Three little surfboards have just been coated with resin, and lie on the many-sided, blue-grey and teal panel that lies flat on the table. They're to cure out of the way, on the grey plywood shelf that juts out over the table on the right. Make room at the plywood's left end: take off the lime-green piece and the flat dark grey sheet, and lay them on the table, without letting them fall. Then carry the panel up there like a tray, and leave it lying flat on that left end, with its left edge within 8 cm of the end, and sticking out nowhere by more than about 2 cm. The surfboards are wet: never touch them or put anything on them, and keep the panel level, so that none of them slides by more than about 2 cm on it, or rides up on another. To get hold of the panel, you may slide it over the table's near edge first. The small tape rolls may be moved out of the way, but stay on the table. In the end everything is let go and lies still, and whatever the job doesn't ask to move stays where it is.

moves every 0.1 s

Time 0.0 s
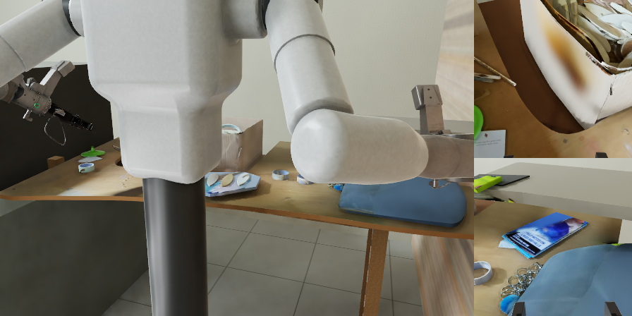C516 R592563470495526597600502505070e529528365 L384563542554557563576500435071e366523419

R496494513500497500500
R491489526499494500500
R488484535500493499500
R492489524500495499500
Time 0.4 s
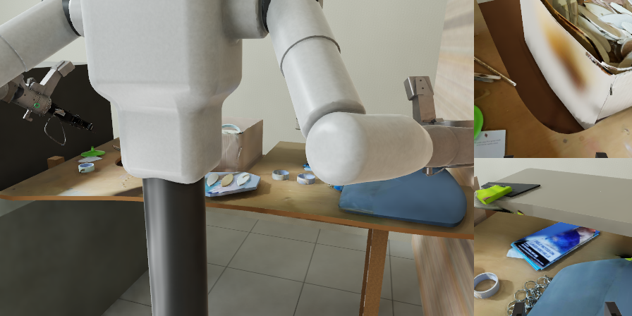C516 R589559479488526596599502511070e534529366 L384563542554557563576500435071e366523419

R491489524499494499500
R490488529498492499500
R487484535498491498500
R491489523499494498500
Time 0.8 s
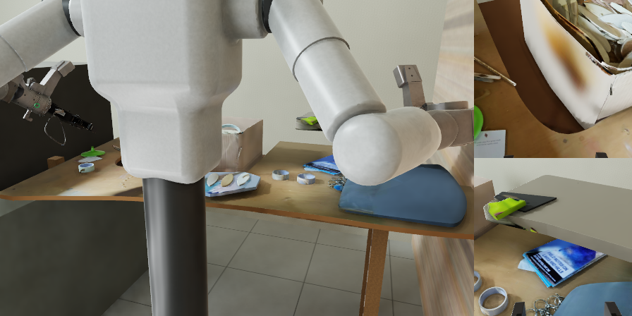C516 R586555489480529593598502521070e543529369 L384563542554557563576500435071e366523419

R490489523498492498500
R488490528496490498500
R485485534496488497500
R490490522497493499500
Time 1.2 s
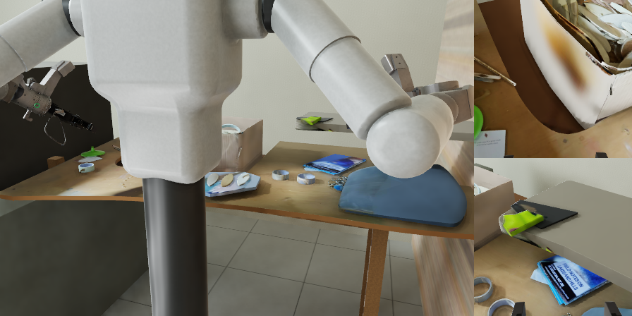C516 R581551499469535588595501533070e555528375 L384563542554557563576500435071e366523419

R490490522496492498500
R486490527494488497500
R487488526495488496500
R487491525493488495500
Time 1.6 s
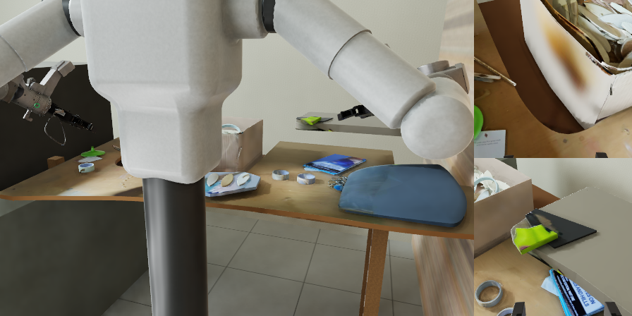C516 R577548508460542582590501544070e567524382 L384563542554557563576500435071e366523419

R484492527491485494500
R484490527491483492500
R486491524491484491500
R487493520490485490500
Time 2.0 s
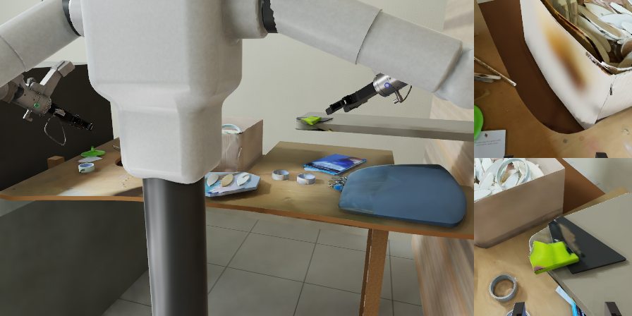C516 R569546518447557562577501564070e585510398 L384563542554557563576500435071e366523419

R490494516491486490500
R496493512495491493500
R494490514497491494500
R491493512497491494500
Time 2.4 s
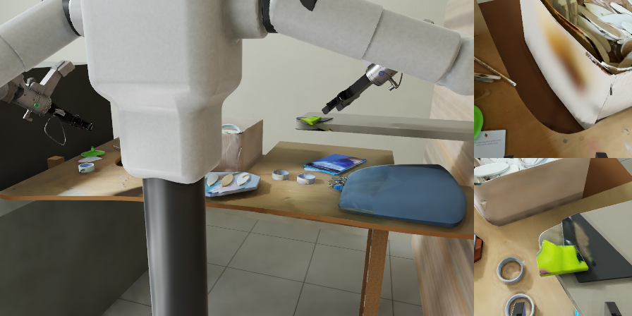C516 R566546521446569548567501575070e590507410 L384563542554557563576500435071e366523419

R490492512497492495500e503502527
R494494509498494497500e504495519
R496496507499495496500
R496498505498495496500
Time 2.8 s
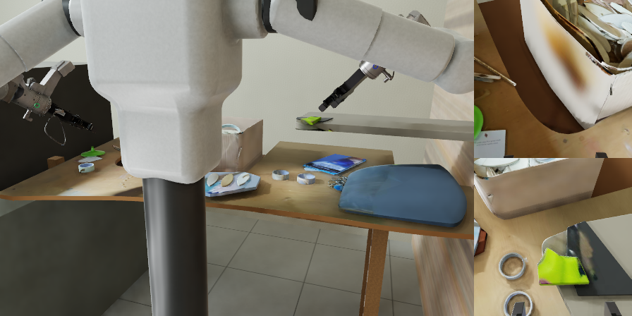C516 R564545524446574540560500580070e591507418 L384563542554557563576500435071e366523419

R494498505498495496500
R495498506498495496500e503492515
R494498505498495497500e503489514
R497497504498496497500
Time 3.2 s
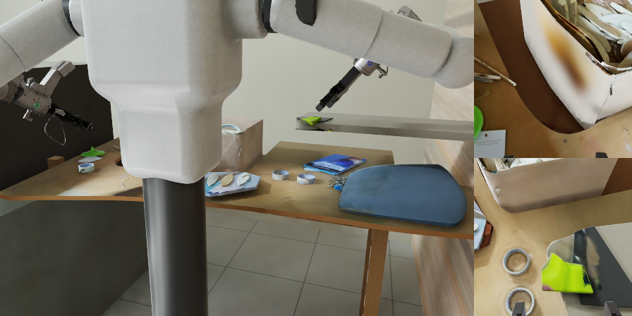C516 R562545525447578534554500584070e591505423 L384563542554557563576500435071e366523419

R499497503499498498500
R499499502
hold
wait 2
R492507505503497496500
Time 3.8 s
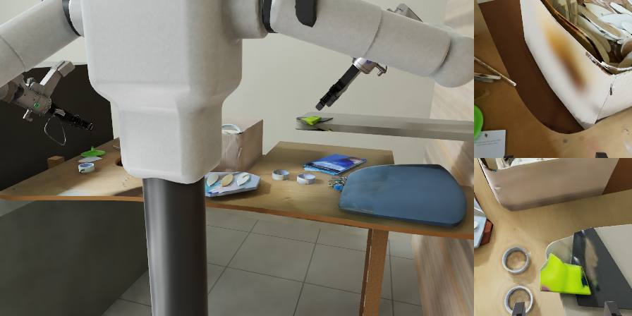C516 R562544527449579533553499585070e591505425 L384563542554557563576500435071e366523419

R486512510505495493500
R482513509505495494500
R489508505503497497500e502494501
R493509502e502492500
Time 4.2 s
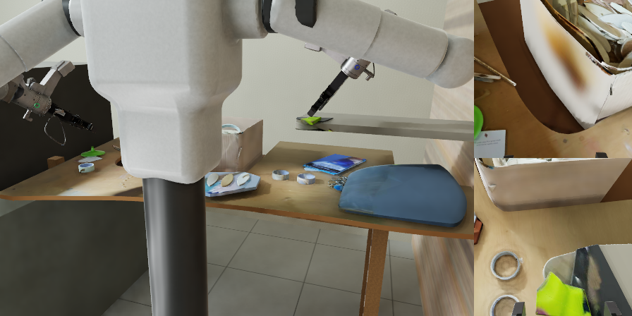C516 R557549530452580535548491587070e591506426 L384563542554557563576500435071e366523419

R499509502501499498500
R498509502
R497508502
R496508502500499499500
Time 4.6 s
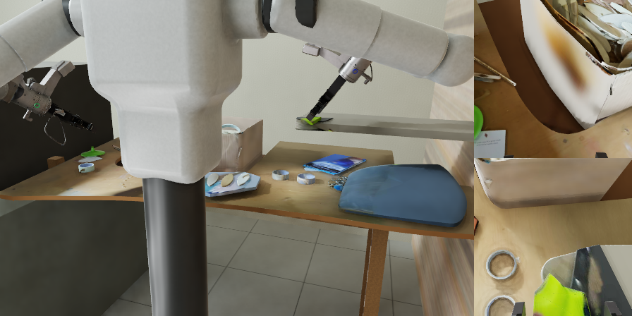C516 R556552531453581536547489587070e591505427 L384563542554557563576500435071e366523419

R497507502e501495501
R498506501e502493500
R501505501501500499500
R500504502
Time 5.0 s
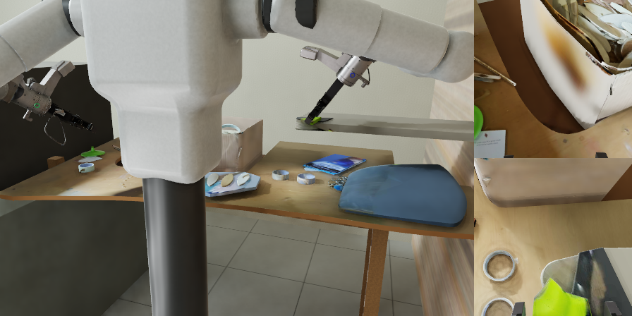C516 R555554532453581536547488588070e591504427 L384563542554557563576500435071e366523419

R499503500
R499502499
hold
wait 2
R500501500500500499460
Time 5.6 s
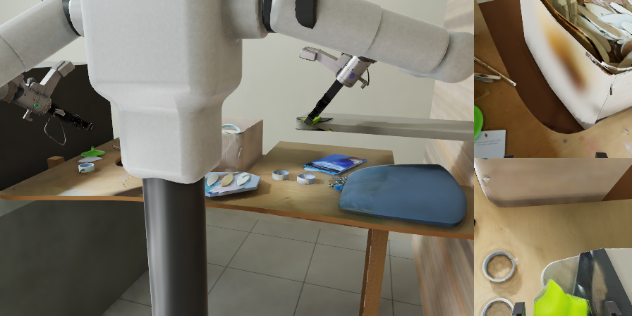C516 R555554532454581536547488588064e591504427 L384563542554557563576500435071e366523419

R500501500500500499460
R500500500500500500460
R501500500500500500460
R500500500500500500460
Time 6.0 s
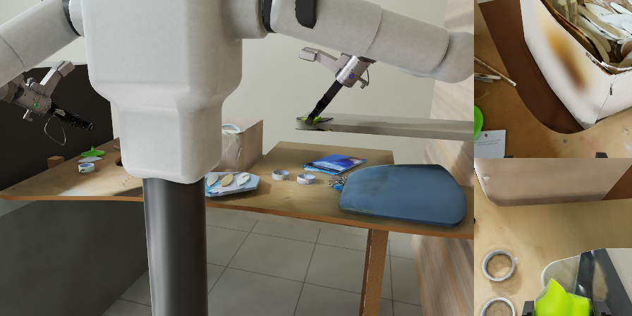C516 R555555531454581536546488588054e591504427 L384563542554557563576500435071e366523419

R500500500500500500460
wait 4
R500495499
R500490497
R497487484499500501490
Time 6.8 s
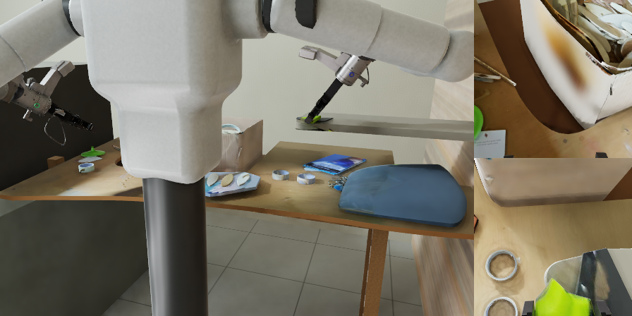C516 R554553530454581535546488588054e592503426 L384563542554557563576500435071e366523419

R494488472498501501490
R494495465496501500490
R494500463495501500490
R494501466496501501490
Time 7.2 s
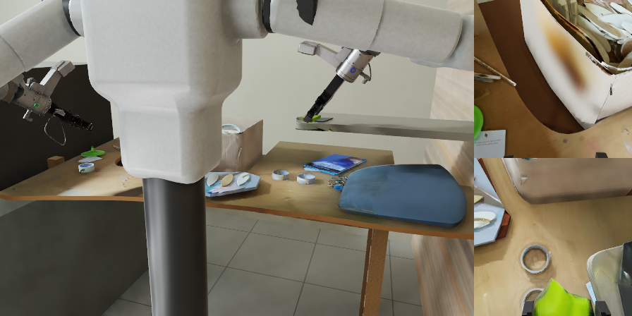C516 R551551517453582532548494588054e593498416 L384563542554557563576500435071e366523419

R494506466497501501490
R494511466496501500490
R495513467496501500490
R495520472497500500490
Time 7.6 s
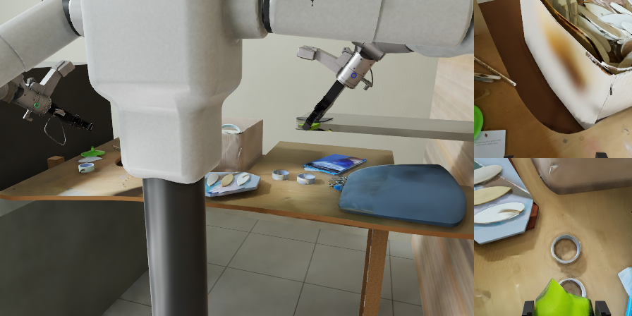C516 R549555505453583529549497587054e592491406 L384563542554557563576500435071e366523419

R496528475497500500490
R495530477497501501490
R496532482
R497535486
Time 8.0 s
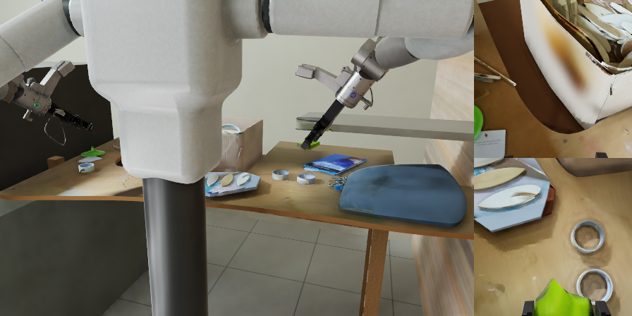C516 R547567497453583528550499587054e591489402 L384563542554557563576500435071e366523419

R498535488
R498535489
R497535490
R497533491
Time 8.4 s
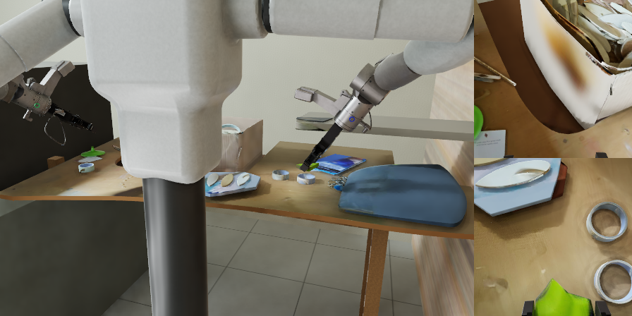C516 R547580494453584528550499587054e591490403 L384563542554557563576500435071e366523419

R498521494
R498517497
R499517499
R499517498
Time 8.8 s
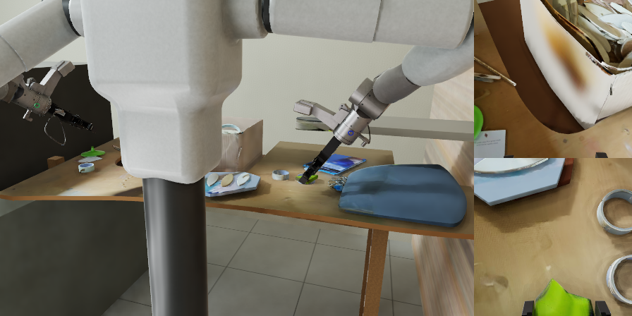C516 R546588492452584527550500587054e591493405 L384563542554557563576500435071e366523419

R499513498
R499511499
R499509499
R499507500
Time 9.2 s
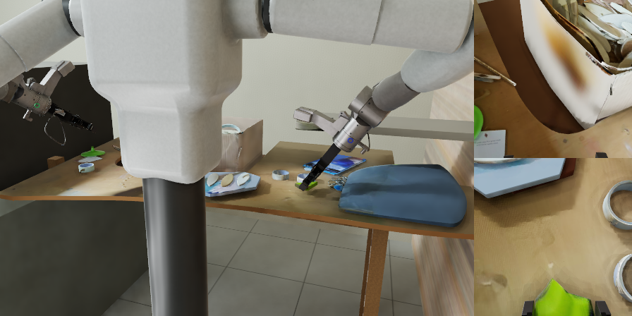C516 R546592492452584527550500587054e591495405 L384563542554557563576500435071e366523419

R499506500
R499506500
R500506499
R500506500
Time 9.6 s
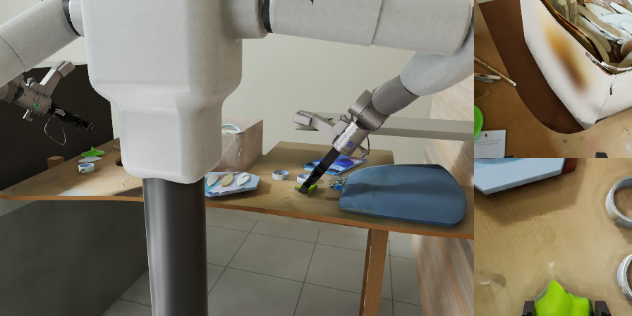C516 R546594492452584527550500587054e591496406 L384563542554557563576500435071e366523419

R499504500
hold
hold
hold
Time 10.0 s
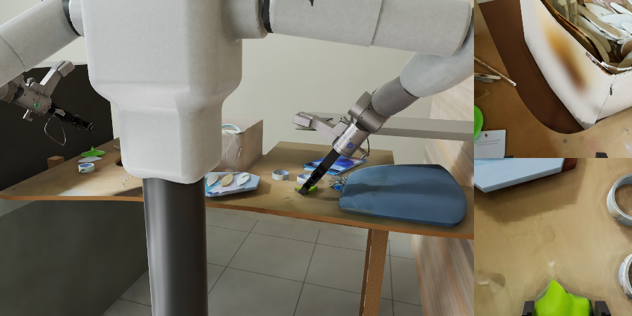C516 R546595492452584527550500587054e591496406 L384563542554557563576500435071e366523419

R499500500500500500516
R500500500500500500516
R500500500500500500515
hold
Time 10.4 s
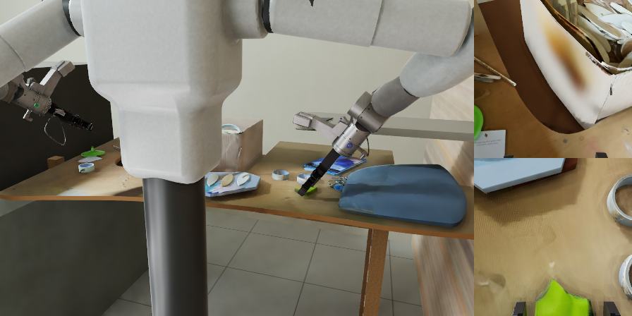C516 R546595492452584527550500587069e591496406 L384563542554557563576500435071e366523419

hold
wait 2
R500493500
R501487500
R503471503500499499500
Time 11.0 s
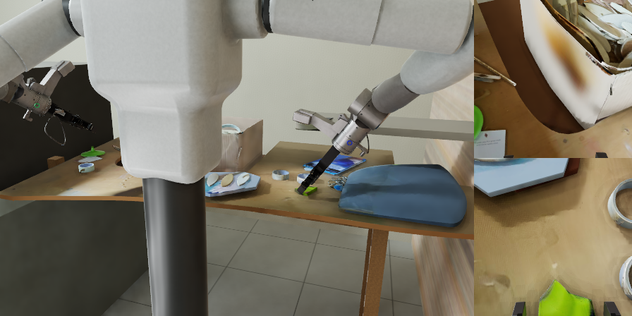C516 R546591491452584526549501587069e591495405 L384563542554557563576500435071e366523419

R505459506
R506448515500497498500
R507445519500495496500
R506441525501495496500
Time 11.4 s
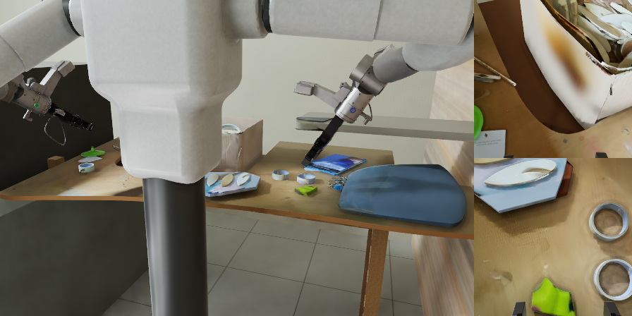C516 R548572495454586521545502589069e592492405 L384563542554557563576500435071e366523419

R504442525501495497500
R507446532502495497500
R510450538501495496500
R510464541501495497500e501522544
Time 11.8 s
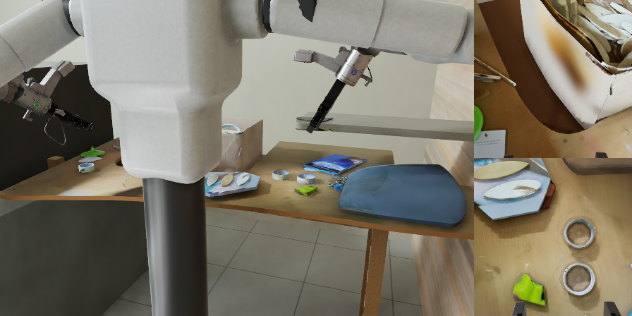C516 R551554506457589516538502592069e593496415 L384563542554557563576500435071e366523419

R508475541502495498500
R508483538501496498500
R507487524501498497500
R509492525501498497500
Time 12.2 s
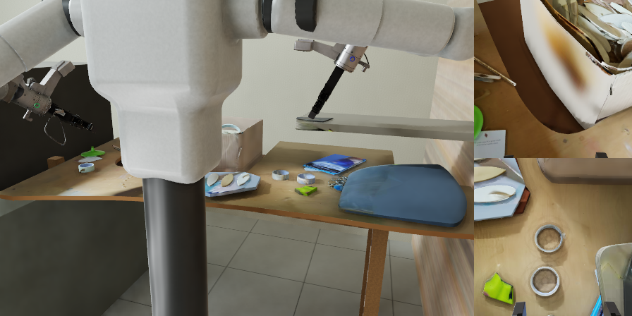C516 R554549518458590515534500594069e593494429 L384563542554557563576500435071e366523419

R510498530499497498500
R510498534499497498500
R508497525500498498500
R507498520500498498500
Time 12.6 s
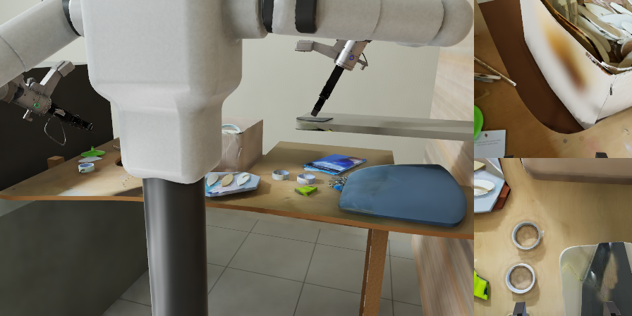C516 R557549529460591512530501595069e592489440 L384563542554557563576500435071e366523419

R506499519
R505499518500499499500
R504499514500498499500
R504499511
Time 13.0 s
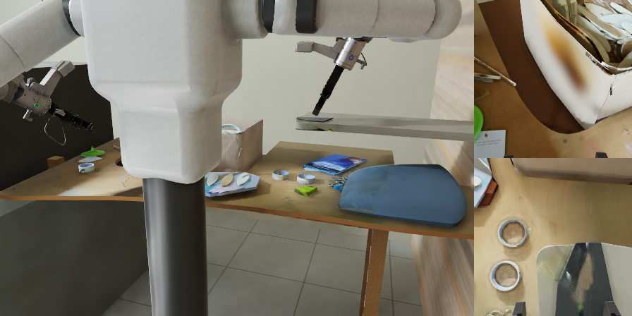C516 R559549535461591511528500596069e590486447 L384563542554557563576500435071e366523419

R504499510
R503499508
R501499506500499499500e497486507
R501498506e497484507
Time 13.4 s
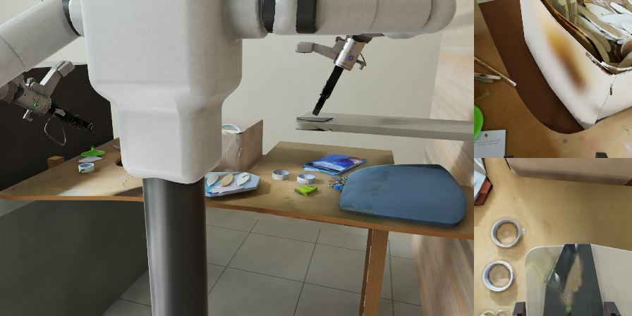C516 R560550537461592510527501596069e589484450 L384563542554557563576500435071e366523419

R504498506
R503498507
R501499505
R500499502e498491503
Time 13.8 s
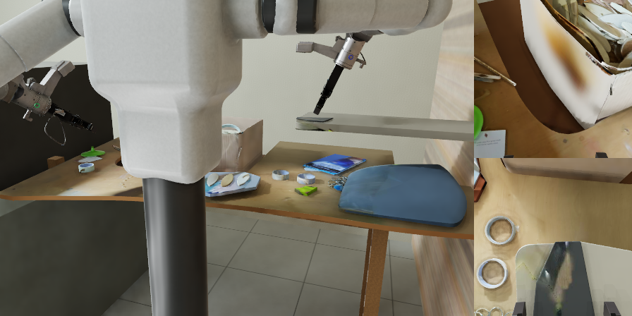C516 R560550539462592511527500596069e588482452 L384563542554557563576500435071e366523419

Re499491502
R502498500
R501497501
R500498501
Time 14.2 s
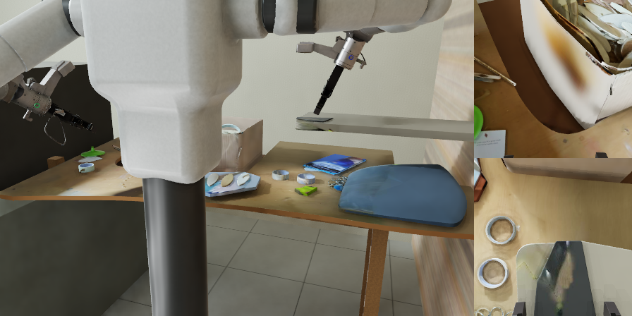C516 R561550539462592510527500596069e588480452 L384563542554557563576500435071e366523419

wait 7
R498502500
R497503501
R496504501
R496505500e498492504
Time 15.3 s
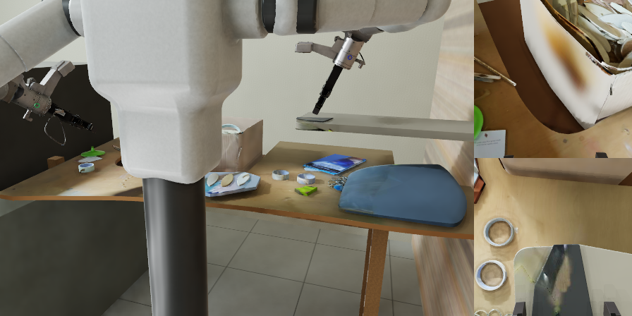C516 R560550540462592511527500596069e587480452 L384563542554557563576500435071e366523419

R496506500e497490504
R498504501
R497503501
R496504501
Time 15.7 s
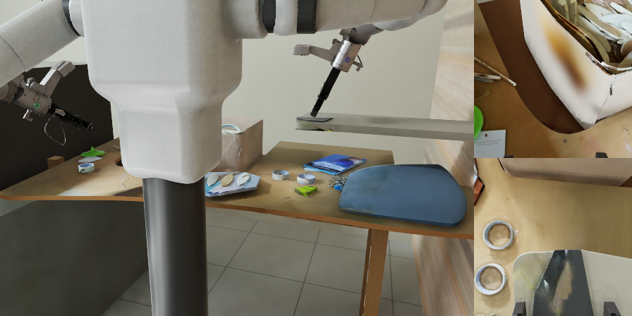C516 R558551540462592511527500596069e587477454 L384563542554557563576500435071e366523419

R496505500
R497507499e497493504
R498507499e497492504
R501505500
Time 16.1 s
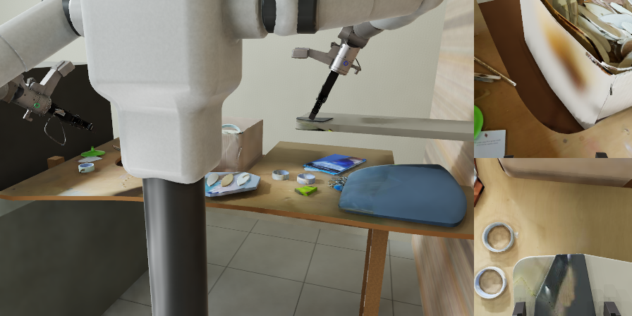C516 R557554540462592510527500596069e586476454 L384563542554557563576500435071e366523419

R500503501
R500503500
R500504500
R499505499e497494503
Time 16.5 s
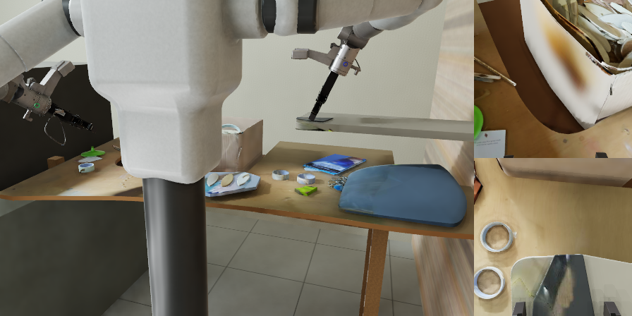C516 R557555541462592511527500596069e586475455 L384563542554557563576500435071e366523419

R500505499e497493504
R502503500
R500502501
R500502500
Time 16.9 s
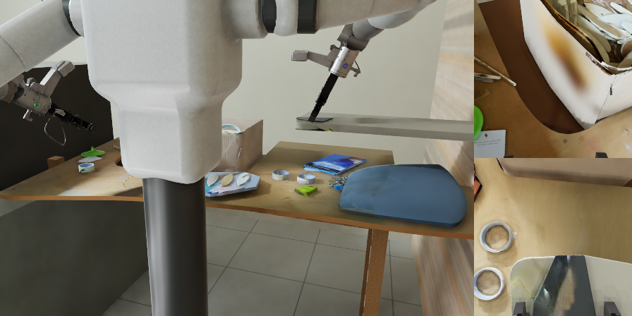C516 R557556541462592511527500596070e585474455 L384563542554557563576500435071e366523419

R500503500
R500504499
R500500500
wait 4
R500501500500500500460
R500501500500500500460
R500502500500500500460
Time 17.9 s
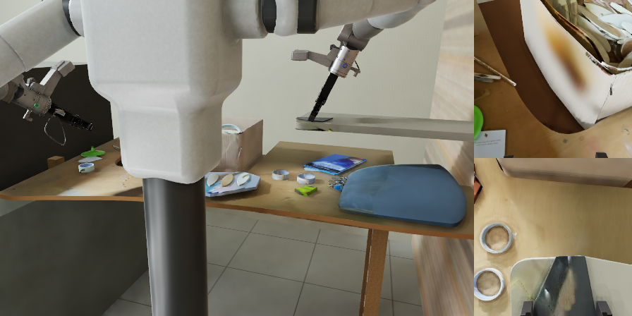C516 R557555541462592511527500596056e585474455 L384563542554557563576500435071e366523419

R501502500500500500460
R501502500500500500460
R500502500500500500460
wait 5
R498496499
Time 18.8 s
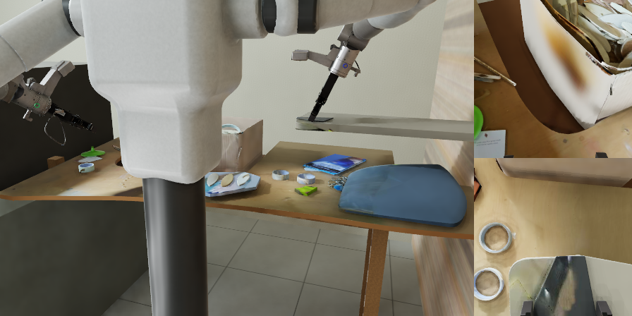C516 R557555541462592511527500596056e585474456 L384563542554557563576500435071e366523419

R496490499500501500490
R486488498500507500490
R479490497501513500490
R473494495501516500490
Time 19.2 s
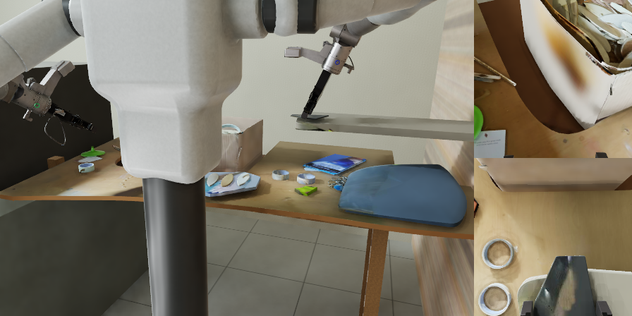C516 R551553540464592516540500592056e586472452 L384563542554557563576500435071e366523419

R471496494501517500490
R469497493501517501490
R468497493500518501490
R469498493500518501490
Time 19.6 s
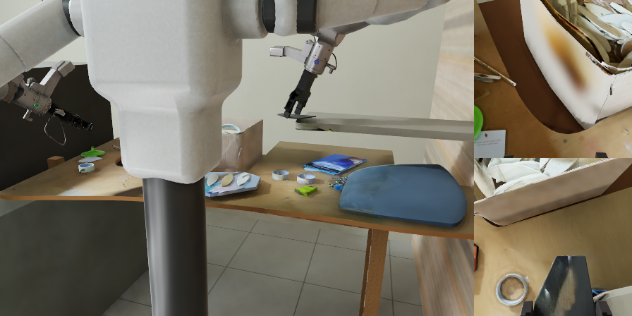C516 R540552538470592525564499577056e588474449 L384563542554557563576500435071e366523419

R468499492500517501490
R468501492500518501490
R468502492500518501490
R473516495500513501490
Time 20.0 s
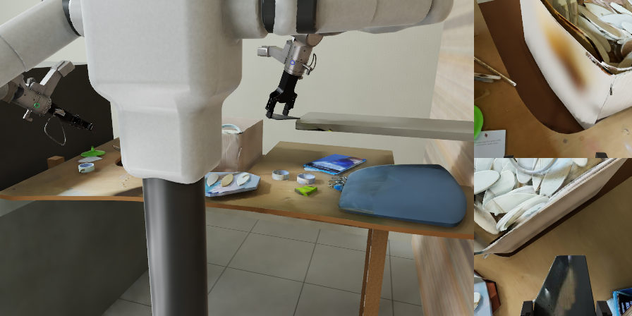C516 R529553536478592533582499557056e588481450 L384563542554557563576500435071e366523419

R479529500500509500490
R486527500499507500490e494505513
R493527501499503501490e495502510
R502531506
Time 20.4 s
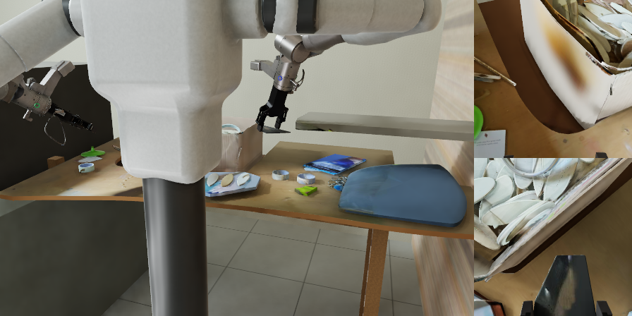C516 R524564538480591535586499550056e586485455 L384563542554557563576500435071e366523419

R504537506
R501525502
R501525502
R502529507
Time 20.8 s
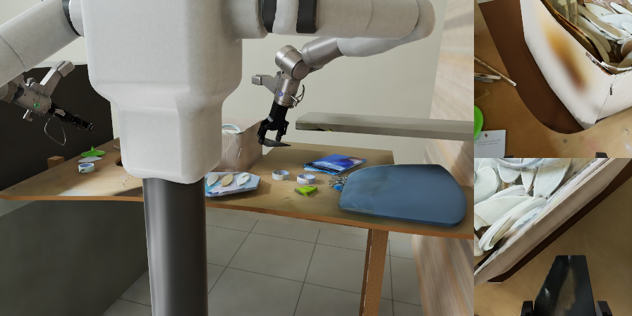C516 R525576540480591535586499550056e585489457 L384563542554557563576500435071e366523419

R502536504
R501525502
R501520501
R501519502
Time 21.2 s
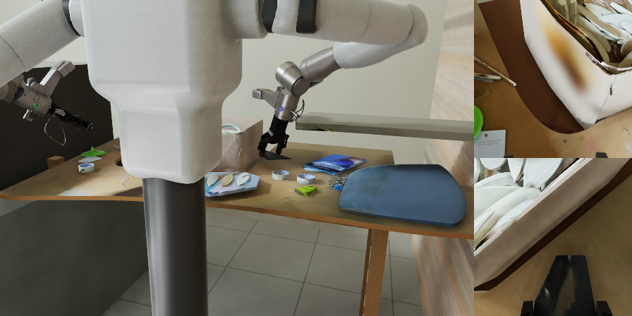C516 R526586541480592535586500550056e583493460 L384563542554557563576500435071e366523419

R500519500
R500515499
R500511500e498511500
R500509500e498510500
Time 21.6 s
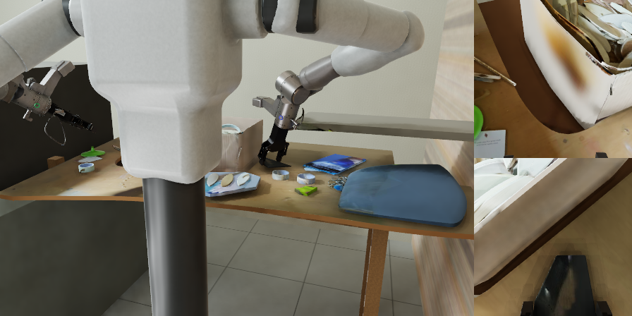C516 R526591541480592535586499550056e582496461 L384563542554557563576500435071e366523419

R499508500
R500506501
R500506501
R500506500
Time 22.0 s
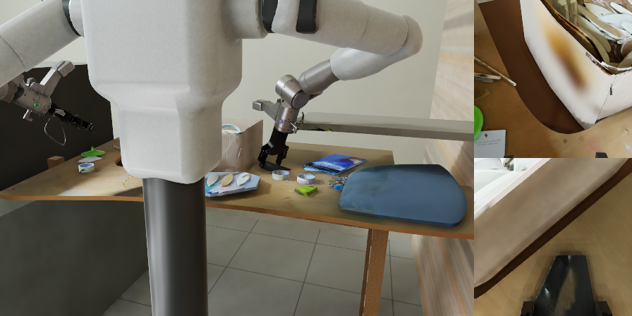C516 R526594542480592535587500550056e582497461 L384563542554557563576500435071e366523419

R500506500
R500504500
hold
hold
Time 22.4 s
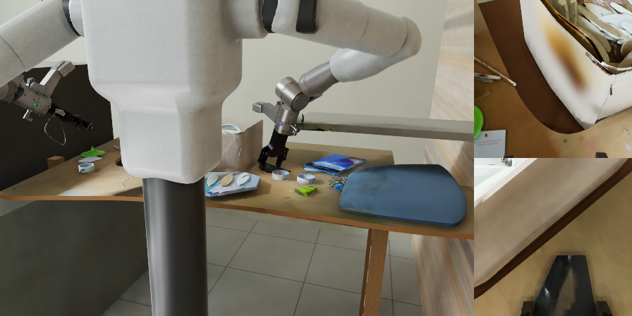C516 R526595542480592535587500550056e581498461 L384563542554557563576500435071e366523419

hold
hold
R500500500500500500514
R500500500500500500510
R500500500500500500508
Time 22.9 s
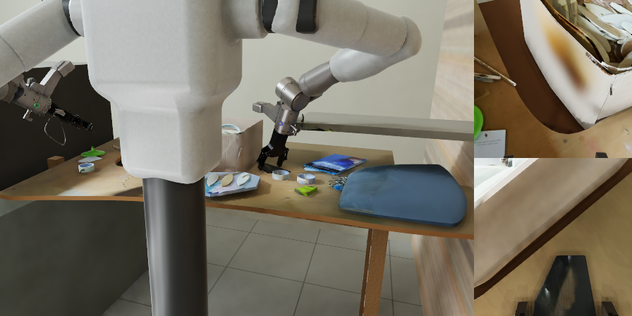C516 R526595542480592535586500550065e581498461 L384563542554557563576500435071e366523419

hold
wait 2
R500495499
R500490498
R500481492502501501500
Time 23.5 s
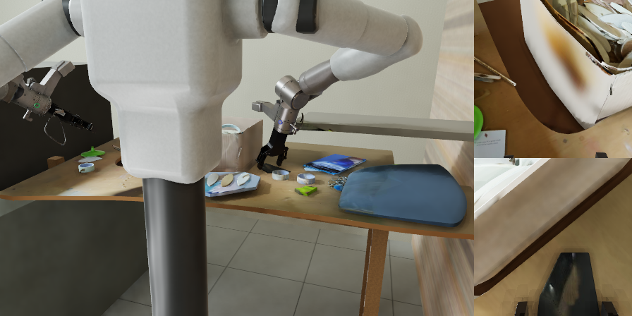C516 R525594541480592534586500551066e582498461 L384563542554557563576500435071e366523419

R499475486503502503500
R497479475502503505500
R496485469502505505500
R496490466501505505500
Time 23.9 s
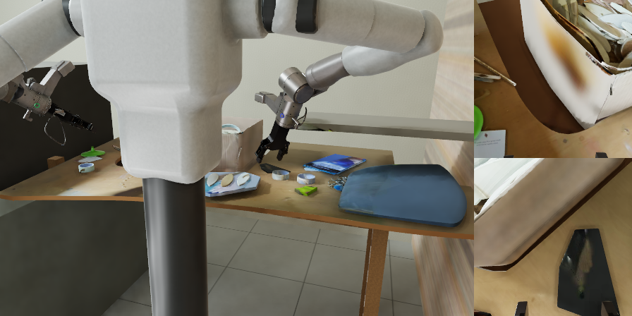C516 R524586530476589538589504546066e588496450 L384563542554557563576500435071e366523419

R487492467500505506500e510509470
R481492471501507507500e506512474
R476493472501506508500
R471495480500506508500
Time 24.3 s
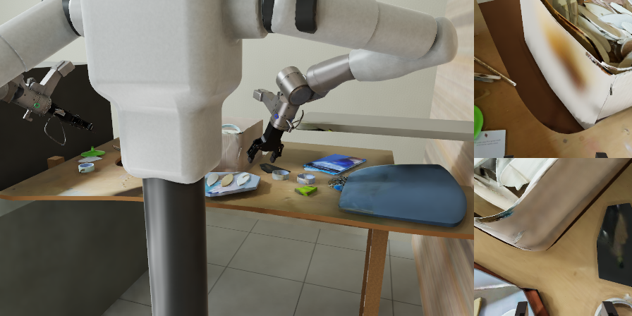C516 R516583519471586542592512538066e590499442 L384563542554557563576500435071e366523419

R466496490500506508500
R461497494500505509500
R461499497499504508500
R462499501499504507500e488523514
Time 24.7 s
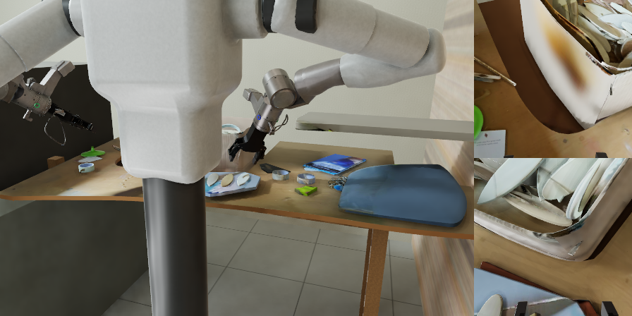C516 R502583518466583544593522531066e588504445 L384563542554557563576500435071e366523419

R464499503500504507500e488523513
R475500501500503506500
R481501501499502504500
R483500504499502503500
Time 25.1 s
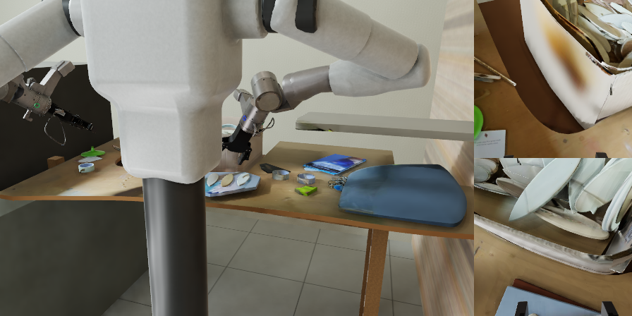C516 R492583519461580545592529527066e584510449 L384563542554557563576500435071e366523419

R482499504500502503500
R486499503500502503500
R489500502
R492500503500501501500
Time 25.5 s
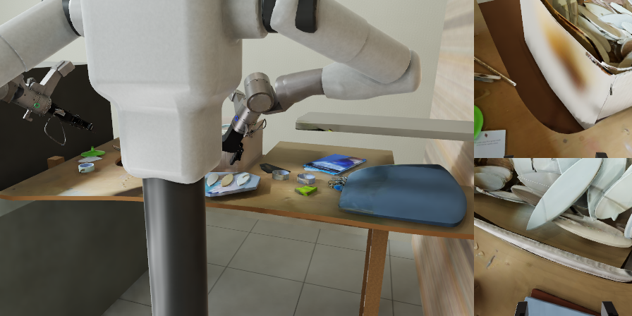C516 R486583520460579546591532525066e581513452 L384563542554557563576500435071e366523419

R493499502
R494500501500501502500e496507500
R494500502e497508499
R494500502
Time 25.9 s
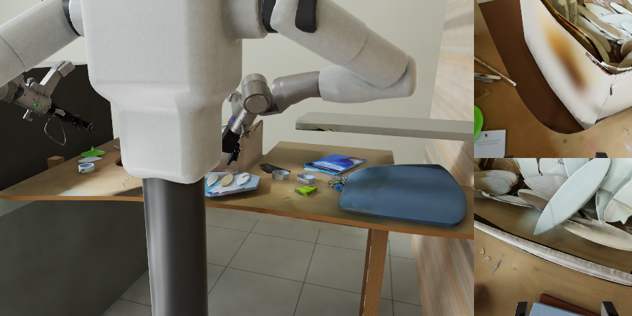C516 R484583520459578546591534524066e580515453 L384563542554557563576500435071e366523419

R494499501500501501500
R497499501
hold
hold
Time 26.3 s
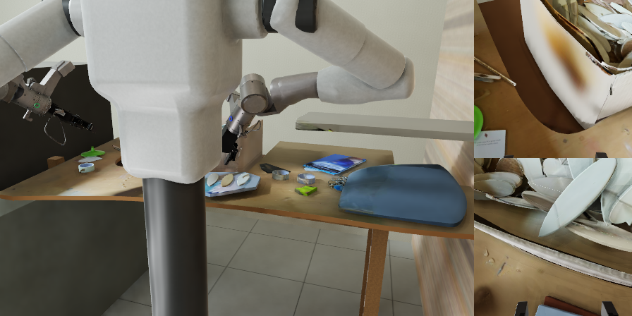C516 R483583521458578547591535523066e579516453 L384563542554557563576500435071e366523419

hold
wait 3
R499503501500500500460
R498505502500500500460
R497508503500500500460
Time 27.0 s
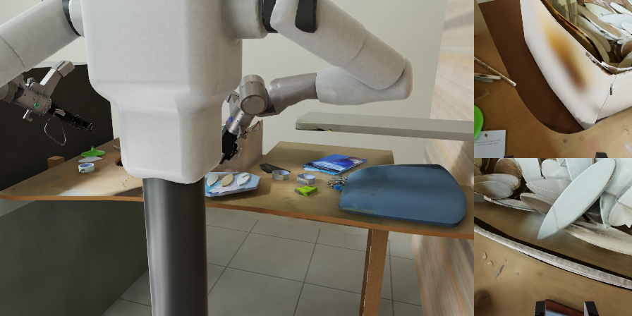C516 R482583521459578547591535523034e579516454 L384563542554557563576500435071e366523419

R497511503499500500466
R496514503499499500477
R496516504500499500493
R497516502
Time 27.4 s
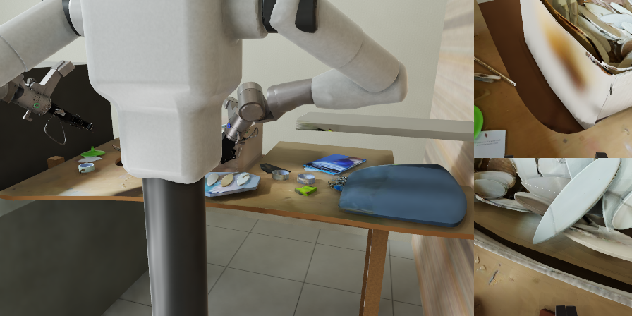C516 R481589523458578546591535523000e577519455 L384563542554557563576500435071e366523419

R498516499
R500512496
R502508493
R504504492
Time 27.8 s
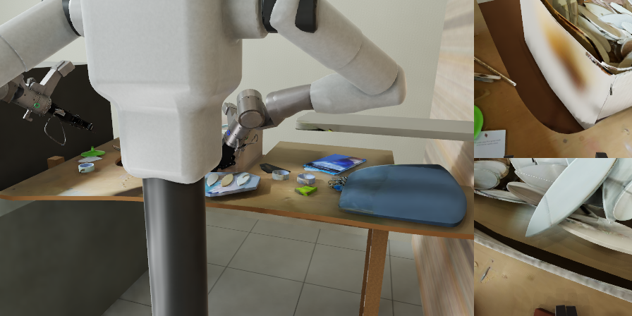C516 R481593522458578546591535523000e576520454 L384563542554557563576500435071e366523419

R504502491500501500500
R505501488e505504487
R507501484499502500500
R509502479499503500500
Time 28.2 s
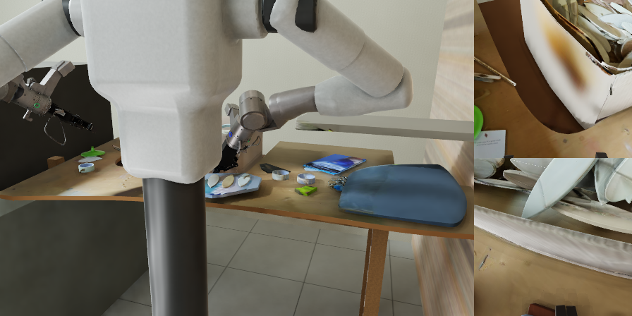C516 R483592518459578548591535521000e578521450 L384563542554557563576500435071e366523419

R510502476499503500500
R511503472499502500500
R512504471499502500500
R511503474499503499500
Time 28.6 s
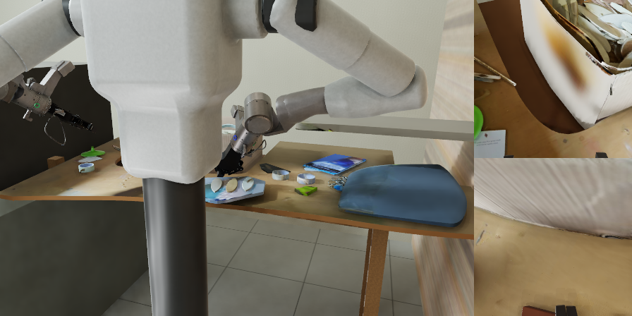C516 R487592509461578550592535518000e582520443 L384563542554557563576500435071e366523419

R509503476499503499500
R506502481
R506503483
R504499491
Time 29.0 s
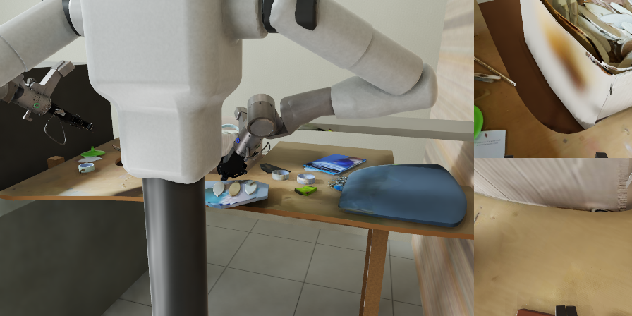C516 R489592503462578550593534516000e584518438 L384563542554557563576500435071e366523419

R501495496
R502479499e504496493
R505465500e507491490
R503474501
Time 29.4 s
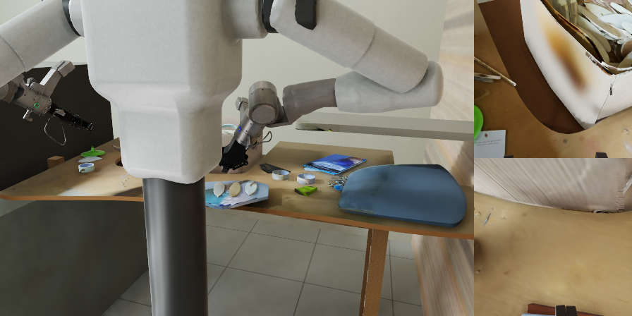C516 R490584502462578549592535516000e585517436 L384563542554557563576500435071e366523419

R502490501
R502499500
hold
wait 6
R508497495504504506536
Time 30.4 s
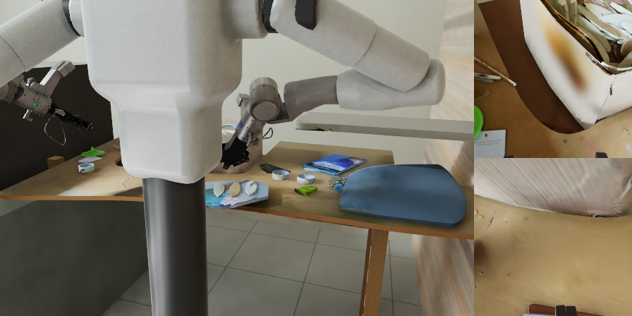C516 R491582502461576552592536516004e586515433 L384563542554557563576500435071e366523419

R516494491508507512536
R523498483507508513527
R523498482507508513508
R521499481506508513500
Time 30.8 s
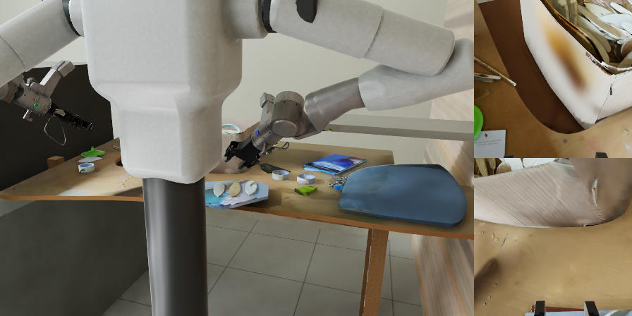C516 R498578499453559566584552513035e590507417 L384563542554557563576500435071e366523419

R520500480506508513500
R519500480506509513500
R517502478505509513500
R514502476504508514500
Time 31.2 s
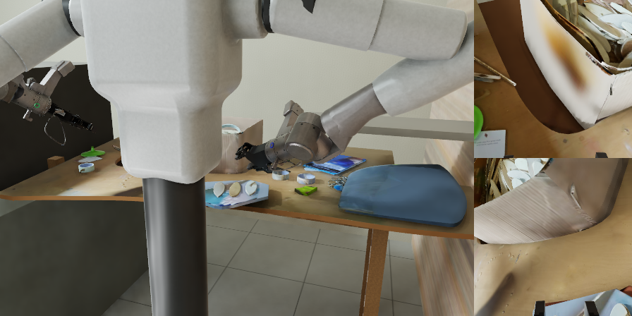C516 R504576492451541577573567510035e591501408 L384563542554557563576500435071e366523419

R512502475504508514500
R510503473504509514500
R506504471503509514500
R501505468502509515500
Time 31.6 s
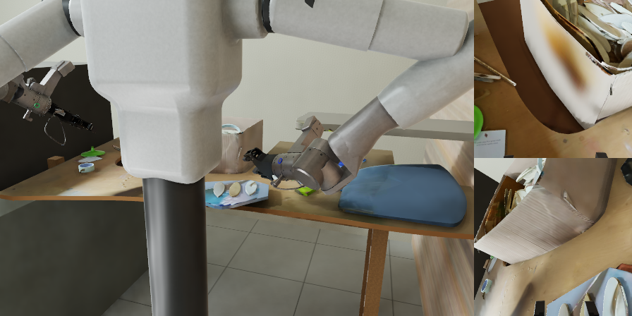C516 R508574483455524586559581508035e590502405 L384563542554557563576500435071e366523419

R497504466502509516500
R493506463500509515500
R490507462500509515500e487526486
R488506461500509516500e482528479
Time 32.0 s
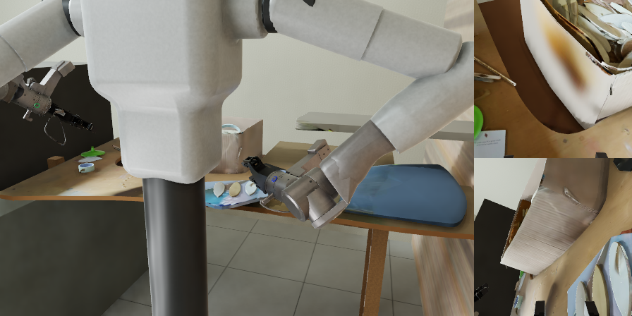C516 R506574471461513591543590506035e587510403 L384563542554557563576500435071e366523419

R489507460499510516500
R492506474499506509500
R492509480499507509500
R494509480501509512500
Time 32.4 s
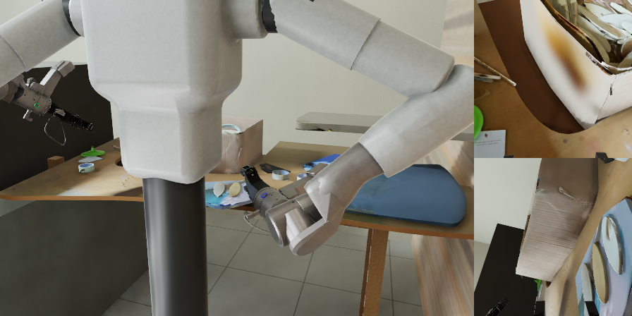C516 R503576459472505596524597502035e580519396 L384563542554557563576500435071e366523419

R492508482500506509500e480512474
R494512488499506507500e478509472
R498515490499509509500
R496514489499509509500
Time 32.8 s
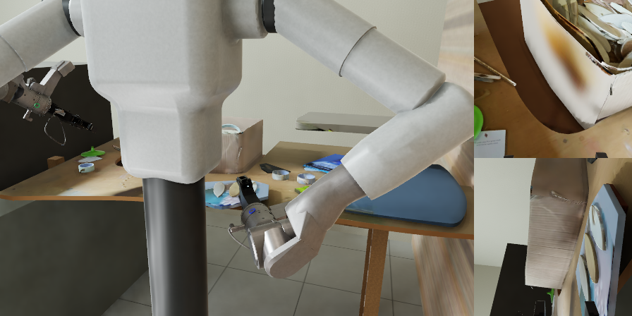C516 R501580455481501598512599501035e571524387 L384563542554557563576500435071e366523419

R496512493499507506500
R497511497499505505500e480504481
R499509499500504504500e481501480
R501509497499504503500
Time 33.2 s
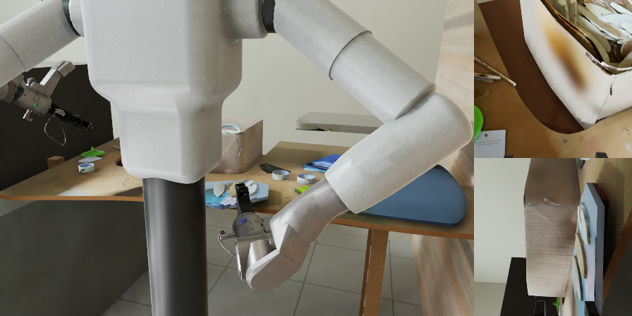C516 R500583454487500599505600501035e564527381 L384563542554557563576500435071e366523419

R499508497499504503500
R499507498499504503500
R499507499499503503500e482499484
R499506499500502503500e482497483
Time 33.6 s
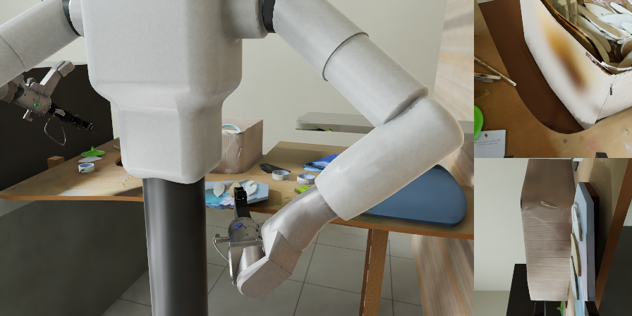C516 R500586454490499600500600501035e559527377 L384563542554557563576500435071e366523419

R502506497499503501500
R500503498
hold
hold
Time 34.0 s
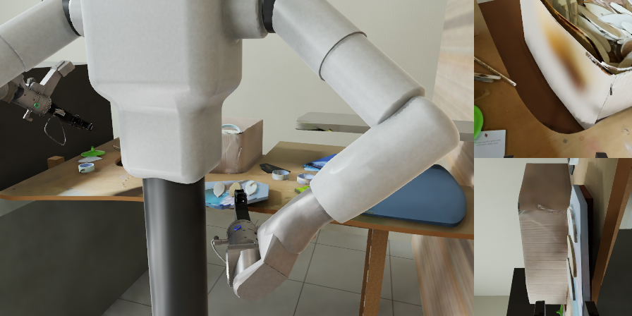C516 R500586453492500600500600500035e556528375 L384563542554557563576500435071e366523419

hold
R500512503
R499522506
R499517515
R499507520e489505498
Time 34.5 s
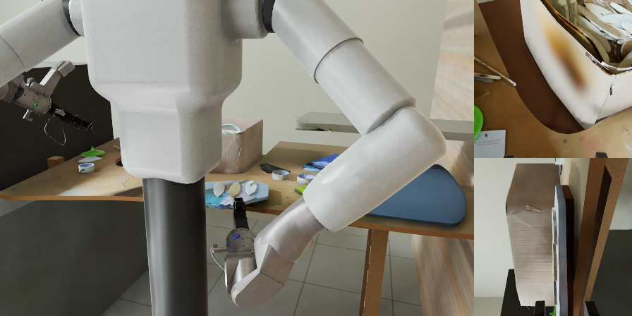C516 R499592457492500600500600500035e554531376 L384563542554557563576500435071e366523419

R499502519e491502496
R502502509
R500500507
R499500509
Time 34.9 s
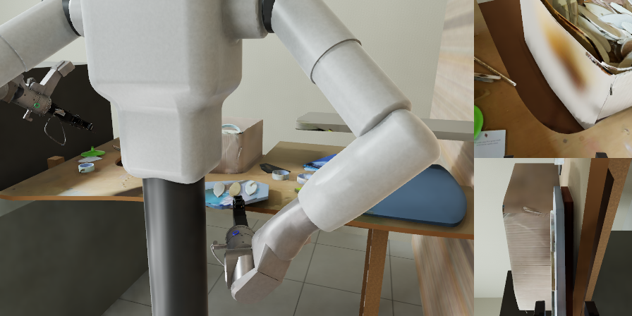C516 R499593461492500600500600500035e551531375 L384563542554557563576500435071e366523419

R499499511
R499499509e494500496
R499499507e494499495
R501500505
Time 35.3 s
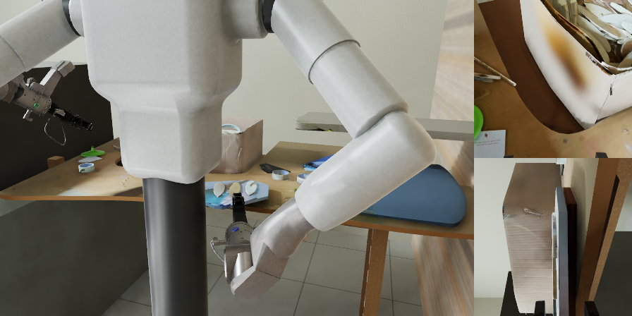C516 R499593464492500600500600500035e550532375 L384563542554557563576500435071e366523419

R500500505
R499500507
R500499506
R500499503
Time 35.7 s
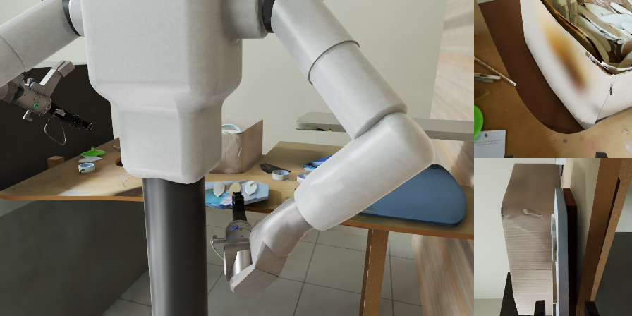C516 R499593466492500600500600500035e550532375 L384563542554557563576500435071e366523419

hold
hold
hold
R500500501500500500465
R500500501500500500465
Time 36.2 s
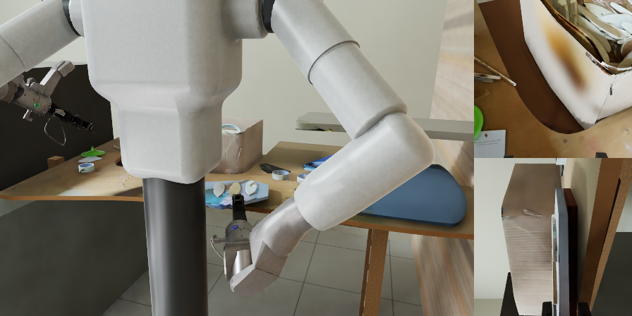C516 R499593466492500600500600500015e550532376 L384563542554557563576500435071e366523419

R500500500500500500477
R500501500499500500492
R500501500499500500492
R500501499500500500492
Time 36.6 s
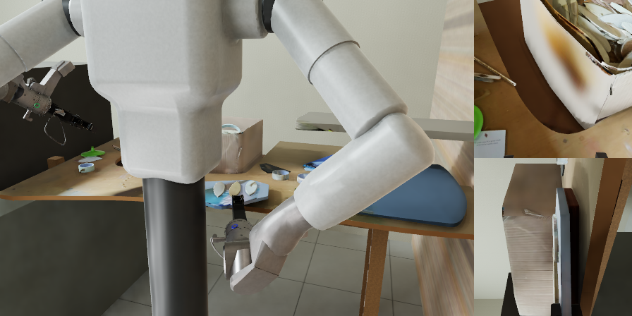C516 R499592466492500600500600500008e550532376 L384563542554557563576500435071e366523419

hold
hold
hold
hold
R500498500
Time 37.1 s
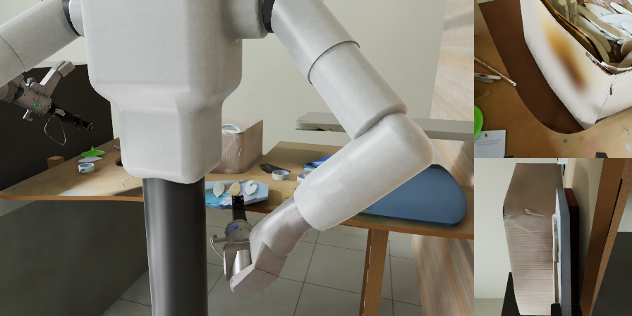C516 R498592466492500600500600500008e550532375 L384563542554557563576500435071e366523419

R500494500
R500487500
R499480499
R499484500
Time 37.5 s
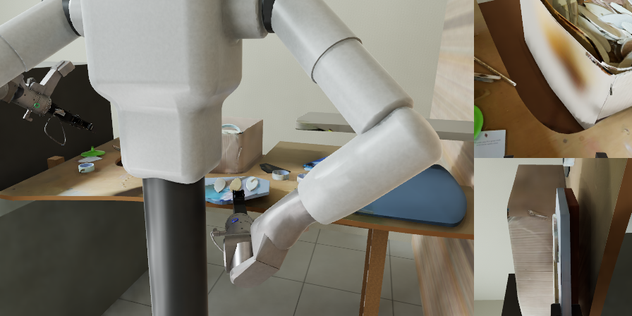C516 R499589466493501600500600499008e552530375 L384563542554557563576500435071e366523419

R499492500
R499496500
R499496500
R499496500
R499496500
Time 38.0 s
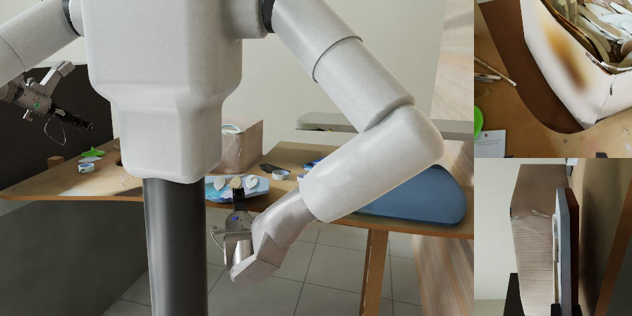C516 R499588466493500600500600500008e553530375 L384563542554557563576500435071e366523419

R499497500
hold
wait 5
R504497501
R507494503
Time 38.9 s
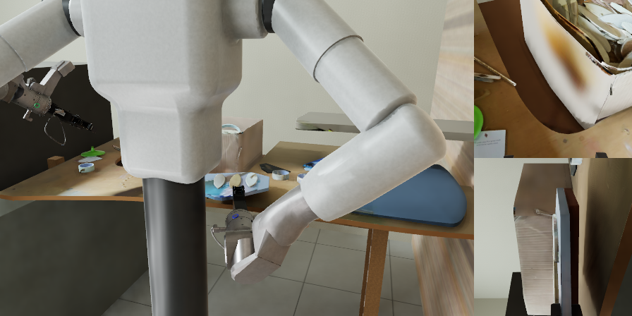C516 R499586466492500600500600500008e554529375 L384563542554557563576500435071e366523419

R514489505499501500492
R519486506499502500492
R526479508500503500492
R531475510
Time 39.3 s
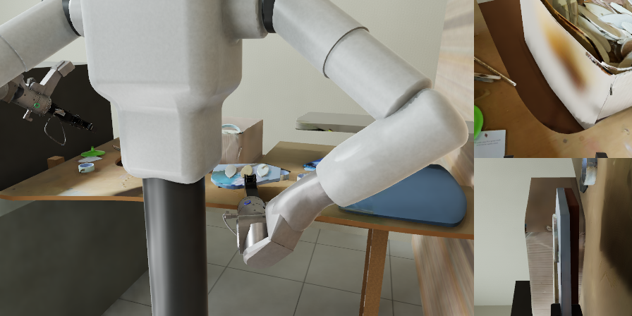C516 R507579469495500600499600500008e561523375 L384563542554557563576500435071e366523419

R537469512500503499492
R540465513500503499492e527466502
R541463513500503500492e528463505
R542463512500504500492
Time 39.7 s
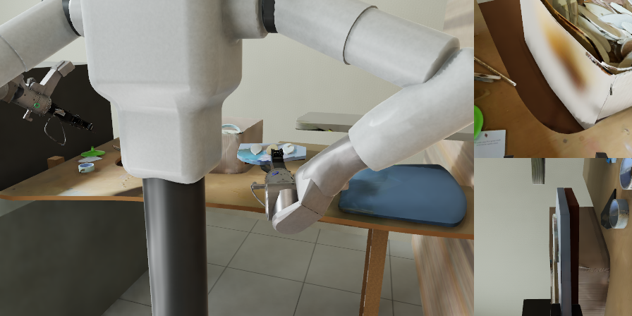C516 R522567473499500600499600500008e571512376 L384563542554557563576500435071e366523419

R541464515500504500492
R540465518500504500492
R534471519500504499492e519470515
R527478519501504499492e510479508
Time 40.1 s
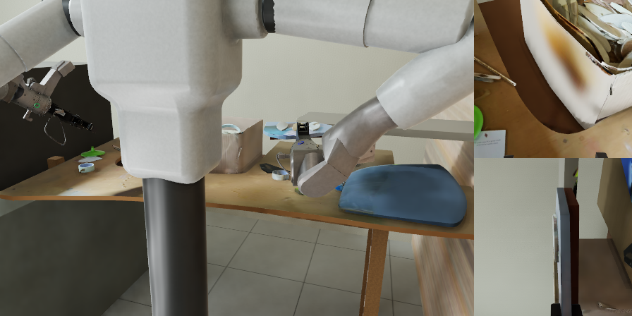C516 R539553481507500600500600500008e582497385 L384563542554557563576500435071e366523419

R528484517500506500492
R517489511500503500492
R514490516501503499492
R522492521500507500492e491503485
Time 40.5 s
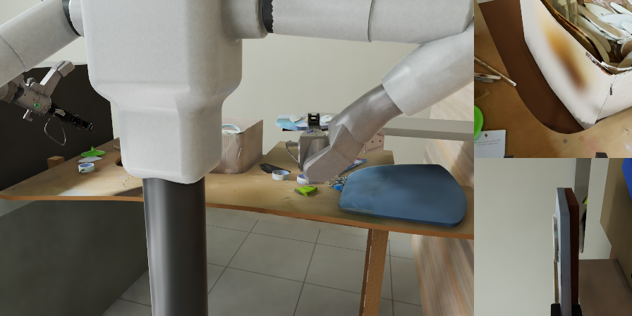C516 R547549487514501599500600499008e584494387 L384563542554557563576500435071e366523419

R528487526501509500492e488508482
R518489516501506500492
R517493519501507500492
R521496526501509500492e482531486
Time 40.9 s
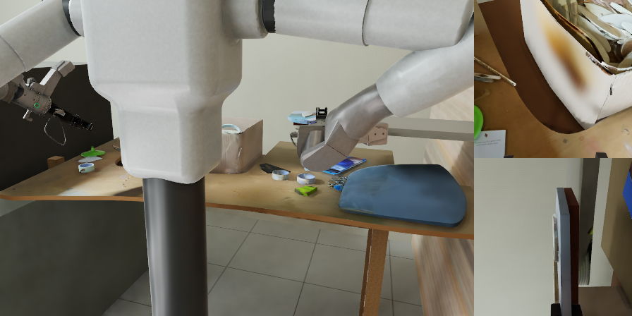C516 R554548495523503597499600497008e580498382 L384563542554557563576500435071e366523419

R525492532503511499492e477542485
R518492521503508499492
R516494522502507500492
R519498528501509500492e480542503
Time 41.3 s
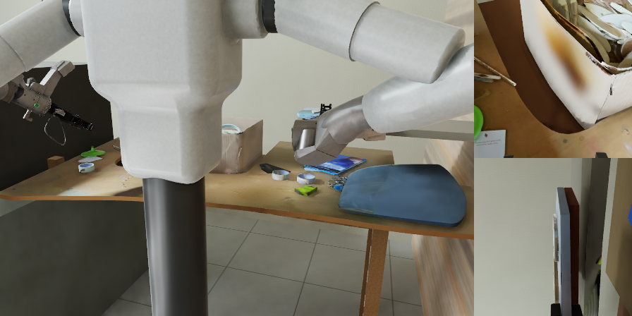C516 R561547504534502594500600498008e574511380 L384563542554557563576500435071e366523419

R523496533502511500492e475552507
R523495531503511501492
R519495528502509500492
R515495524502508499492
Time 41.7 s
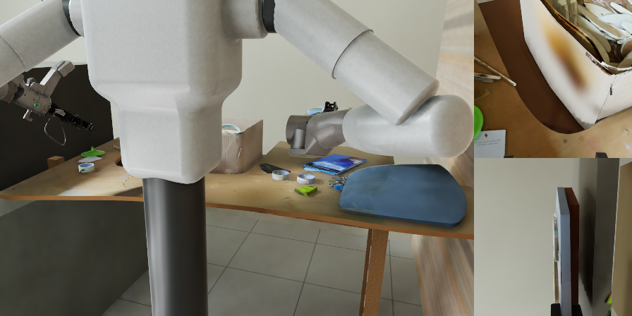C516 R569547515547502588500600498008e567527385 L384563542554557563576500435071e366523419

R510495516502505500492e485523510
R507500512501503500492e482520504
R509505509501504500492
R508507508500504501492
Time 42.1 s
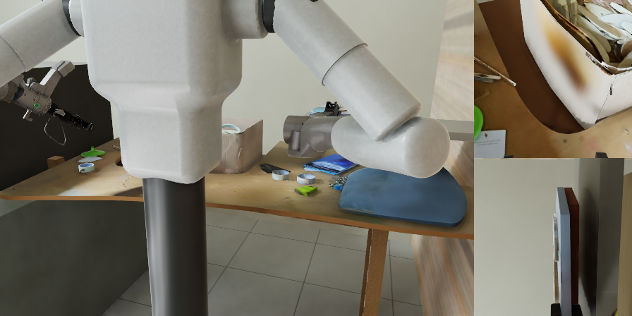C516 R571549519551501586500600499008e562534388 L384563542554557563576500435071e366523419

R506503507
R504503505e488510500
R502504503e485510497
R503507499
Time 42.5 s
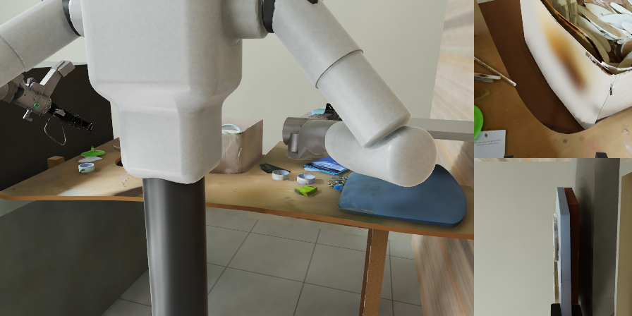C516 R572550521552501586499600500008e559537389 L384563542554557563576500435071e366523419

R503507499
R503505500
R503504500
R502502500e491505498
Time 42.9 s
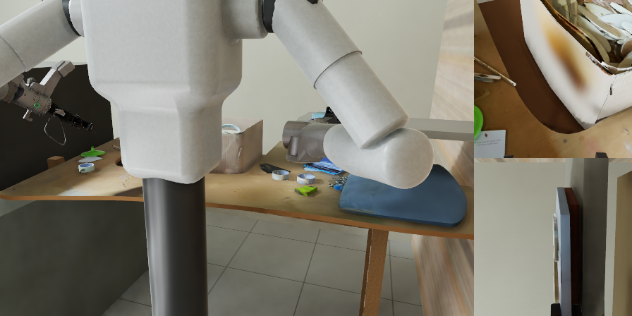C516 R572552521552501586500600499008e558538388 L384563542554557563576500435071e366523419

R502501500e492504498
R503501500
R503500500
R503500500
R502500500
R502500501
R502500501
R502501501500501500522
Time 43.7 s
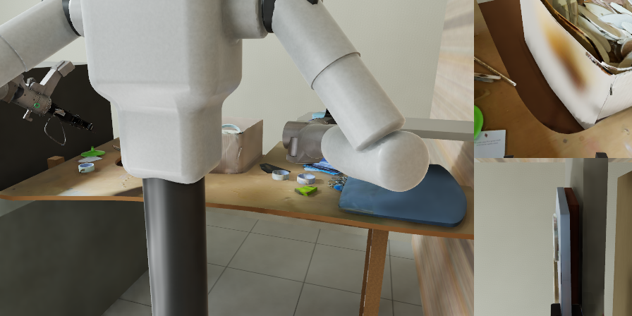C516 R572552521552501585500600500010e556539388 L384563542554557563576500435071e366523419

R502502500500501500522
R502502498500500500518
R502505495
R503506489e493497489
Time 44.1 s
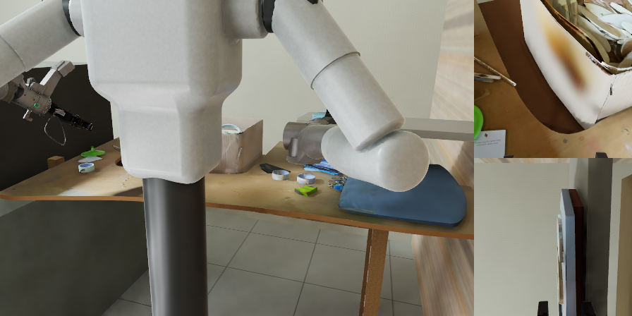C516 R572551519552499586501600501029e555538387 L384563542554557563576500435071e366523419

R503505486e492495485
R503505482
R502504483
R502504485
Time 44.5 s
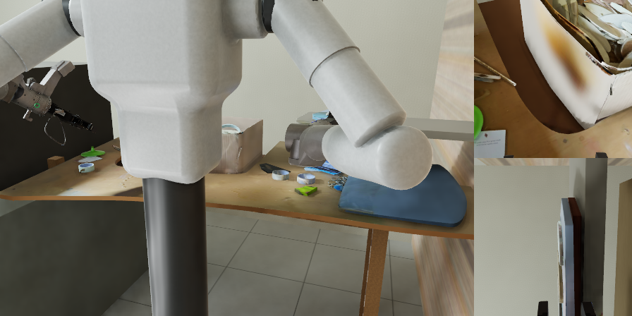C516 R573551514552499585501600501029e553535381 L384563542554557563576500435071e366523419

R502504491
R502496496
R502486498
R502490499
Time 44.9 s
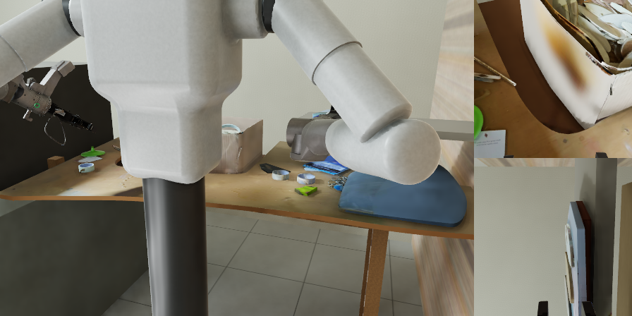C516 R573548512552499585500600501029e555533379 L384563542554557563576500435071e366523419

Re497501498
R501505499e495502499
R502505499
R502505499
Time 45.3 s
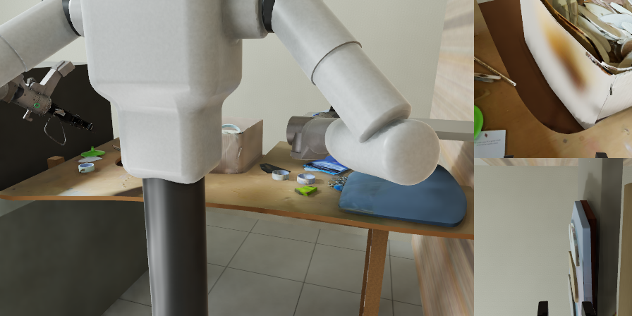C516 R573546512552499586501600501029e554533379 L384563542554557563576500435071e366523419

R502504499
R501505499
R501505500
R501505500
R501505500
R501504500
R501504500
R501503500
R501503500
R501503500
R501503500
R501503500
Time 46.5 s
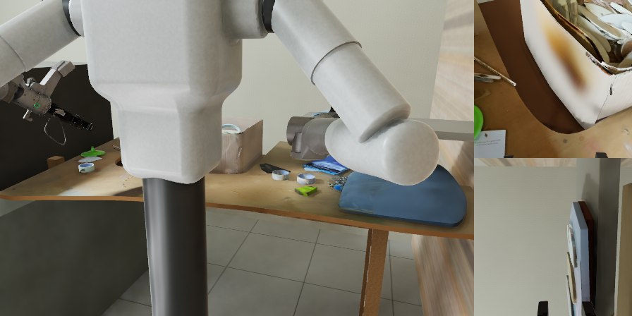C516 R573547512552500585500600500029e554533379 L384563542554557563576500435071e366523419

R501502500
hold
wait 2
R501500502
R502499504
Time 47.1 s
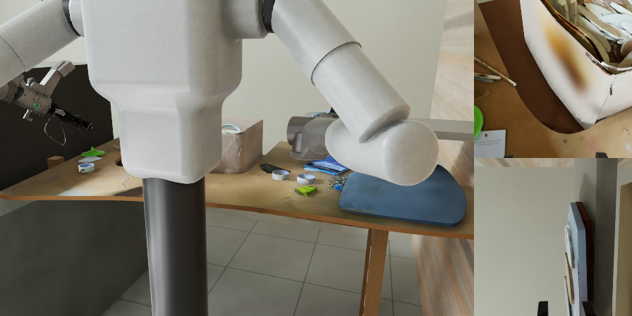C516 R574547512552500585500600500029e554533379 L384563542554557563576500435071e366523419

R502499505
R501499504
R500500504
R501500505
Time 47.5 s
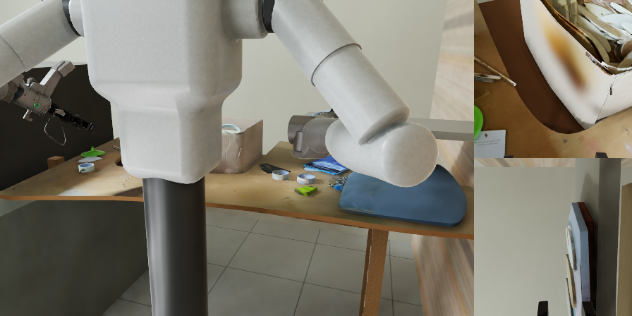C516 R574547514552500585500600500029e554534380 L384563542554557563576500435071e366523419

R501500506
R501499504e496505502
R501499504e496505502
R502500504
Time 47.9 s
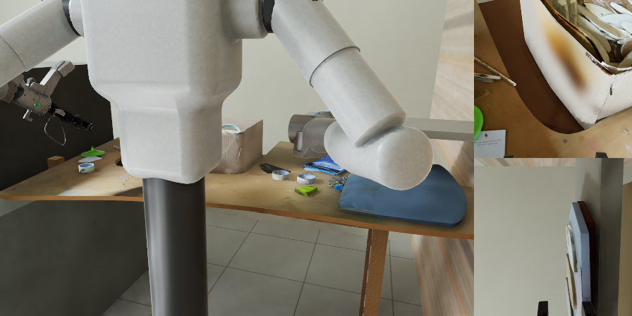C516 R575547516552500585500600500029e554535382 L384563542554557563576500435071e366523419

R502500505
R501500504
R501500504
R501500505
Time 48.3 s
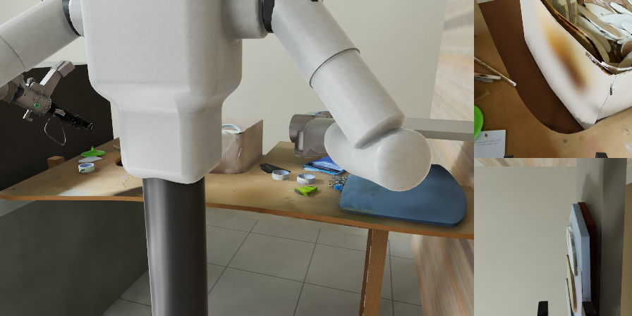C516 R576547517552500585500600500029e554536383 L384563542554557563576500435071e366523419

R501500506
R500500504
R500499504
R501500505
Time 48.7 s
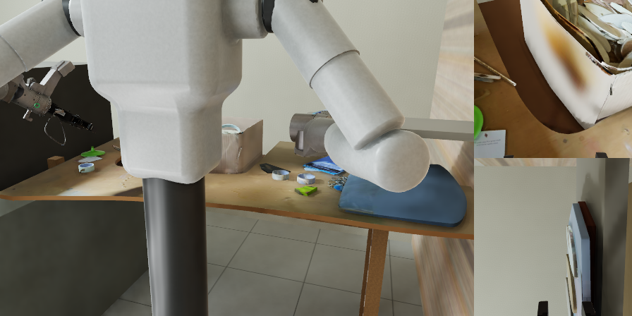C516 R576547519552500585500600500029e554537385 L384563542554557563576500435071e366523419

R502500506
R501500504
R500499504
R501500505
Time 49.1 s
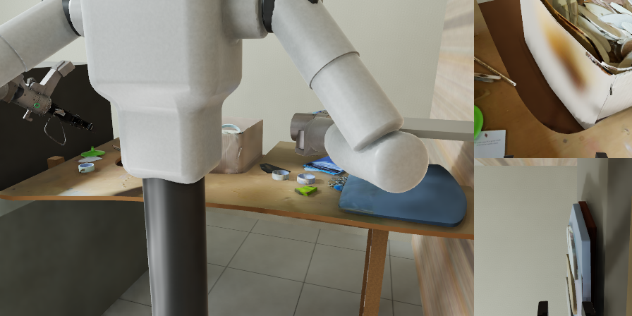C516 R577547521552500585500600500029e555538386 L384563542554557563576500435071e366523419

R502500505
R501500504
R500500504
R501500505
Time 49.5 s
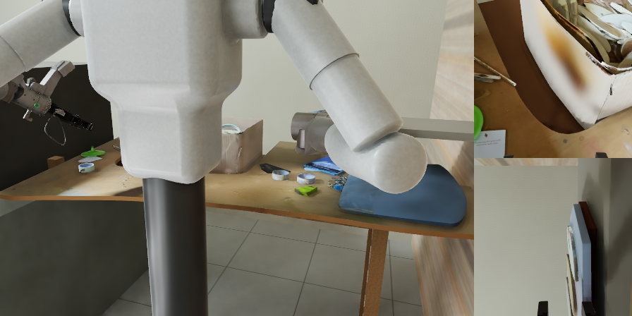C516 R577547522552500585500600500029e555539388 L384563542554557563576500435071e366523419

R501500506
R501500504
R500500504
R501500505
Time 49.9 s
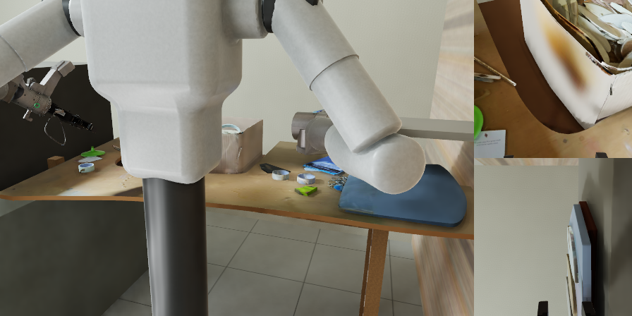C516 R578547524552500585500600500029e555540389 L384563542554557563576500435071e366523419

R501500506
R501500504
hold
hold
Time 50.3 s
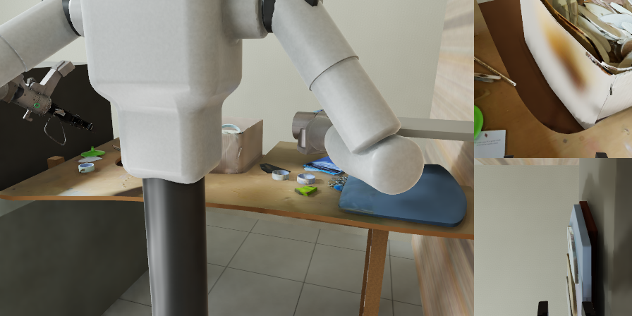C516 R578547525552500585500600500029e556540390 L384563542554557563576500435071e366523419

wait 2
R499490490
R498481480
R498476475
R497478474
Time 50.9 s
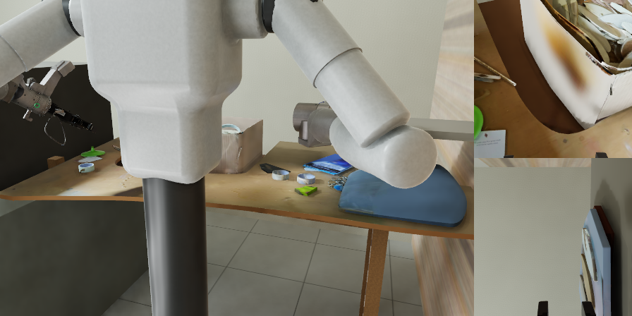C516 R578539518552500585500600500029e557536385 L384563542554557563576500435071e366523419

R498487484
R499497494
hold
hold
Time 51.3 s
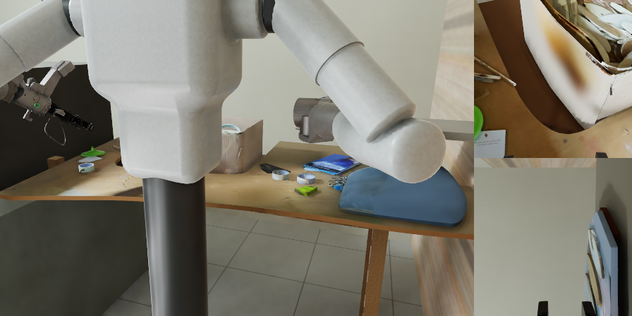C516 R577537516552500585500600500029e558533382 L384563542554557563576500435071e366523419

hold
hold
hold
hold
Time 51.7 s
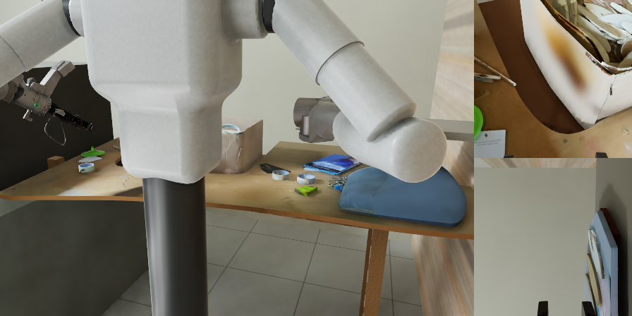C516 R577537516552500585500600500029e558532381 L384563542554557563576500435071e366523419

hold
hold
hold
hold
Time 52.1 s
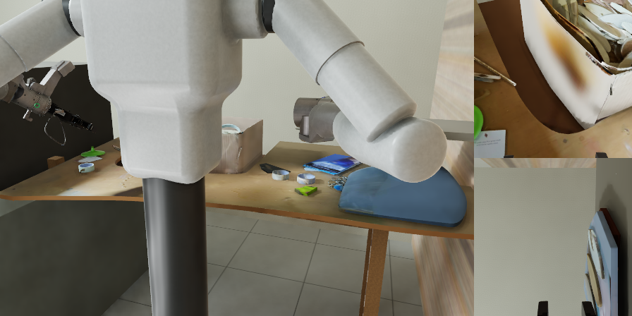C516 R577537516552500585500600500029e558532381 L384563542554557563576500435071e366523419

hold
hold
hold
hold
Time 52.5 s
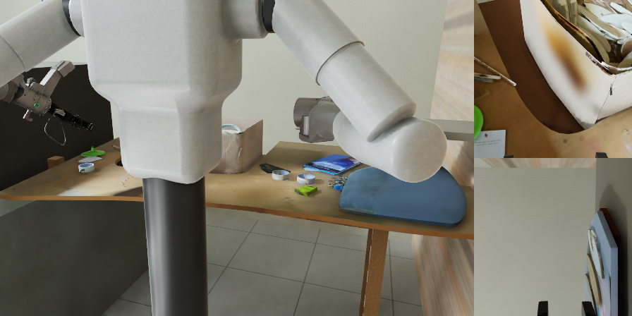C516 R577537516552500585500600500029e558532381 L384563542554557563576500435071e366523419

done
